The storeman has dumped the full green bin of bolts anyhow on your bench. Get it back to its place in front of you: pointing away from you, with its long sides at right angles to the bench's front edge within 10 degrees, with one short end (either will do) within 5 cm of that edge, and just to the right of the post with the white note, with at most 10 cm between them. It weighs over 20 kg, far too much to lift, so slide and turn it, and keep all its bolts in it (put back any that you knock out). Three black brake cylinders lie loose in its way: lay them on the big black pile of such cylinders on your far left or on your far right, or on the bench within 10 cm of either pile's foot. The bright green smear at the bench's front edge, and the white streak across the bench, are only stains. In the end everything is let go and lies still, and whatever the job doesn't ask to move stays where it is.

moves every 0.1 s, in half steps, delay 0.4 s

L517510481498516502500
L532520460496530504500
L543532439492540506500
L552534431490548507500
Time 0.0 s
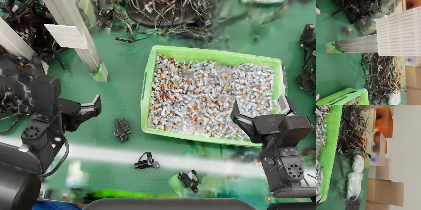C574 R562658305490527596599499511107e569641166 L449663307515560578598501481107e426653193

L554536427488550509500e391428486
L552538427490550509500e396426504
L548540429490550509500
L550542425488548509500
L552536427490548509500
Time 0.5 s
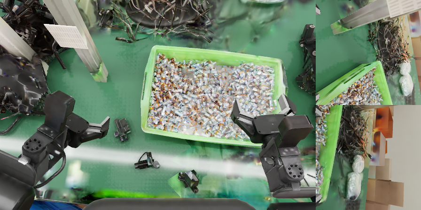C574 R562658305490527596599499511107e569641166 L460668295536564568587503450107e410643187

L554536427490550507500
L552544433492550506500
L549554439492548506500
L541562451492538506500
L534566468496528504500
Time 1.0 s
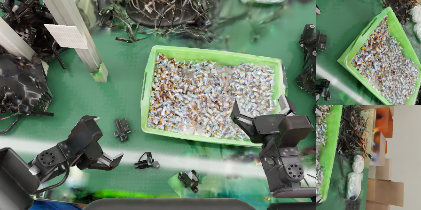C574 R562658305490527596599499511107e569641166 L472675279555571544560504420107e390629192

L529560478496520502500
L521554485496514502500
L512528493498506500500
L504508498
hold
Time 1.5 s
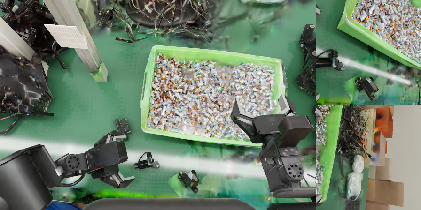C574 R562658305490527596599499511107e569641166 L484691265563576516524501403107e385627208

hold
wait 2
L510520501500500500485
L520538503500500500485
L528548504500500500477
L530550506500500500486
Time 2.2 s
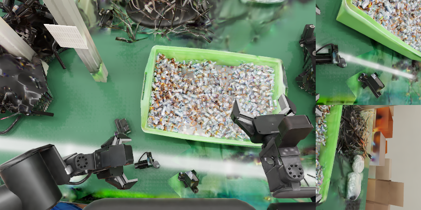C574 R562658305490527596599499511107e569641166 L486696264563577513520500402107e386630210

L528548504500500500492
L528542504
L524532505
L520526505
L510514503500500500460
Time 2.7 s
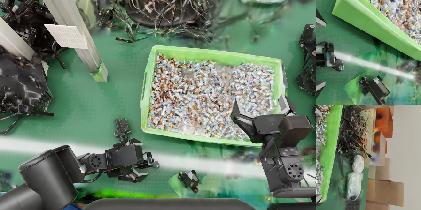C574 R562658305490527596599499511107e569641166 L491706265563577513520500402082e393637211

L504504502500500500460
L500500502500500500460
L500500502500498500460
L500500502500498500460
L500500500500500500460
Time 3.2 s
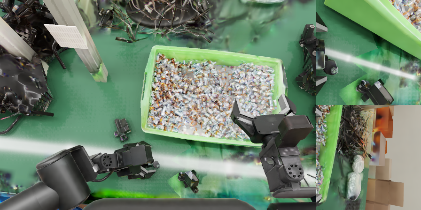C574 R562658305490527596599499511107e569641166 L496712266563577513520500402070e398642211

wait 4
L496472502
L492442504
L483408519502492498490
L472394528502484498490
L450426543504466500490
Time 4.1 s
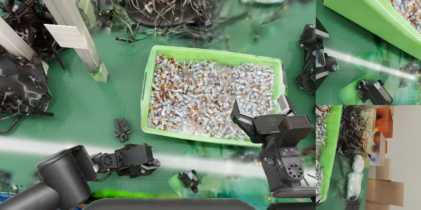C574 R562658305490527596599499511107e569641166 L496712266563577513521500402052e398642211

L435462554504452500490
L429490550498448500490
L429494554500446498490
L429496554500446498490
L429498552500446500490
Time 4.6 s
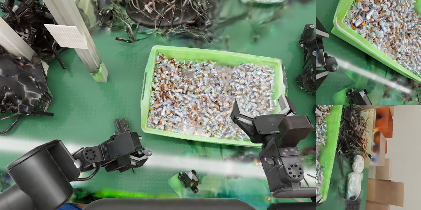C574 R562658305490527596599499511107e569641166 L487693273559577525538500408052e395639207

L429496554502446500490
L431496552500446498490
L429496552500446498490
L429496556502446500490
L429496558502446500490
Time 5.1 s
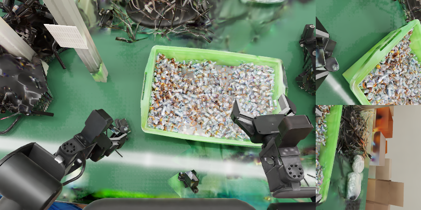C574 R562658305490527596599499511107e569641166 L470693286543577547574500433052e405643192

L431494558502448498490
L429492558502448498490e579532545
L427494558502446500490e575526556
L427494558502446500490
L433494558502448498490
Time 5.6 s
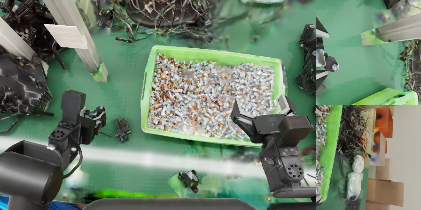C574 R562658305490527596599499511107e569641166 L452693298515577562597501476052e427652189

L431508556502450498490
L425524554502450500490
L450552539500468500490
L474568528502486498490
L487568513e458496496
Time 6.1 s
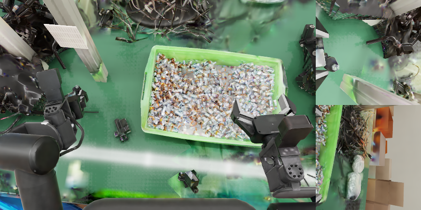C574 R562658305490527596599499511107e569641166 L434693312484577562597501524052e444659203

L494558506e448496495
L496546500
L502534500
L502516502500500500518
L500504502500500500518e480498501
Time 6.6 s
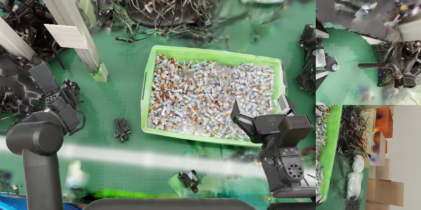C574 R562658305490527596599499511107e569641166 L422705321470576557588499548052e440659209

L502498502500500500515e480498501
hold
L504502500
hold
hold
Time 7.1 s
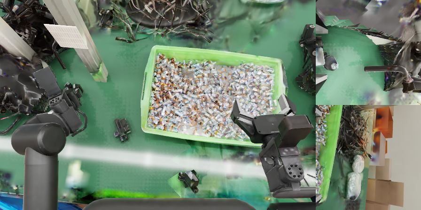C574 R562658305490527596599499511107e569641166 L421712321469577557588499548066e435659209

hold
hold
hold
hold
L504476494
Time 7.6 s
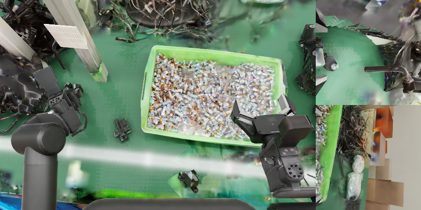C574 R562658305490527596599499511107e569641166 L421712321469577557588500548068e434658209

L507452488
L513426479e485496485
L518412471500500498500e483494483
L543422455496504494511
L567436444493504488511
L586470437489504481523
L592494436487504479517e520496467
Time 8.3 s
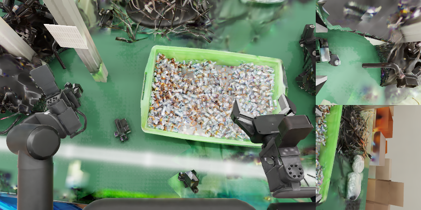C574 R562658305490527596599499511107e569641166 L424701318470578556588499548068e434658206

L594508434487506479523e504492460
L594514432485508481515
L591512439487506481509
L585512447489506481500e504490468
L570524456489504483500e482492475
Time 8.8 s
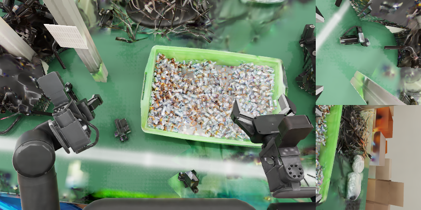C574 R562658305490527596599499511107e569641166 L444692303484586549589491545095e441658200

L556536465489506489500
L541544478491504490500
L529544488496502492500e470496498
L514526493e468498500
L504508494
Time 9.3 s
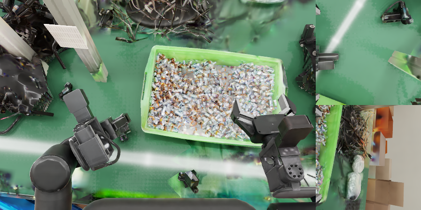C574 R562658305490527596599499511107e569641166 L464696289500592540589482542107e442656192

hold
hold
hold
L502516506498500504474
L505534514496500506474
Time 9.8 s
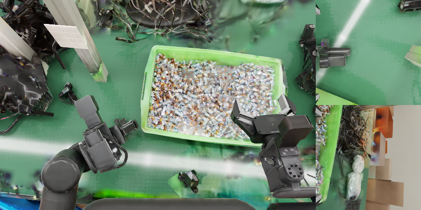C574 R562658305490527596599499511107e569641166 L469703287505593537589479542107e439655191

L509538517496500504481e478508531
L507536518498498504500e466506532
L501532514
L503526510
L500512508500500500460e479500515
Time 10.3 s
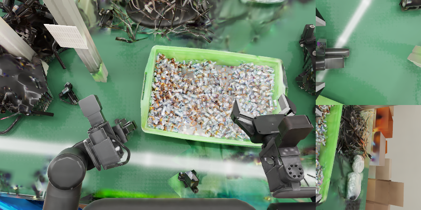C574 R562658305490527596599499511107e569641166 L470708288502594535589482542083e439656193

L500504504500500500460e479500511
L500500504500502502460
L500500502500500500460
L500500502500500500460
L500500502500500500460
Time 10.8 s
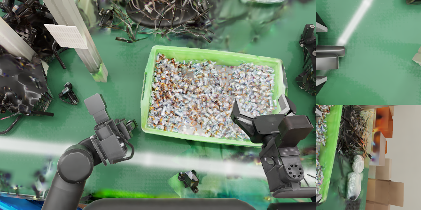C574 R562658305490527596599499511107e569641166 L470714290500594534589484543063e434656198

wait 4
L490476499500502500490
L480454497
L446448499502514500490
L420454495502526500490e392470510
L384472497504534504490e363450514
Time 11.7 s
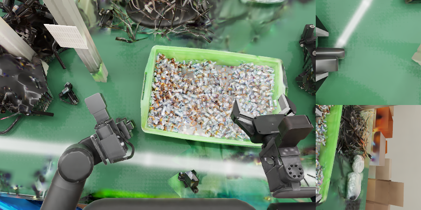C574 R562658305490527596599499511107e569641166 L470713290501594534589484542057e431656199

L378490495502542504490
L371498492500542506490
L373498491500542504490
L383498491500538504490
L391500490500534506490
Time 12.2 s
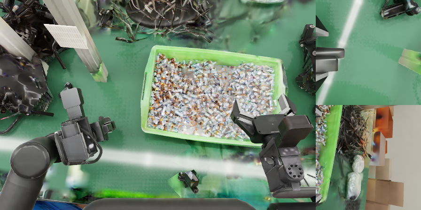C574 R562658305490527596599499511107e569641166 L457704289509594534595482525057e414651200

L413512489500526504490
L425524490498520502490
L451536491498514500490
L464540494500508502490
L485536491
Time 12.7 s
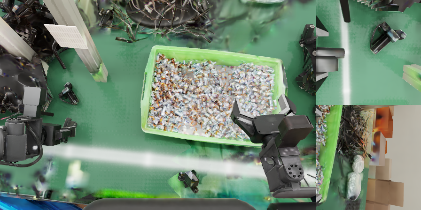C574 R562658305490527596599499511107e569641166 L426704287520594529598484486057e387630203

L490528493
L498514498500500500518
L500504500500500500518
L502498502500500500515
L502500500500500500505
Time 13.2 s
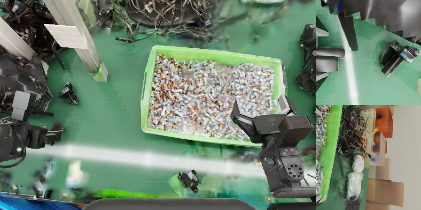C574 R562658305490527596599499511107e569641166 L415712286522594527596484477057e382623204

hold
hold
hold
hold
hold
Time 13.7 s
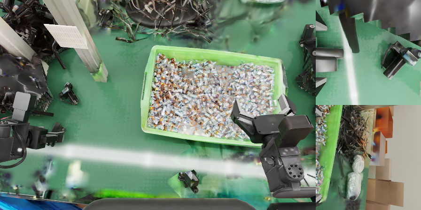C574 R562658305490527596599499511107e569641166 L415713286522594527596484477073e382622204

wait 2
L498470496
L496442492
L494410492502504502500
L499390486502508502500
L539412482504528500506
L575442478508544500506
L598476468506552500509
L602498470506552498506
L608508468504554498509
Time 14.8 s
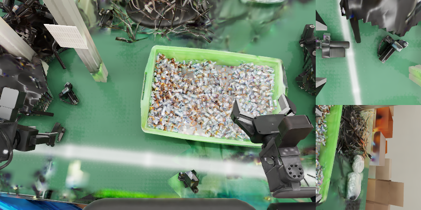C574 R562658305490527596599499511107e569641166 L417695282524594525594483471075e379616201

L608506468504554498507
L606504470504554498510e504516576
L605506472506554498507e529570552
L613502479508552496509
L615500477508552496506
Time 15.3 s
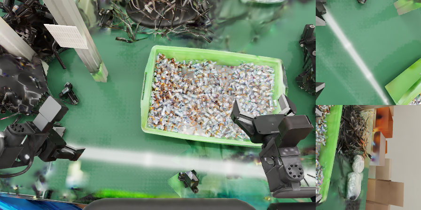C574 R562658305490527596599499511107e569641166 L440691276535592518575485435085e375609210

L613500475506554496509
L611502473506554496507
L609502476508552498506
L607504472506554498500
L605506474506554498500
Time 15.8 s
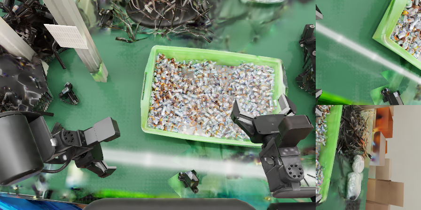C574 R562658305490527596599499511107e569641166 L467693269542591504535488407099e381622226

L601508478508552500500
L601508476508552500500
L601510478508554498500
L585524481506552498500
L567536486508548500500
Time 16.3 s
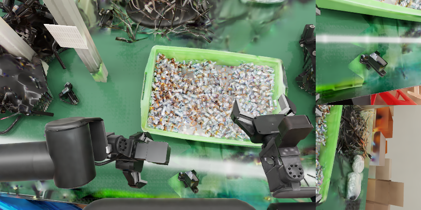C574 R562658305490527596599499511107e569641166 L496693261543589487487492401106e398632249

L546544491508540502500
L532546492506534502500
L512530499502518502500
L500512504
L498502506
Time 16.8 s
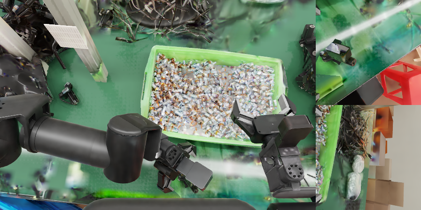C574 R562658305490527596599499511107e569641166 L521699254536589472440499420106e421631270

L498500504
L498500504
L500500504
hold
hold
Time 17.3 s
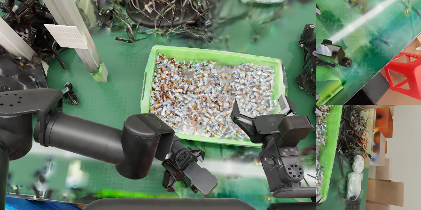C574 R562658305490527596599499511107e569641166 L524703253532590469431500428106e427630273

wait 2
L508504492500512500466
L517506481500524500466
L519512477502526500468
L517518479502522500487
L511520483500512500495
L507520490500506500500
L504512494500502500460
L502504494500500500460
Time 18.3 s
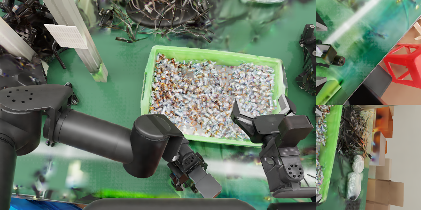C574 R562658305490527596599499511107e569641166 L527704250528590466422500437072e432630275

L500502496500500500460
L502500496500502500465
L502500496498502500466
L500500496498500500466
L500502498500500500466
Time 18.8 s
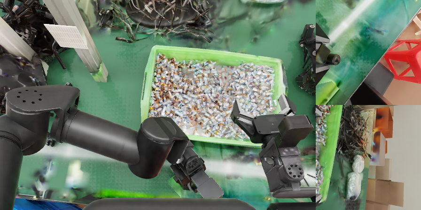C574 R562658305490527596599499511107e569641166 L528708248525590465419500442036e435630275

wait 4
L496472500
L492442502
L479408511502492498490
L461394520502484498490
L423424527502470496490
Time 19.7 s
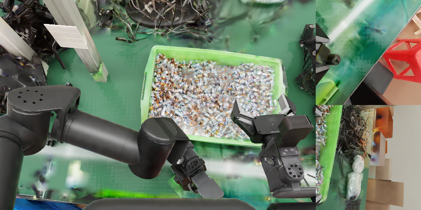C574 R562658305490527596599499511107e569641166 L528707247525590464418499442036e434630275

L398458536502454496490
L378484533498448500490
L382490531500448498490
L380494533500446500490
L378496531498448500490
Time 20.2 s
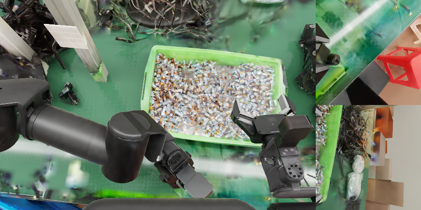C574 R562658305490527596599499511107e569641166 L515689252531590470430500429036e419623273

L378496535500448500490
L378496537502446500490
L378494537502446500490
L376496535500448502490
L372498540500448502490
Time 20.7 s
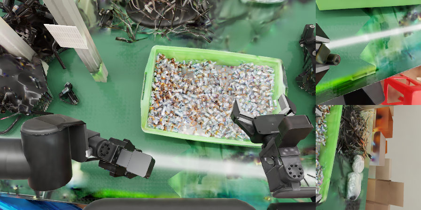C574 R562658305490527596599499511107e569641166 L484688260542590487471499404036e386614249

L372498540500446502490
L370498540500446502490
L372498538502448502490
L372500536502448502490
L372500534500448502490
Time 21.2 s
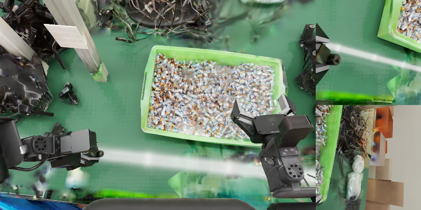C574 R562658305490527596599499511107e569641166 L452688269544590508520499402036e372592225

L372500536500446502490
L372498536500446502490e505466488
L384514533500454502490e502486500
L394530530500460502490
L431552522500474500490
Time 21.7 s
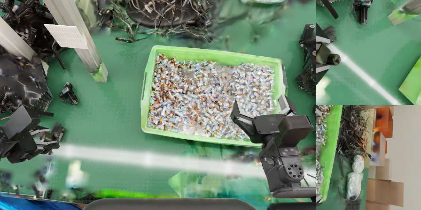C574 R562658305490527596599499511107e569641166 L423687278536590526560499420036e371576214

L457568513500486500490
L482566507
L488558503
L494540504
L496530502
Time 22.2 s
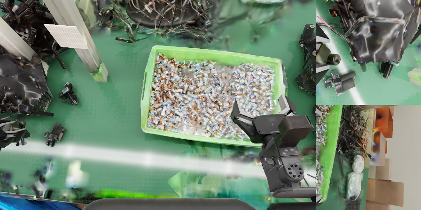C574 R562658305490527596599499511107e569641166 L395695285522590538586500450036e371576215

L498514504502500500524
L502504502502500500524
L500498502502500500520
L500498502500500500506
hold
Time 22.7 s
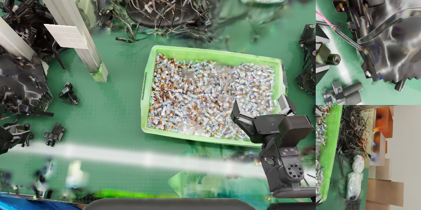C574 R562658305490527596599499511107e569641166 L392707286522590538587500451036e371585219

hold
L502498504
L502498504
L502498504
hold
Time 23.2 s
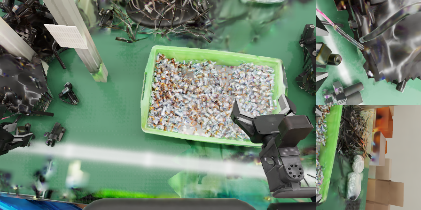C574 R562658305490527596599499511107e569641166 L392708286521590538587500451058e371586219

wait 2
L495476486
L492452470
Re542492502 L489424457
Re554488503 L499408446500504500500
R498504498 L548426463500510500500
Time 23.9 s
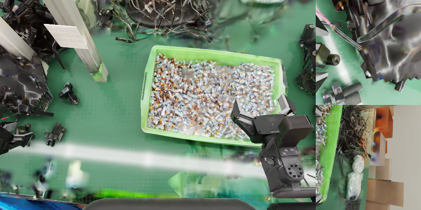C574 R562658305490527596599499511107e569641166 L393707286521590538587500451058e371586219

L597450484500516498500
Re548488505 L630468504500522494500
Re560484506 L627480513502520498500
L633484518502520496500
L635484516500522496500
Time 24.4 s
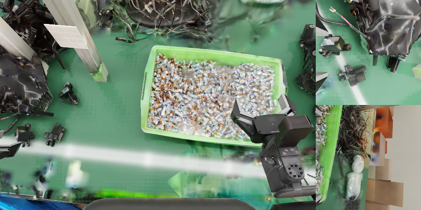C574 R562658305490527596599499511107e575640167 L397689276523590537585500447058e372569210

L633482518502522496500
Re538488506 L635480518504522496500
Re539488508 L633482516502522496500
L635484514502522494500
R509516489488482497500 L635486514502524496500
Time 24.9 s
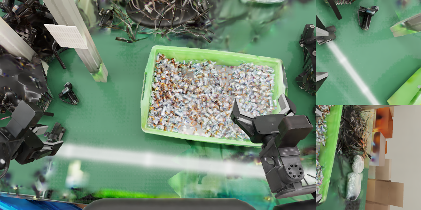C574 R562658305490527596599499511107e581638167 L430685279531590531574498433058e371577217

R521530479476464493500 L635488510502526496500
R539530478473460488500 L635488512502526494500e569624586
R539528480473460488500 L633492508502526496500e587620583
R537528480473458486500 L634494502500524494495
R533526480475458483500 L634496498498526496495
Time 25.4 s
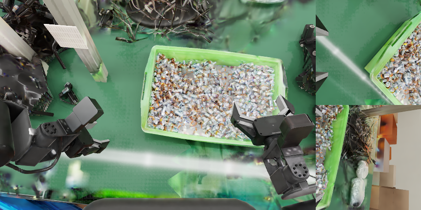C574 R562661303480534592598500521107e589635169 L464682281538589524559496419058e376602235

R529526482479456483486 L632500496500530498494
R525524482481456483486 L632502494500530498500
R525520482483456481468 L630504490498530498495
R521518481483454479475 L628506490498532498500e613492574
R517516481485454479463 L626506491500530498500e608474568
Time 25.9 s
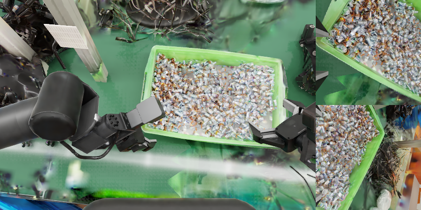C574 R569670296452558566581501558105e610623177 L498680281545588514538495408054e400626257

R513514483489452479474 L620506493500530500500
R515516481489452481484 L610510490500528500500
R515518475487452481495 L600510494502522500500
R522526463489460483500 L584514493500518502500
R525534452491466484500 L574516496500516500500
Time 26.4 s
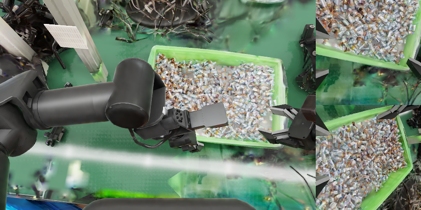C574 R574675289442575532550502587059e625610192 L531681279550587499511493401049e429628275

R521534455493476490500 L558516497500512500500
R516524465498484494500 L546516497500508502500
R509512483500492498500 L524510499
L506506500
R496496508 L498504502
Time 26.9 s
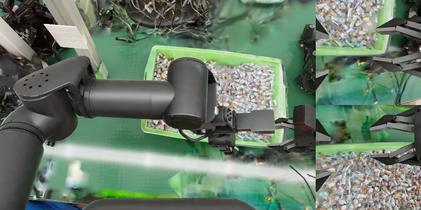C574 R580682279449586503516506599049e631600201 L555683277550586490492493401049e450622281

R494496508
R494496508
R496496506
R498498502
hold
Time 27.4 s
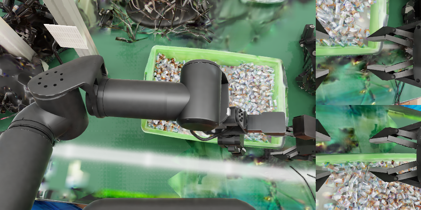C574 R582685274450587499511507599049e631600200 L559684277549586489489493401049e456621282

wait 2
L500512500500500500486
L500522502500500500486
R500510500500500500486 L498526498500500500491
R500522500500500500486 L500524498
R500526498498500500490 L500514492
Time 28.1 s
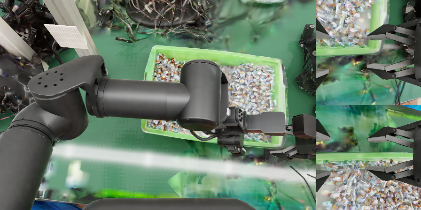C574 R582684275450587500511507599049e631599201 L559685277549586489489493401047e456621282

R500522498 L499504488498502500500
R500512496 L501500484
R500504492 L501500486
R499502490 L501500486
R499502488 L501500486498502500500
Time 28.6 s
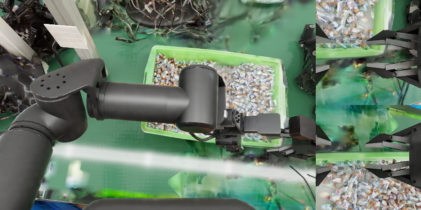C574 R581688275450586499511507599035e631599203 L559689278549586489490494401036e456622281

R497502490498500500500 L501500486
R497502490 L501498482
R497502490 L501498478
R497502488496500502500 L502498474494504500500
R497502484 L502498472492504500500
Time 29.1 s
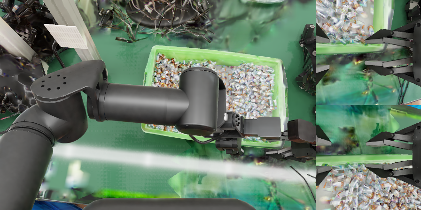C574 R581689273450586499511507599034e631599202 L559689276549586489489493401036e456623281

R497504480 L502498468494504500500
R495504482 L502498468494504500500
R495504482 L502498470492504498500
R495504484494498500500 L502498470492506498500
R495504484494498500500 L502498470494506500500
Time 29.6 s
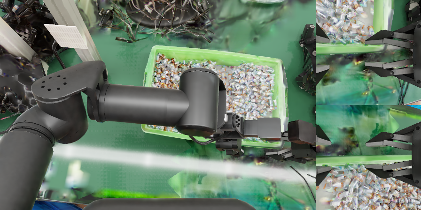C574 R581689273450586500511507599035e631599201 L559689275549586489489494401036e456623280

R495504484494498502500 L502498470494504500500
R495504484 L502498470494504500500
R495504484 L502498470494504500500
R495504484 L502498470494504500500
R495504484 L502498470492506500500
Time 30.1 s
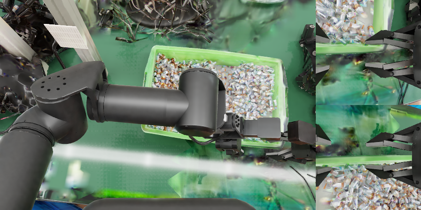C574 R581689273450587500511506599036e631600201 L559689275549586490489494401037e455623280

R495504484 L502498470492506500500
R495504484 L502498470494504500500
R495504484 L502498470494504500500
R495504484 L502498470494504498500
R495504484 L502498470494506498500
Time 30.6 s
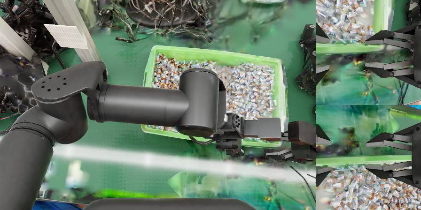C574 R581689273450586500511506599036e631600201 L559689275549586489489494401037e456623280

R495504484 L502498470494506500500
R495504484 L502498470494504500500
R495504484 L502498470494504500500
R495504484 L502498470492504500500
R495504484 L502498470492506500500
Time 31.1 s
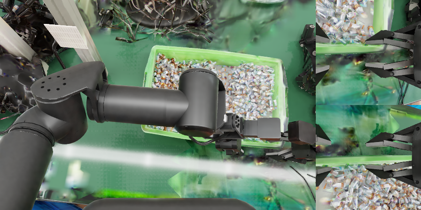C574 R581689273450586500511506599036e631600201 L559689275549586490489494401037e455623280

R493508476492498502500 L506498458490508499500
R488510471490498503500 L509498445490508499500
R488510467490498503500 L507498442490510499500
R486510463490500503500 L506498438488510499500
R484510459490500505500 L504496434488512499500
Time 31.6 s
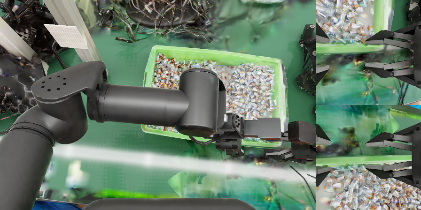C574 R581689273450586500511506599036e631600200 L559689275549586489489494401037e456623280

R481510453488500505507 L502496430488514499507
R479508449488500505500 L500496426486514499500
R477508445488502505500 L498498424486514499500
R475508445488502505500 L496498424486516499500
R473510446488502505500 L494498424486516501500
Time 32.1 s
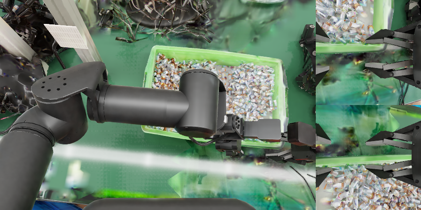C574 R581689272450587502513505599038e630600199 L559689275549586490489495401039e455623280

R473510444488502505500 L491498422486516501500
R471510444488502507500 L489498422486516501500
R471508442486502507500 L489500422486516501500
R471510442486502507500 L487500423486516501500
R471508442486502507500 L487500423486516501500
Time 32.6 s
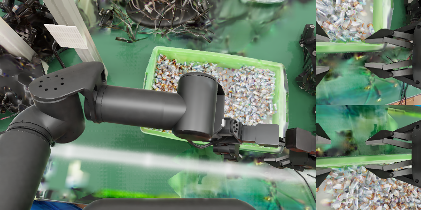C574 R579689269451587504516505599039e629601194 L558689272549586488485495401040e454623280

R469508442488502507500 L487500423486516501500e497516490
R500500500500500500500 L500500500500500500500
R500500500500500500500 L500500500500500500500
R504500502 L499498486
L500500496
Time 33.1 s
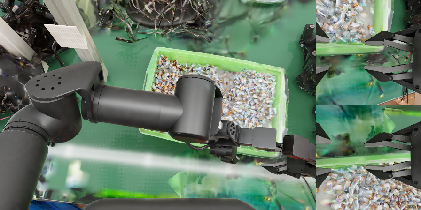C574 R577689266451587507522504598040e627602188 L556689270549586487482495402037e453623281

hold
hold
hold
R499504490494494502500 L501498482494502500500
R497508484488488505500 L502496464488502503500
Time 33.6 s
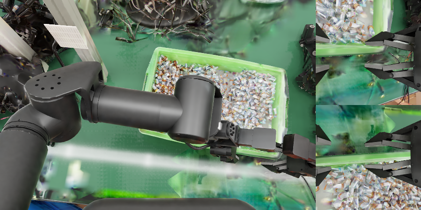C574 R577689266451587507522504598035e627602189 L556689271549586487482496402036e452623281

R495510478488492505500 L504496458490504503500
R490510473490498503500 L505496448490506501500
R488510469492500502500 L503496444488508499500
R486510465492500502500 L502496438486510499500
R484510461490500505500 L500496434486512499500
R481510455488500505500 L498496430486514499500
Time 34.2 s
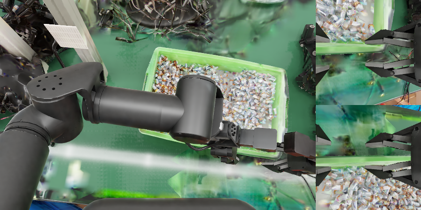C574 R578689266449586502517507598036e628601192 L556689270548587487482495402037e453623281

R479510451488502505500 L494496426486514499500
R477508447488502505500 L492496424486516501500
R475508445488502505500 L489498422486516501500
R473508446488504505500 L489498422486516501500e497516490
R473508448488504505500 L488498425486516501500e497516490
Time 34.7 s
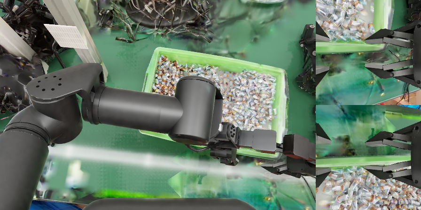C574 R577689265450587504519506598039e628601190 L556689269548586486482495402040e453624280

R500500500500500500500 L500500500500500500500
R500500500500500500500 L500500500500500500500
L508500502
R498502496 L506500500
R498502496
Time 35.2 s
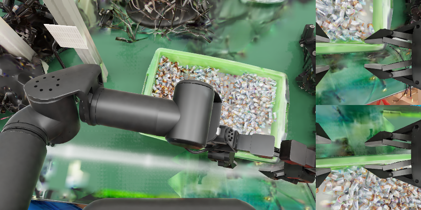C574 R576689262451587507523505597040e626602185 L555689267548586486478496403037e452624280

R498502496
R498502496
R497502488496498502500 L499500488496500500500
R495504482492494504500 L498500474492502500500
R493506476490494505500 L498500464490504501500
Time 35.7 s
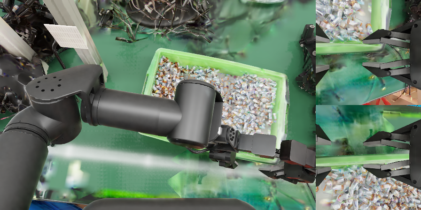C574 R576689262451587507523505597036e626602185 L555689267548586484477495403036e452624280

R488508471490496505500 L499498452488506501500
R486508467490498505500 L499498448488506501500
R484508463490500505500 L497498444488508501500
R482508459490500505500 L494498438488510501500
R479508455488500505500 L492498434488512501500
R475508451488502505500 L488498433488514501500
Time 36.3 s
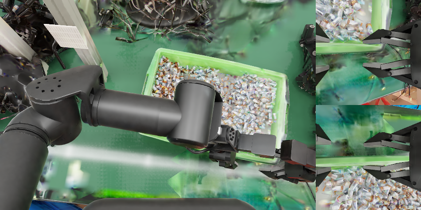C574 R576689262450587505521506598037e626601186 L555689267548586484478494403037e452625280

R475508449488504507500 L486500431486514501500
R473508446488502507500 L484500429486516503500
R500500500500500500500 L500500500500500500500
R500500500 L500500500
R504502506 L506500502
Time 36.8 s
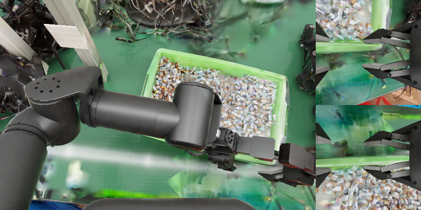C574 R575689260451587507524505597039e625601184 L554689265548586484477495403039e452625280

R504502504 L506500500
R502500504 L504500498
hold
hold
R500500496498500500500 L497500486496504500500
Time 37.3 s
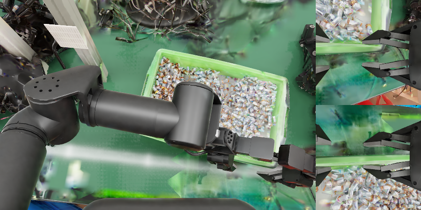C574 R574689260451587508524505597036e625602183 L554689265548586483476494403036e451625280

R497500490494498502500 L494500474494504502500
R495502482492498504500 L494500462492506502500
R491504477492498504500 L495500450490508503500
R488504475492498502500 L493500446488508501500
R486504471492500502500 L493498442488510501500
R484504465490500505500 L490498438488512503500
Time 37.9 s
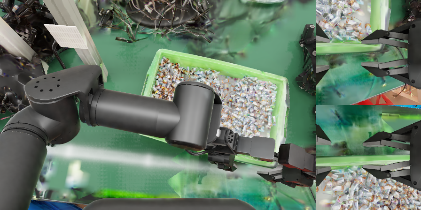C574 R574690260450586506524506597036e625602184 L555689265548586483476494403036e452624280

R482504463490500505500 L488498435488512503500
R480504459490502505500 L484500433488514501500e495514490
R477504457490504505500 L482500431486514501500
R475504455490504505500 L482500429486514503500
R473504455490502505500 L480500431486514503500
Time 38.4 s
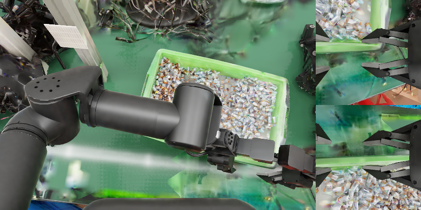C574 R574689259450587507524506597038e625601183 L554689264548586483475494403039e451625280

R473504453490502507500 L480500429486514503500
R471504454490502507500 L478502429486516503500
R471506452490504507500 L478502429486516503500
R469506452490504507500 L476502427486516505500
R467504452488502507500 L474502427486516505500
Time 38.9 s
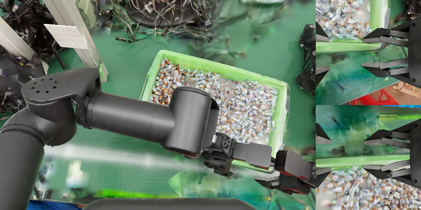C574 R572689256451587509528506596039e623601179 L552689262548586482472495404040e450625280

R467504450488502507500 L474502427486516505500
R467506450488504507500 L474502427486514505500e491514490
R467506450488504507500 L474504427486514505500e491516490
R467506450488502507500 L472504428484514503500
R465504448488502507500 L472504428484516505500
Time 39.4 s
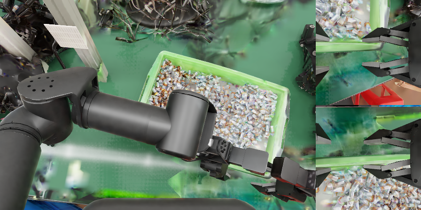C574 R570689253452587512532505594039e621600175 L550689259547586480468495405040e448625280

R465504448488504507500 L470504428484516505500
R465504450488504509500 L470504428486516505500
R463504450488504509500 L470504428486516505500
R463506450488502509500 L470504430486516505500
R463504450488502509500 L468504430486514507500
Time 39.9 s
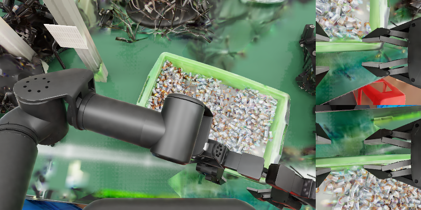C574 R567689249453587514537505593039e618599171 L547688256546586478463495407040e446625280

R500500500500500500500 L500500500500500500500
R500500500
R504500504 L506502500
R504500504 L506500498
R504500502
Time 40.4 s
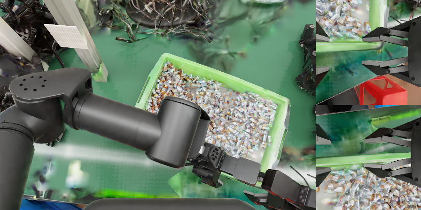C574 R565689247454587517541503591037e616598168 L545688254546586477460496408040e444624280

hold
hold
R500502496496498502500 L495502488496498502500
R499504490492494504500 L491506479490496507500
R495504486492494504500 L490504467490500505500
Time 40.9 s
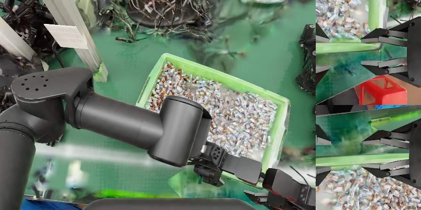C574 R565689247453587516540505592035e617599168 L546689254545586476460495409036e445624281

R491506481492498504500 L487504457490506505500
R489506477492500504500 L485504453488508505500
R486504473492500504500 L485504449488508503500
R482504469492502504500 L481504445488510503500e495516490
R480504465492502504500 L479504441488512505500
R476504461490502505500 L474504437486512505500
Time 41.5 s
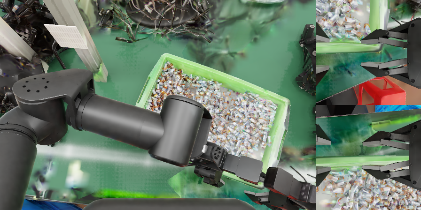C574 R565689247451586513537507593036e618599170 L546689254545586476462494407037e445625280

R473504457490502507500 L470504436486512505500
R471504456490504507500 L468504434486514505500
R500500500500500500500 L500500500500500500500
R500500500500500500500 L500500500500500500500
R504500504 L498498496
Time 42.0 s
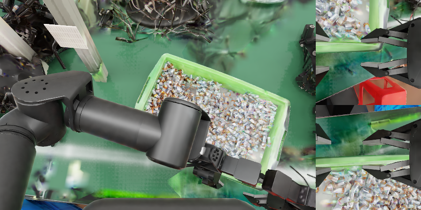C574 R564689246452587515539505592038e617598168 L545689253545586476461495408039e444626279

L498502504
hold
hold
hold
hold
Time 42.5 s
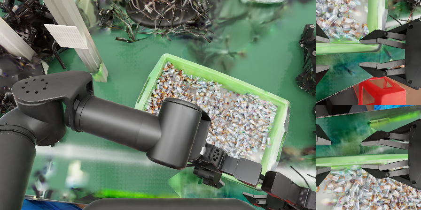C574 R564689246452586517541505591036e616598167 L546688253546586476460495408036e444626279

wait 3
R498502494496496502500 L491502490496500504500
R495504488492492504500 L483506481492500506500
R493504482492494504500 L484506471492502506500
R489504477492498504500 L486504461490504505500
R484504473492500504500 L483504455490506505500
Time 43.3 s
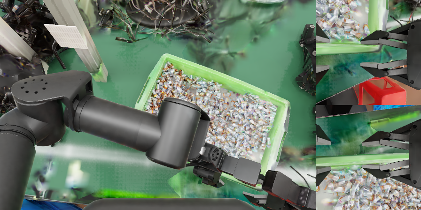C574 R564689246452586516540505591035e616598167 L546689253546586476461495408036e444626279

R482504471492500504500 L481504451488508505500
R480504467490502505500 L479504447488510505500
R476504463490502505500 L475504445488512505500
R471504458490502505500 L471504442488512507500
R500500500500500500500 L500500500500500500500
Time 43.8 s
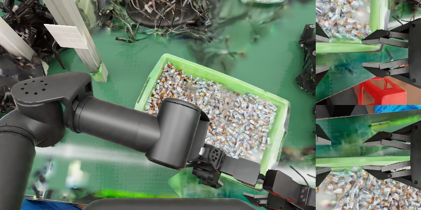C574 R564689245451586514538507592037e617598169 L545689253546586477462495408038e444626279

R500500500500500500500 L500500500500500500500
R504500504 L497500484496504502500
R502500502 L502500496
R502502502
hold
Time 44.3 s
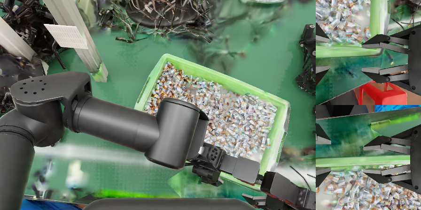C574 R564689245453587515539506592037e617598168 L545689254546586477462496408036e444626279

hold
hold
hold
R501484510 L498490508498498502500
R505470518498498502500 L497478518496496506500
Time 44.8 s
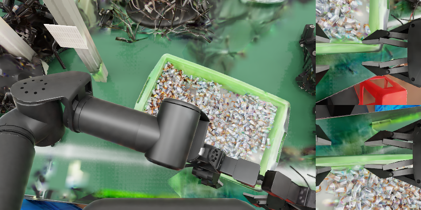C574 R564690245453587515540506592035e617598168 L545689253545586476460495408036e444626279

R494458542502498502500 L477462523502496506500
R482456561506498502500 L459452526512498501500
R455468589508498504500 L420466531522498503500
R442484612510498503500 L390482537530496506500
R435486622512496503500 L376492535533496508500
R437488624510498501500 L380492531532498506500
R437488626510498501500 L380500531535498508490e411460489
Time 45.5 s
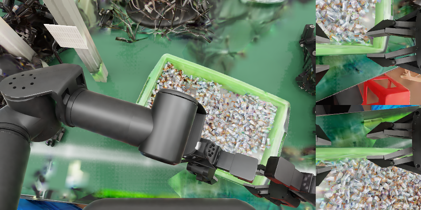C574 R562682253451586514539508592035e619602175 L538682257542589480462497407036e440622281

R436488630512498503500 L380508529537496510490e419458485
R430488634512498505514 L389514527533496510484
R427488628512498505500 L399518522527498508489
R431492622510500503500 L415518519518498505494
R433496618508500504496 L425518512512500505500
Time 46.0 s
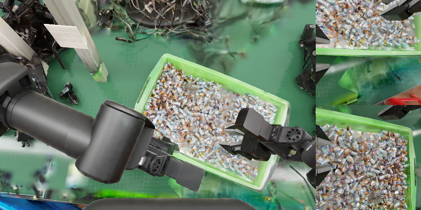C574 R546681281449584518539504592035e623619208 L508681266537593510465524409030e417615279

R435498618510498505500 L437518512508500504500e459440490
R435498616510498505504 L446516509e467444492
R442504604506500504505 L467508512
R447504593506500504500 L486502505
R457508581 L498500502
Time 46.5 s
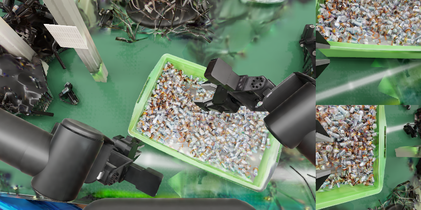C574 R529681312445580525538498592045e609634235 L486685271532590528465539415018e401605273

R462510568
R469508556504500500500 Le511492511
R473506548 Le511490511
R485504525 L500498504
R494500508
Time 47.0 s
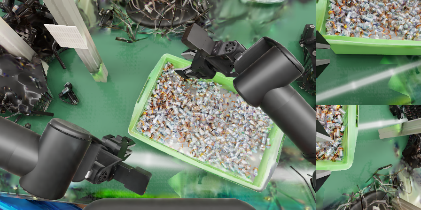C574 R516683336443577528538495592048e594637252 L481686272531590529465539415018e397599272

hold
hold
hold
hold
hold
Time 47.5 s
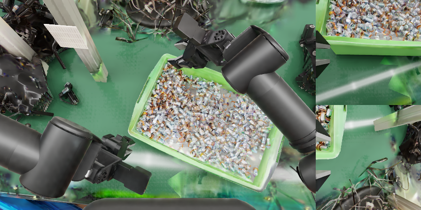C574 R512684343443577529538493592048e588636258 L480686273531590529465540415018e398597273

hold
L502516504
L505532510
L502540508
L500540506
R500514498500500502486 L500538506
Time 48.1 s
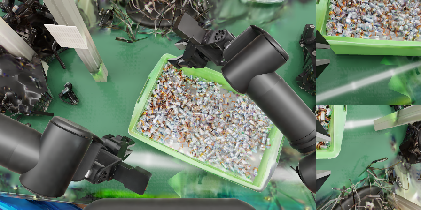C574 R512684343443577529538493592048e588636258 L481687273532590529465540415018e398597273

R498530496500500502486 L500536506
R500542492498502500490 L502522506500500502500
R499540490 L502508506
R502524496 L502498508502500500500
R506510504 L503496510
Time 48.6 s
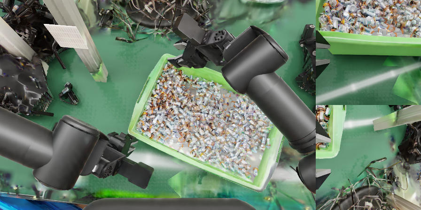C574 R512684344442576530538493592044e588637258 L482695276532590530465540415018e401600275

R506500508500500498500 L503496512504498500500
R507498510 L505496512
R504498508502502500500 L505498512
R506500508 L505496516
R506500508 L505494518504500498500
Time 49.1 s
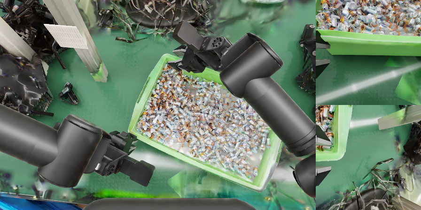C574 R512691343443576530539493592034e587638256 L482697277531590530465540416018e402601275

R508500508 L507494520506500498500
R509498512502502498500 L507492524506500498500
R511498513 L508492528506500498500
R511498513 L508492526508498498500
R511498511 L508490526508498498500
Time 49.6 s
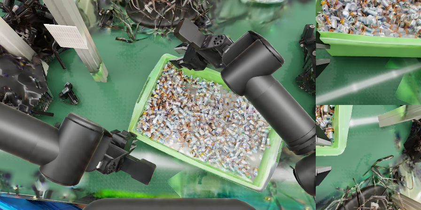C574 R513691345443576530539492592034e587638257 L482697278531590530465540415016e402601276

R511498511 L507490524508500498500
R511498511 L507490524508500498500
R511498511 L507490524508500498500
R511498511 L507490524506500498500
R511498511 L507490524506498498500
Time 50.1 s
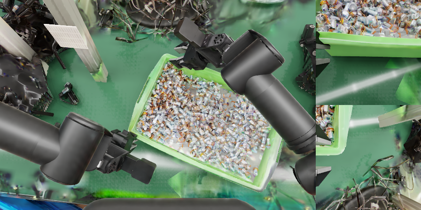C574 R513691345443577530538493592036e587638257 L483698278531590530465540415015e403601276

R511498511 L507490524508498498500
R511498511 L507490524508500498500
R511498511 L507490524508500498500
R511498511 L507490524508500498500
R511498511 L507490524508500498500
R511498511 L507490524508500498500
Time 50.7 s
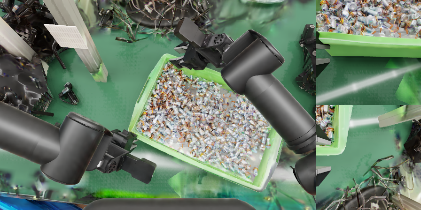C574 R513691345443577530538493592036e587638257 L483698278530591530465539415015e403601276

R521496521504504498500 L510486531510498495500
R532494530504506496500 L510484541512498495500
R534494534506508496500 L511484545512498495500
R536492536508510496500 L513482549512500495500
R540492540508512494507 L511480555514502497500
R545492543508512494500 L512480561516502497500
R549492547508514494500 L514480569516502495500
R553492549508516494500 L514478573516502495500
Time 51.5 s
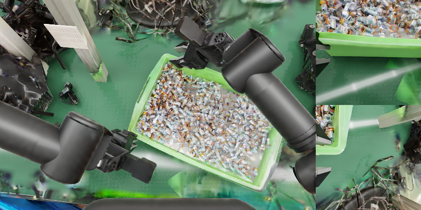C574 R513691345442576528538494592038e586637258 L483698278531591529465539415014e403600276

R500500500500500500500 L500500500500500500500
R500500500500500500500 L500500500500500500500
R498500498 L502498494
L502498498
hold
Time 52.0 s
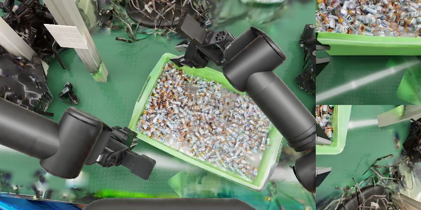C574 R514691346442576529539495592037e586637258 L483698280531591526462537415013e403598277

hold
hold
R506500506504502498500 L503490510508496498500
R515500513506502496500 L505482522514492495500
R519498521506502496500 L510482529512494495500
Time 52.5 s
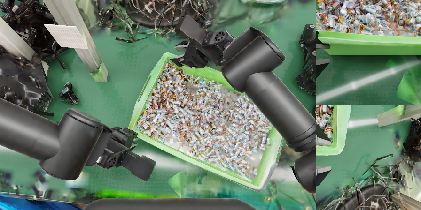C574 R513691346442576529539494592035e586637258 L483698279531591527462538415016e403598277

R526496527506504496500 L514482539512496495500
R530496528506506496500 L515482545512498495500
R534496532506508496500 L515480549514500495500
R538494536506510494500 L515480555514502495500
R542494540508512494500 L516478561516502495500
R547494543508514494500 L514476567516502495500
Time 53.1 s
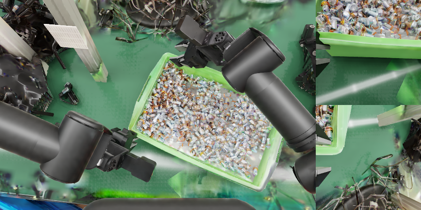C574 R513691346442576529538493592037e586637258 L483697279531590530465540415015e402600276

R551494547508514494500 L514476573516504495500
R553494549508516494500 L514476575518504495500
R500500500500500500500 L500500500500500500500
R500500500500500500500 L500500500500500500500
R498500498
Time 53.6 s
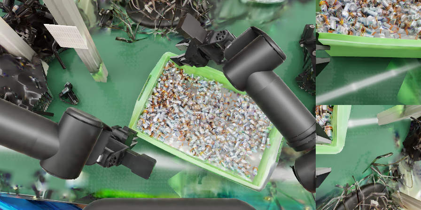C574 R514691348442576530539494592039e586637258 L483698281532591528463539415013e403599276

hold
hold
hold
hold
R508500508502500498500 L503494510506498500500
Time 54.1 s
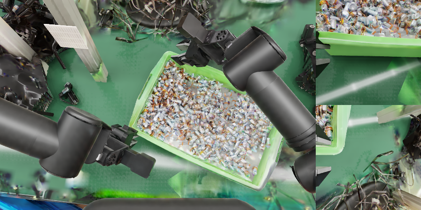C574 R515691348443576530540494591036e586637258 L483698281532591528463539416016e403598277

R515500515504500496500 L507488520510496497500
R521498521506502496500 L512486529510498495500
R528496526506506494500 L514482537512498495500
R532496530506508494500 L515482543512500495500
R536494532508508494500 L515480549514500495500
R540494536508510494500 L515480555514502495500
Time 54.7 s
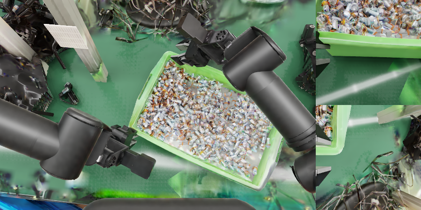C574 R514691348443576530540494592036e586637258 L482698281531590529464540416016e403599276

R544494539508512494500 L516480559514502495500
R549494543508512494500 L514478567516502495500
R553494547508514494500 L514476571516504495500
R555494549508516494500 L514476575518504495500
R557494549506516494500 L516476575518504495500
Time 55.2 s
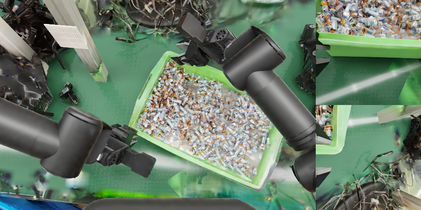C574 R514691348443576530539493592039e586637259 L483698281531591529463539416014e403598277

R557494547506514494500 L516476573516504495500
R555494547508514492500 L516474571516506495500
R555494545508514492500 L516474571516506495500
R500500500500500500500 L500500500500500500500
R500500500500500500500 L500500500500500500500
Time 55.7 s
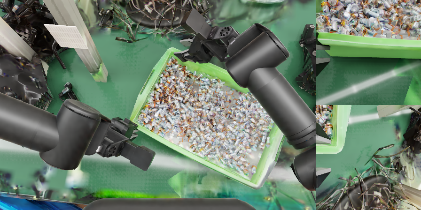C574 R517691351444576532543494590040e586636259 L483698286532591527460539417013e403595277

R498500498 L502498494
hold
hold
hold
hold
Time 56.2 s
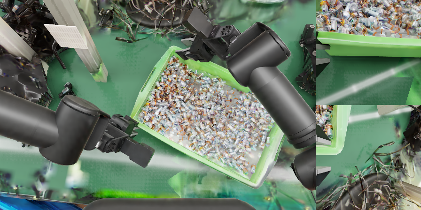C574 R518690352444576533544494589036e586636259 L483698287533591526458539418015e403593278

R504502504502500498500 L503490512506498500500
R510504507502502496500 L505482524512496497500
R517502513502504496500 L510480533514496495500
R523500517504504496500 L515478545514498495500
R525500521504504496500 L515478549514500495500
R529500522504506496500 L515476555514500495500
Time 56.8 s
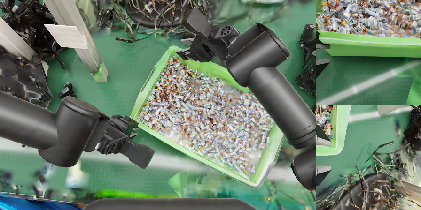C574 R518690352444576534544493589035e586637259 L483698287533590527458540418016e403593278

R534498526504508494500 L516474561514500495500
R538498530504510494500 L518474567516502495500
R542498534506512494500 L519470579518504495500
R548498537506512494500 L517470579518504495500
R550498539506514494500 L519470581520504495500
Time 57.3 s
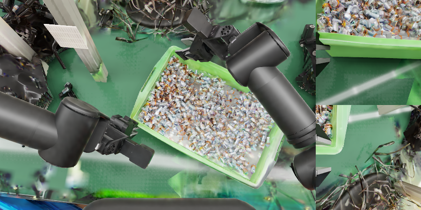C574 R518690352444576533544493590038e585636259 L483698288533590528459540418014e403594278

R500500500500500500500 L500500500500500500500
R500500500500500500500 L500500500
R498500496 L502496496
L502496498
L504498500
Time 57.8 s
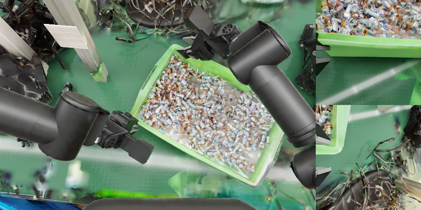C574 R519690354445576534546494588038e585636260 L483698290534591526457539419012e403592278

hold
hold
hold
R500500500500500500514
R504502504 L507490512506500498500
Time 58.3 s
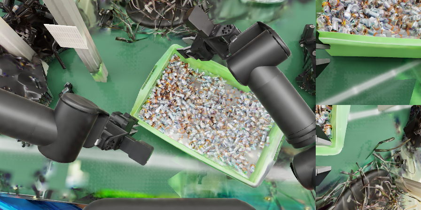C574 R519690354445576535547493588035e585637259 L483698290534590527457540419016e403592278

R508504506502500498495 L509482521510498497500
R515502509502502496488 L512478533512498495500
R515498511502502496491 L517476545514500495500
R519496517 L517474551514500495500
R523496521504504496500 L519474557514502493500
R527496524504508496500 L520472563516502493500
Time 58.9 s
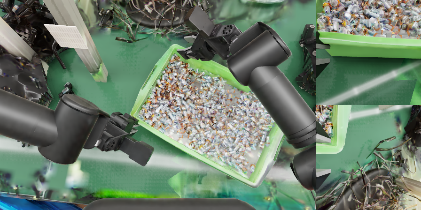C574 R520691354446576535547493588041e585637259 L483697290533590528458540419015e403592278

R530496528506508496500 L520470567518502495500
R536496532506510496507 L523466579520504493500
R540496534506512496500 L521468579520506493500
R542496536506512496500 L521468581520504495500
R544494535506512496500 L521466579518504495500
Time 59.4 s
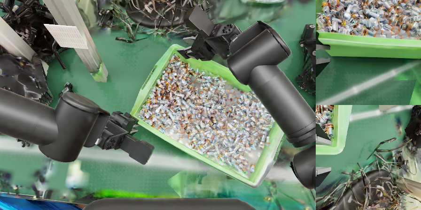C574 R520691354445577534546493589037e585636260 L483698290533591526458539418014e403592278

R544494535504512494500 L523464577518504493500
R544494535504512494500 L523464577518506493500
R546494533506512496500 L524464575518506495500
R546494533506512496500 L524464575518506495500
R544494533506512496500 L524466575518506493500e500490502
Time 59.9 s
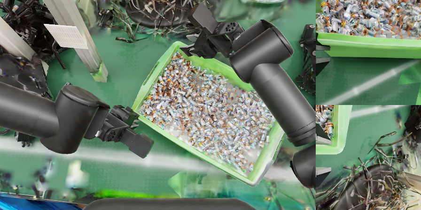C574 R522691356446576536549493587038e585636260 L484698294534591525454539420012e404590279

R546494533504512496500 L524464575518504493500e500492500
R546494531504512494500 L526464573516504493500
R546494531504510494500 L526464571516504493500
R546494531506510496500 L526464573518504493500
R548494533506512496500 L528462572518506493500
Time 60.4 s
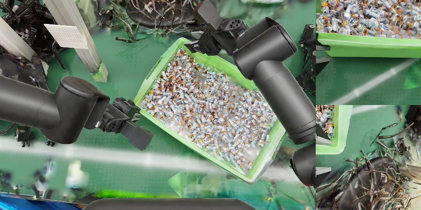C574 R526691360448576539553494584038e585635261 L484698299535591524450540423012e405589280

R500500500500500500500 L500500500500500500500
R500500500 L500500500500500500500
R496500498 L500500496
L495502490
L496502492
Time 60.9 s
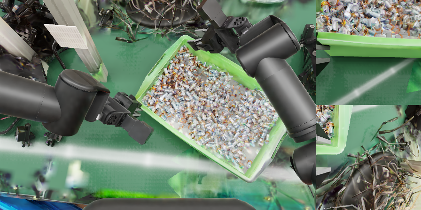C574 R528691361448576539555494583038e584635262 L485699302536591522448539424014e406588280

L496502496
L496502496
hold
hold
hold
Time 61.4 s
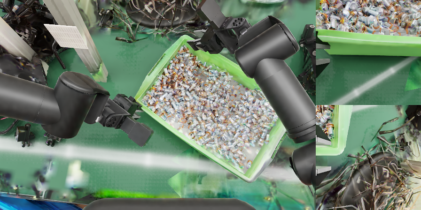C574 R528691361449576540555494583035e584635261 L485698301536591522448539424016e405589280

hold
R508498506502504500500 L501488514504500498500
R517498509502508498500 L502478530510502495500
R521496513504508496500 L506476534510502495500
R527494516504506496500 L510476539512500495500
R531494520504506496500 L515476545512500495500
R533494522504508496500 L515476551512500495500
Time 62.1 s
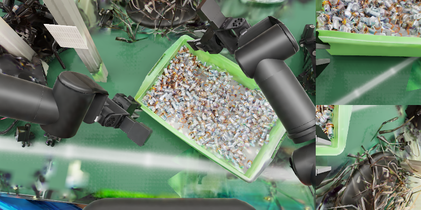C574 R528691361449576540556493583035e584635261 L484698302536590522448540424016e405588279

R539494524504510496500 L517474555514500497500
R544492527504510496500 L520470563516502495500
R548492531506512494500 L522470565514504495500
R552494533506512494500 L522470569516504495500
R554494533506512494500 L524468569516506495500
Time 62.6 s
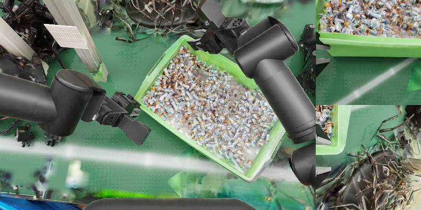C574 R528691361450576541557494582037e584636261 L484697302537590522448540425014e404587279

R556494533504514494500 L526468567514506495500
R556494533504514494500 L526468567514506493500
R556494531504514494500 L528466564516506493500e504496504
R558494531504512494500 L530466564516506493500
R558494531506512494500 L530466562514504493500
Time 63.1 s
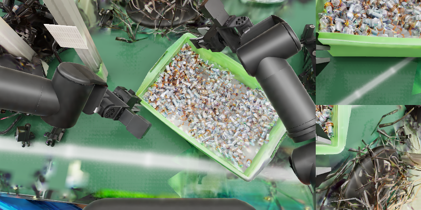C574 R531691364451576543560494580038e584635262 L485698306537591520445539426013e406587280

R500500500500500500500 L500500500500500500500
R500500500 L500500500
R496500498 L500496494
L502496496
hold
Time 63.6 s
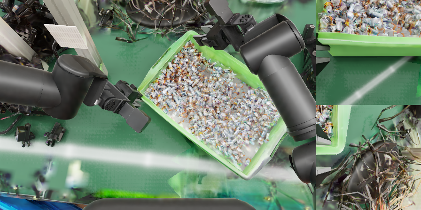C574 R533691365452576544562494578037e584635262 L485698310538591519442539429012e407587281

hold
hold
R504500502502500500500 L509490510504498498500
R510500507502500498500 L517480517508496496500
R517500509502502496500 L522476527508496494500
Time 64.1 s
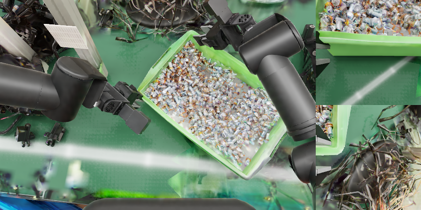C574 R533691365453576544562494578035e584635262 L485698309538590520442540429016e406587280

R523498513502504496500 L524472537510500493500
R525498515504504496500 L525470543512502493500
R529496516504506496500 L527468547514502493500
R533496518504506496500 L527468550514502493500
R537496520504508494500 L531462558516502491500
R541496524502510494500 L529464558514504493500
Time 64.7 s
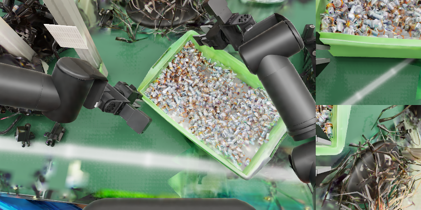C574 R533691365452576544562493579036e584635262 L485697309537590521444540427014e406587280

R546496525504510494500 L534460566516504491500
R550496527504512494500 L532462566516504491500
R550496525504512494500 L532462564516504493500
R548496525504510496500 L532462560516504493500
R545496523504510496500 L531462556514504493500
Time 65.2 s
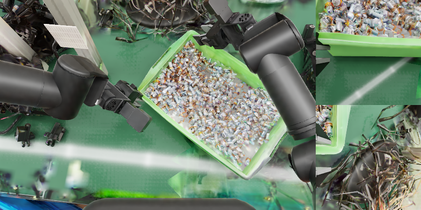C574 R534691366452576544562494578038e584634263 L486698310537591519443539428013e407587281

R535498516504508496500 L526470541512502493500
R525498509502506496500 L519478525510502493500e496504498
R523498509502506496500 L519476523508502494500
R525498511502506496500 L521476525508500494500
R525498511502504496500 L521476525508500494500
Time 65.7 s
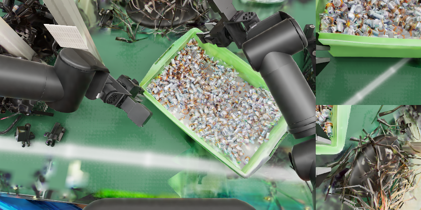C574 R536691368453576545564494577038e584634263 L486698314538591519441539430012e409587282

R525498511502504496500 L521476525508500494500
R525498511502504496500 L521476525508500494500
R525498511502504496500 L521476525508500496500
R525498511502504496500 L521476525508500496500
R525498511502504496500 L521476525508502494500
R525498511502506496500 L521476525508502494500
R525498511502506496500 L521476525508502494500
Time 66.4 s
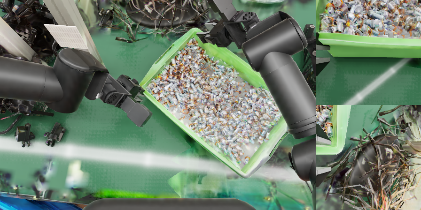C574 R536691368454576546564494576037e584634263 L486698314538590519441540430012e408588281

R525498511502504496500 L521476525510502493500
R525498511504504496500 L521476525510502493500
R525498511504504496500 L521476525508500494500
R512500503502502496500 L515480513506500496500
R502500496 L508486502504500496500
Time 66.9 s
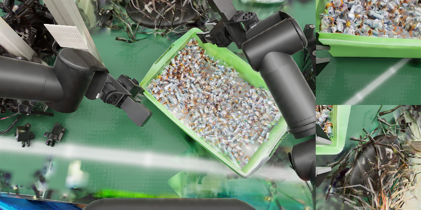C574 R536691368454576546565494576037e583634263 L486698314538591519441539430012e408588281

R493490490500500498500 L501490488
R487480487 L495496478500500498500
R493458486498498502500 L488478475
R503442488496498500500 L485456477
R550454467482496493500 L493438484
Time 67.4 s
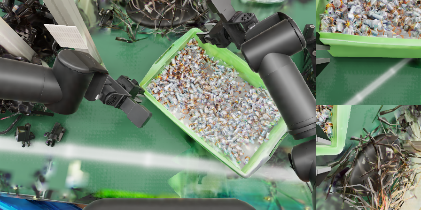C574 R536691367455576546565492576036e584634263 L487697313539590520441541430014e407587281

R587470445469494488500 L499436486498500500500
R613484439467496482500 L542452463488502501500e504490502
R607488438467494482500 L585466443480502499500e536512526
R606492436465492482500 L614478425476504497500
R608494436463494482500 L616484425476506499500
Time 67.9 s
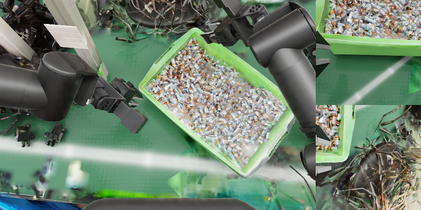C574 R541682360456582536562499578035e590630263 L484687308539590519442540430016e403583278

R612498435461494480490 L616488425476506499500
R612500435459494478490 L612490429476504497500e580544533
R611504437459494478485 L612494427474504498514e582554525
R609506440459494478489 L614498425472504498514
R599510444465494482494 L614502427472504498527
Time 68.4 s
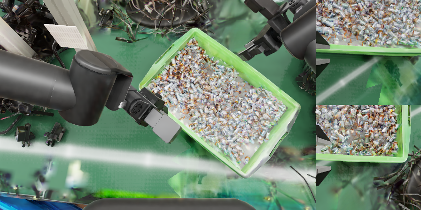C574 R568681342468595503558517579033e603616264 L506681292538592501440525424016e414584284

R589512449471496486500 L608504430470504500521
R576514455479498489500 L598508436474502500512
R566514462486500493500 L591510445480502499500e575568488
R552512467490500495500e512482495 L575512449484502499500e563566482
R544512471492500496500e512482497 L569510450486500499500
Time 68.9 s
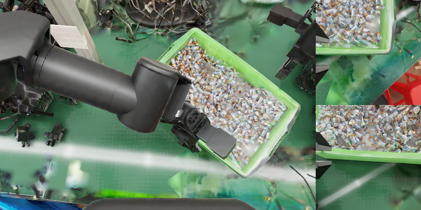C574 R594683325485593467557535574017e607607266 L533680274538590477438506422040e436596290

R527502488 L554510463490500501500
R510498497 L546508469494500498500
L525506484e513548479
L511500485
L504498496
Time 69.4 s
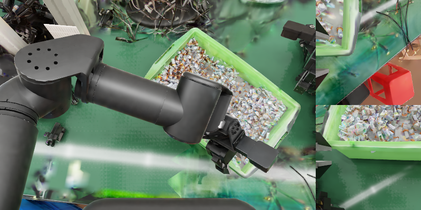C574 R608686317491590457558540571017e609605265 L553683261537585463436495423047e454608288

hold
hold
hold
hold
R498516496 L500510500500500500487
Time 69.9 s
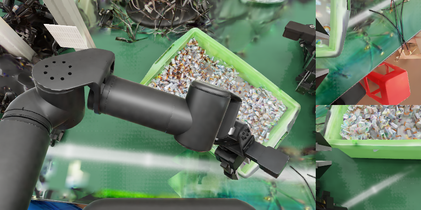C574 R608686317491590457558540571017e609605265 L557684258538584462436494423047e457614285

R496532492 L500522500500500500487
R491542488 L498526498498500502491
R489540489 L498524496
R491538488 L500514492
R493536490 L497506488
R491522490e496500504 L495502488e494518492
R489508491e500492504 L493502490e493520490
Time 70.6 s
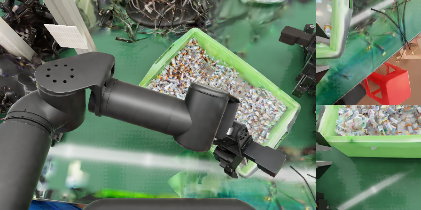C574 R608691316491590457558540571017e609606265 L557687258538584462437493423036e457616284

R496498494 L497500488498502498500
R494500494498500500500 L497500490
R492502494 L497502490
R492500494 L495502488498500502500
R490500493 L493502486
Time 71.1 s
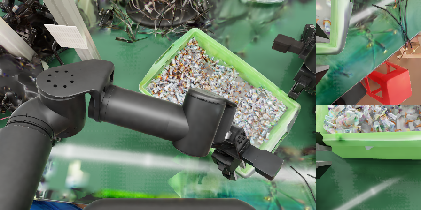C574 R605697313490590457558540571017e608608265 L556689256537584461436493423035e456620282

R487502491498498502500 L493502484e495516490
R487502491 L493502484e496516492
R488502493 L493502484494502500500
R490502493 L493502484496504502500
R490502493 L493502484496504502500
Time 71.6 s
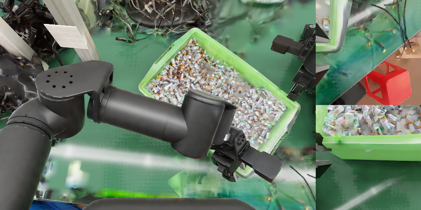C574 R605697312491590457559540570015e608608264 L556689256538584462436494423035e456620282

R490502493 L493502486
R490502493 L493502486
R490502493 L493502484
R490502493 L493502484
R490502493 L493502486
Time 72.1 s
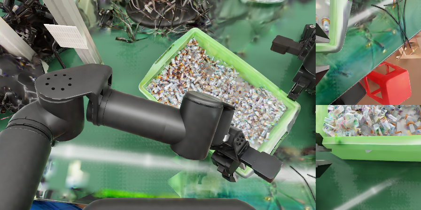C574 R604697312492590457558539571014e608608264 L556689256538584462436494423036e455622281

R490502493 L493502484
R490502493 L493502484
R490502493 L493502484
R490502493 L493502484
R479502487496500506500 L492504472494504502500
R471504484494498506500 L490504461492506502500
R471504482492500506500 L488504459492506504500
R469504478492500508500 L485504457492508504500
R466504474492500508500 L481504455492510504500
R462506470492500508500 L477504451490510503507e489518491
R460506464491502511500 L473504450490512505500e485520489
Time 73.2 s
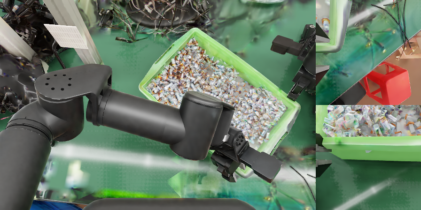C574 R604697312492590458559539571013e609608264 L556689255538584462437494423037e455622281

R460504462491502511500 L469504448488510505500
R460504462493502510500 L469504450490512505500
R458502464493504510500 L469504452490512505500
R458502464493504510500 L467506452492512504500
R456502463493502510500 L465506452492512504500
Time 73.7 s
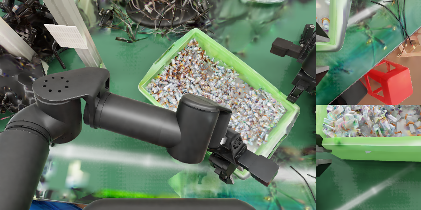C574 R603697309491590458560539570011e610607262 L554689254537584462435495424038e453624280

R456502465493502510500 L465506452490512505500
R456502465493502510500 L465506454490512505500
R456502463491502511500 L465506454492512506500e486514493
R454500463491502511500 L463508454492514506500e485514491
R454500463493504510500 L465506454490512505500
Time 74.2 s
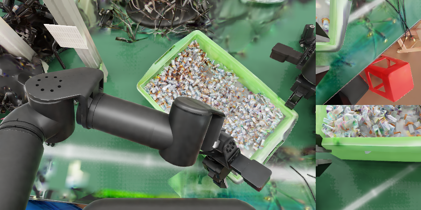C574 R602697305489590458563538567011e613607259 L550688251536584460432495427038e450624281

R454500463493504510500 L463508456490510507500
R454500463491502513500 L463508456490512507500
R452500463491502513500 L461508456490512507500
R452500463493502510500 L461508456492512506500
R452500461493502510500 L459508456492512506500
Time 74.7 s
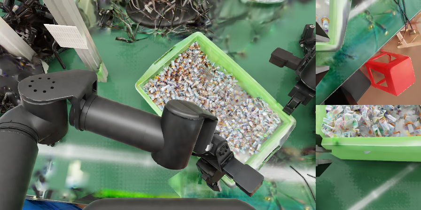C574 R599697300488590459567538564011e616607256 L546688249535584458428495430038e446625280

R452500461491502513500 L459508458492512506500e481512491
R450500461491502513500e504498496 L459508458490512507500e481512491
R452498463493502510500e504498496 L461508458490510507500
R452496463491502511500 L462508460490510507500
R450496463491502513500 L460510460492510506500
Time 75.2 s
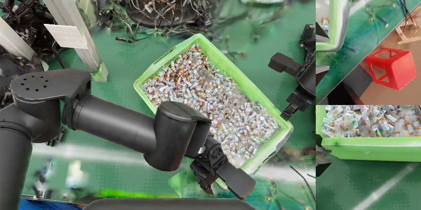C574 R597697296486590460569538561011e617608253 L541688247532584457425495434038e443624280

R450498463493502512500 L460510460492510508500
R448498463493502512500 L458510462492512508500
R448496461491502513500 L458510462490512507500
R446496459491502513500 L456510463490510509500e479508491
R446496461491502513500 L456510463492510508500
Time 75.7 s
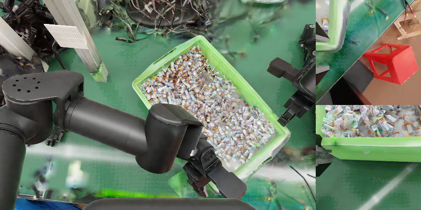C574 R595697292484590460571538559011e619608252 L537688245531584455423495437038e439624280

R448496463493502512500 L458510464492510508500
R448496461493502512500e502500496 L458510464492510508500
R446496461491502513500e502498498 L456510465492510506500
R446494461491502513500 L456510465490510507500
R446494463493502512500 L458510466490510509500
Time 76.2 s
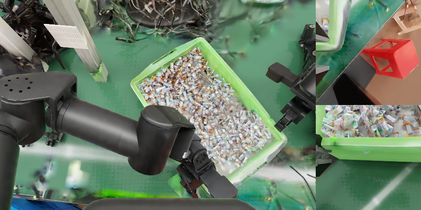C574 R592697287482590461574538555011e620609249 L532688243529584454420495441039e435624280

R500500500500500500500 L500500500500500500500
R500500500500500500500 L500500500
R502500506 L508502500
R500500506 L508502498
L504500498
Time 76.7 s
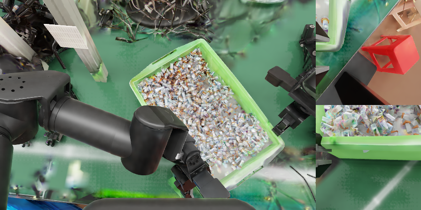C574 R590698285481591462576538553013e621609247 L529688242528584453417496444039e432623280

hold
hold
R491500488496500504500 L493504490498504504500
R482498473492500508500 L485508481496506508500
R478498471492498508500 L482508475496506508500
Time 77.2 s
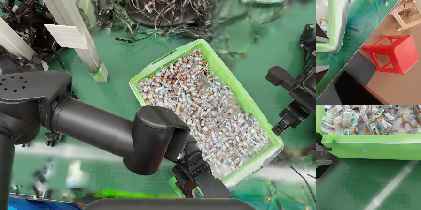C574 R590698285481591462576538553016e621609247 L529688242527584453418495443035e433623280

R468498472493498510500 L478508469494506506500
R464498472493498510500 L476508467492506506500
R460498468491498511500e500496504 L472508466490506507500
R456498465489500511500e500494504 L468508464490508507500
R454498461489500513500 L464508462492510506500
R451498459491502513500 L460508462492510508500
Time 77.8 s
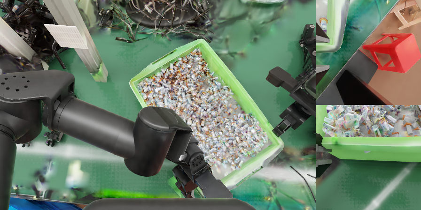C574 R590697284480590462576539553013e621608246 L529688242526585453417494444037e434623280

R449496457491502513500 L456508463490510509500e483506491
R447494457489502513500 L456508465490512509500e479506491
R448492461491502513500 L456508465490510509500
R448492463493504512500e502496500 L458508466492510506500
R446492461493504512500e502492500 L456508467492510506500
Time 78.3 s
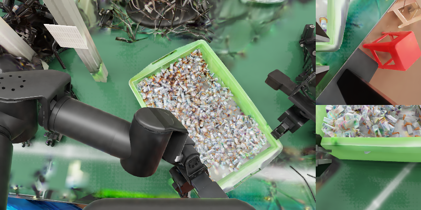C574 R589698282480591463577538551012e622608246 L527688241525585453416495446038e432622280

R446490461491502513500 L454508469492510508500
R500500500500500500500 L500500500500500500500
R500500500500500500500 L500500500
R502500504 L510502497
L508500498
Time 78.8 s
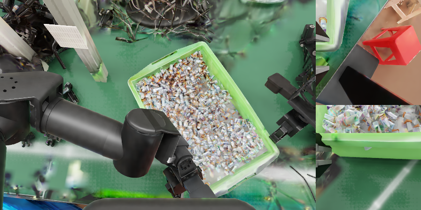C574 R588698279479591463578538549014e623608244 L523688240523584452413495450039e429622279

L504500500e506500502
hold
hold
hold
hold
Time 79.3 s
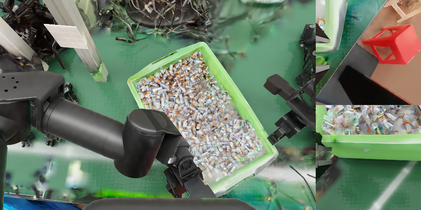C574 R586698278478590463579539548016e623608244 L523688239523584451413495451035e429622279

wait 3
R491496486496500504500 L490504493498502504514
R481494475492502506500 L479508487496502506500
R476496473492500508500 L479506485496502506495
R468496474493498510500 L483502483496502504488
R464496470492498508500e500488506 L479502481494504504490
R460496468490498509500e500486508 L473504476492504506494
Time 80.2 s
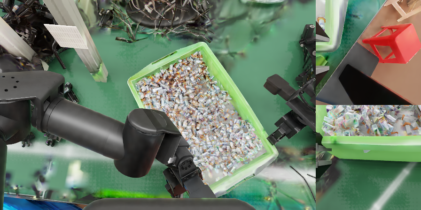C574 R586697278477590463579539548016e623608244 L522689239522584451413494451039e429622279

R460494466489500511500 L466504474492506508495
R456494465491500513500 L464504472492508508495
R454492463491502513500 L460504472492508508505
R452492463491502511500 L458504474492508506500
R450492463493502512500e502490500 L458506474492508506500
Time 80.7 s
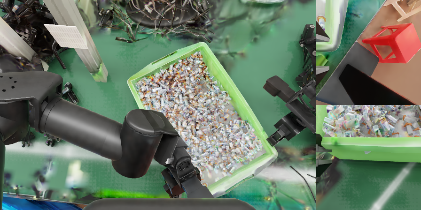C574 R585697277478590464579539547012e623606244 L521689238522584451413494451040e428622279

R450490463493504512500e504486502 L458506474494508508500
R450488463491502513500 L456506475494508508500
R448488465491502513500 L457506477492508508500
R448488465493504512500 L457506477492508508500
R446488465493504512500 L457506479494508508500
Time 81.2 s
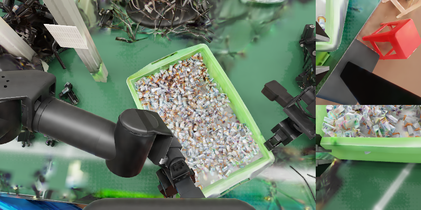C574 R583698274476590464581539544012e624605243 L517689238521584450411494454040e425621279

R446488465493502512500e502490500 L455506479494508508500
R446488465493502514500e504488502 L455506479492508508500
R446486465493502512500 L457508479492508508500
R446484465493502512500 L457508479494508508500
R446484465493502512500 L457508479494508508500
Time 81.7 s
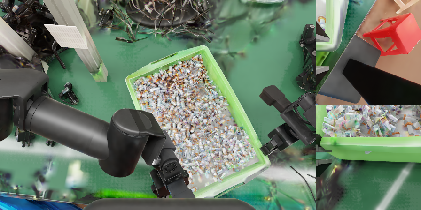C574 R580698270475590465583539540012e625604241 L513688237518584449409494458039e422619279

R444484463491504513500 L455508481492508508500
R500500500500500500500 L500500500500500500500
R500500500500500500500 L500500500500500500500
R502498506 L508500498
R502498504 L506500498
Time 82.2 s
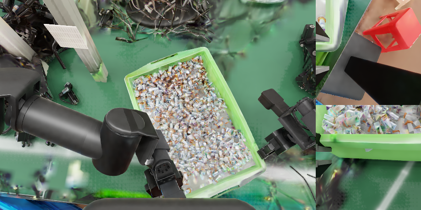C574 R577698267474591467584538538014e626602241 L509688237517584449407496463039e419617279

Le504502500
L500500500500500500514
hold
L500500500500500500495
L500500500500500500488
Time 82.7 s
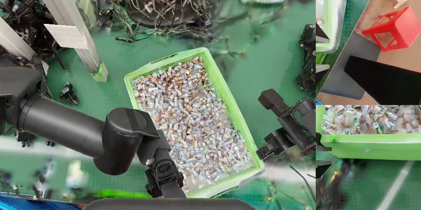C574 R577698267473590467585539537016e626602240 L509688236516584448407495464035e420617279

L500500500500500500491
hold
hold
hold
R491494488496500504500 L490504499498498504500
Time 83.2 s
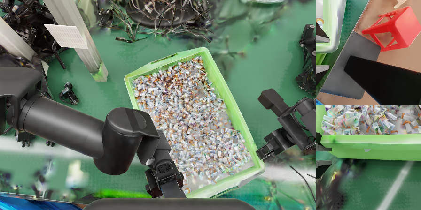C574 R577698268473590467585538537016e626602240 L509688236516584448407495464036e420617279

R481490477494500508500 L478506495496496508500
R475488477494500508500 L477506489496498508500
R467490476493498510500 L473506486494500508500
R462490474493498510500 L471506484494502508500
R458490472493498512500 L467506482494502508500
R456490471493500512500 L465506482494504508500
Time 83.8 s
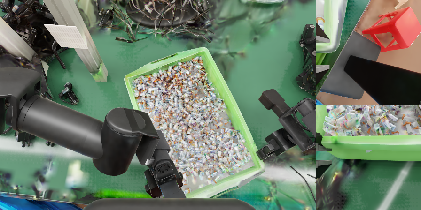C574 R577697267473590467585539536015e626602240 L509689236516584448408495462037e419617279

R454488469493500512500 L461506482492506508507
R452488467493502510500e500494502 L459508482492508508500
R450488465493502510500e500494502 L457508483495508510500
R448486465493502512500 L457508483495506510500
R446486463491502513500 L453508483494506508500
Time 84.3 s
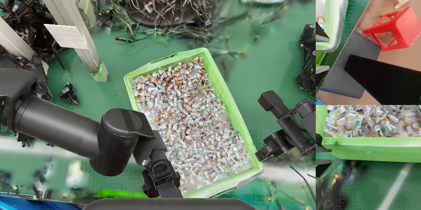C574 R576697266472590467585539536013e627602239 L507688236516584448408494462039e418617278

R446486463491504513500 L453508485494508508500
R444486463493504512500 L453508485495508510500
R446486465493504512500 L455508487494506508500
R444484463493502514500 L455508487494506508500
R444484463493502514500 L455508487495506510500
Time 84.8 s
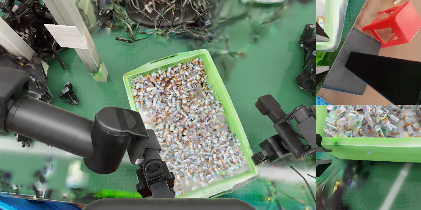C574 R573697263472590468586538533012e627601238 L503688236514584448406495466039e415615278

R444484465491504513500 L455508489496506508500
R444484465491504513500 L455508489496506508500
R500500500500500500500 L500500500500500500500
R500500500500500500500 L500500500
R496496504 L508500498
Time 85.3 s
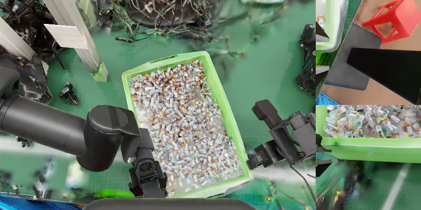C574 R569698260470590469587539529013e628600236 L497688236511584447405494471039e412613277

R502500504 L506502496
R502500504 L504500496e504502502
hold
hold
R487496491498500504500 L490502501500502502500
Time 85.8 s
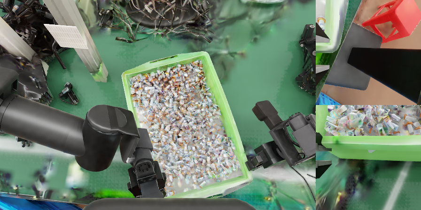C574 R568697259470590469588539528016e628600236 L497688236511584447404494471037e411612277

R475492481496502508500 L478506501498504506500
R471492480494500508500 L476506497498504506500
R465490478493498510500 L473506492496502508500
R461488476493498510500 L469506492496502508500
R456488475493498512500 L467506492496502508500
R452488473495500512500 L463508490496502508500
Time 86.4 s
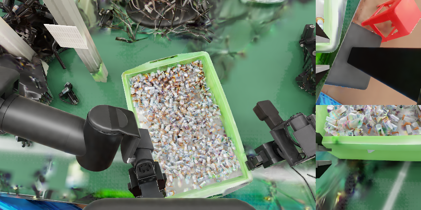C574 R568697259469590470588539527015e629600235 L497689236510584447404495472037e411613277

R452486471495500512500 L461508490494504508500
R450484469493502512500 L459508492495506510500
R448484467493502512500 L457508492497506510500
R446484467493502512500 L457508492496506508500
R446484467493504510500 L456508495496506508500
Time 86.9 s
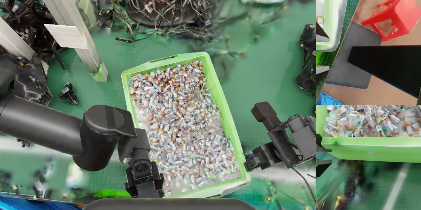C574 R566697258469590471588539527012e629600235 L495689236510584447404495473039e410612277

R446484467493504512500 L456508495496506508500
R446482467493504512500 L456508497497504510500
R446482469493504512500 L456510497497504510500
R446482469495502512500 L456510497498506508500
R444482469495502512500 L456510499498506508500
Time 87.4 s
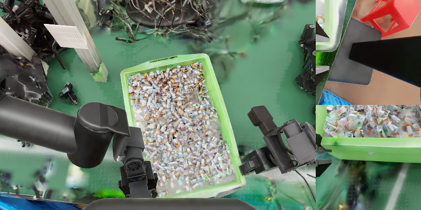C574 R563698256468590472589539523012e629600233 L490688236508584446403495478039e407610276

R444482469493504512500 L456508499497506510500
R444480469493504512500 L458508498497504510500
R446480469495502512500 L458510500498504508500
R444480471495502512500 L458510500498506508500
R444480469495504512500 L456510501498506508500
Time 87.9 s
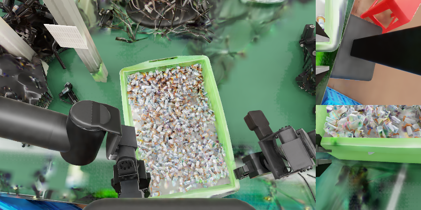C574 R558698253466590473590539519012e629600232 L485689237505584446402495482039e404608274

R444480471495504512500 L458510502498504508500e481498485
R500500500500500500500 L500500500500500500500
R500500500500500500500 L500500500500500500500
R505500510 L510500495
L508500496
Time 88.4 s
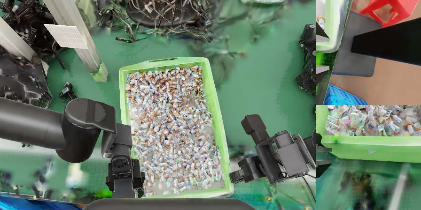C574 R555698251466590474591539516014e629601231 L481689238503584446401495486038e402607274

L504500498
hold
hold
R487494487496502504500 L488502505500500502500
R472490474494502508500 L475502510500500506500
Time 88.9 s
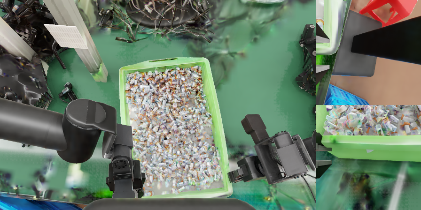C574 R555698251465590475591539515016e630601231 L482689237502584446401494487036e402608273

R468488472494500508500 L474504508500500506500
R460484472493498510500 L476506503498500506500
R458484470493498512500 L474506504498500508500
R454482469493496512500 L470506504500500508500
R452482467493498512500 L468506504500502508500
R450482467493498512500 L466506504498504508500
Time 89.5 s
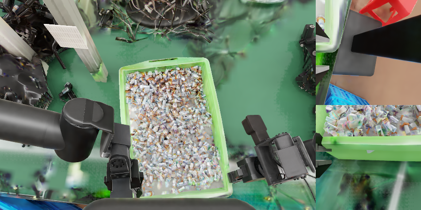C574 R554697251465590476591539513014e630600230 L480689238503584446401495487038e401607273

R448482467493500512500 L464508504498504508500
R446482467493502512500 L462508506500504508500
R444480467493502512500 L460508506500504508500
R442480467495502512500 L460508508500504508500
R442478469495500512500 L460508508500504508500
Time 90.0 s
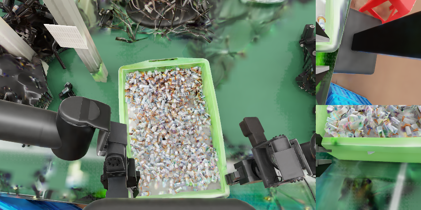C574 R552697249464590476591540512012e630601230 L478689238502584446401494488039e400606272

R444478469495500512500 L460510508500506508500
R442478471495502512500 L459510510500506508500
R442478471495502514500 L459510510500504508500
R440478471495502514500 L459510510501504510500
R442478473495500512500 L459510510500504508500
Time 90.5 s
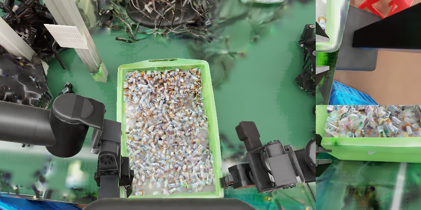C574 R548697247463590477592539508012e630602230 L473689239499584446400494492039e397604270

R500500500500500500500 L500500500500500500500
R500500500500500500500 L500500500500500500500
R486492499 L506500496
R496496496 L506500498
L504500498
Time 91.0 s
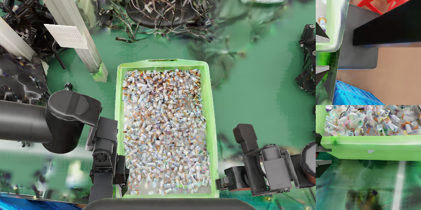C574 R547698246464591479593538505014e630602229 L471689241498584446400495495038e396603270

hold
hold
R483494491498500504500 L490504503500500504500
R469488480494498508500 L480508507500500508500
R463484478495498510500 L478508505500500506500
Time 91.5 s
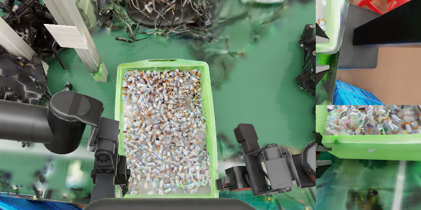C574 R546697246463590478592539505016e630602229 L471689240498584446400495496036e397604270

R457480477495496512500 L476508505500500506500
R454480475495496514500 L472508506500500508500
R450478473495496514500 L470508508500500508500
R442474471495498516500 L466508508500502508500
R442476471495498514500 L463510510503504510500
R444476473495500514500 L465510510502504508500
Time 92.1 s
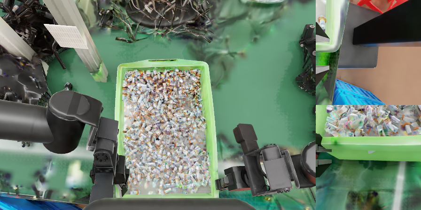C574 R545697245463590479592539504013e630602229 L470689240498584446400495496038e396604270

R442476473495502514500 L463510512500504508500
R440476473497502512500 L461510514500504508500
R440476473497500512500 L461510514502504508500
R440474475497500514500 L461508516502504508500
R441474477497500514500 L459508516502504508500
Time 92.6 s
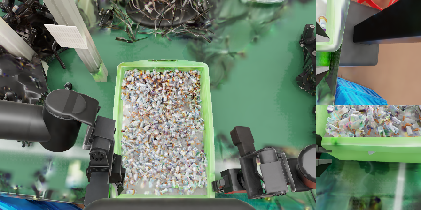C574 R542697244462590479592540502011e629603229 L467689241496584446400494499039e395603269

R441474477497500514500 L459510516502504508500
R441476479497500514500 L461510516502504508500
R443476479497502512500 L461510516502504508500
R441474481499502512500 L461508518502504508500
R441474481499500514500 L459510518504504508500
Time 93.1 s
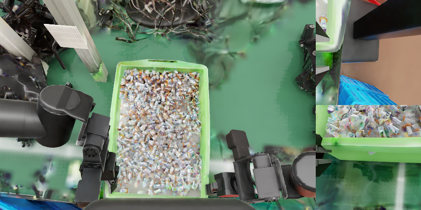C574 R537697242461590481592540498011e629605229 L462689243494584446400494503039e394601268

R441474481499500514500 L459510518504506508500
R500500500500500500500 L500500500500500500500
R500500500500500500500 L500500500500500500500
R506500506 L508500496
L506500496
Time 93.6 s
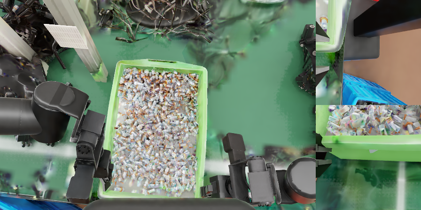C574 R534697240460590482592539495014e628607229 L459689245492584446400495506040e392600267

R504500500 L504500496
hold
hold
R510484499498502502500 L502480500500502502514
R520468499 L506462502502504504500
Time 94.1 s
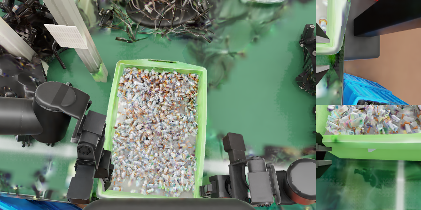C574 R534697241460590483592540494016e628607229 L459689245492584447400494507036e393600267

R530448502500502498507 L481458517504502500540
R532432504500502496507 L450460529502500496534
R549440515501500488540 L438466534500498496540
R562450524501500482540 L442472531500498498532
R560460529501500482540 L449476525502500498521
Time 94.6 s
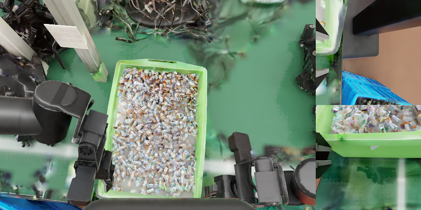C574 R537693240459590482591540493017e630602227 L459684244490584447401493509053e392599267

R556466529501500482540 L455478523502500498508
R547470523501500484540 L475488514
R541474522501500486529 L490498507
R523486513500500494515
R506496508500500498505
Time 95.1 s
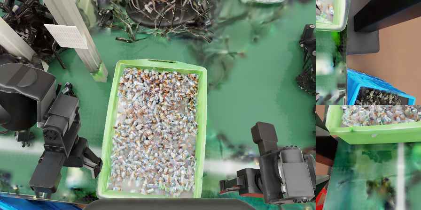C574 R549681244469593481595530492063e633591221 L447677251492585447400496509106e384593258

hold
hold
hold
hold
hold
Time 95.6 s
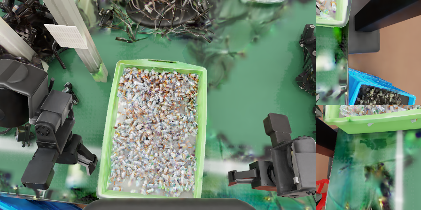C574 R557676247478596480598520492106e633588219 L444675252493585448400497509107e382592256

hold
hold
hold
hold
hold
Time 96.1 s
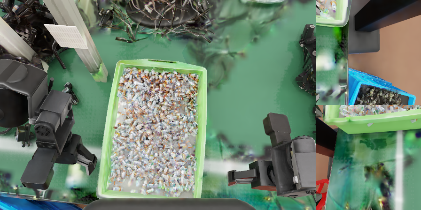C574 R557676247478596480598520492106e633588219 L443675252492585447400497509107e382592256

hold
hold
hold
hold
hold
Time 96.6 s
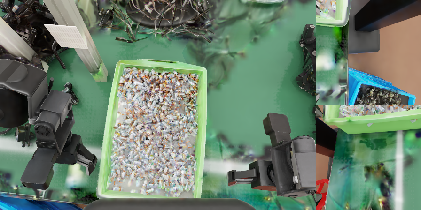C574 R557676247478596480598520492106e633588219 L443675252492585447400497509107e382592256

done
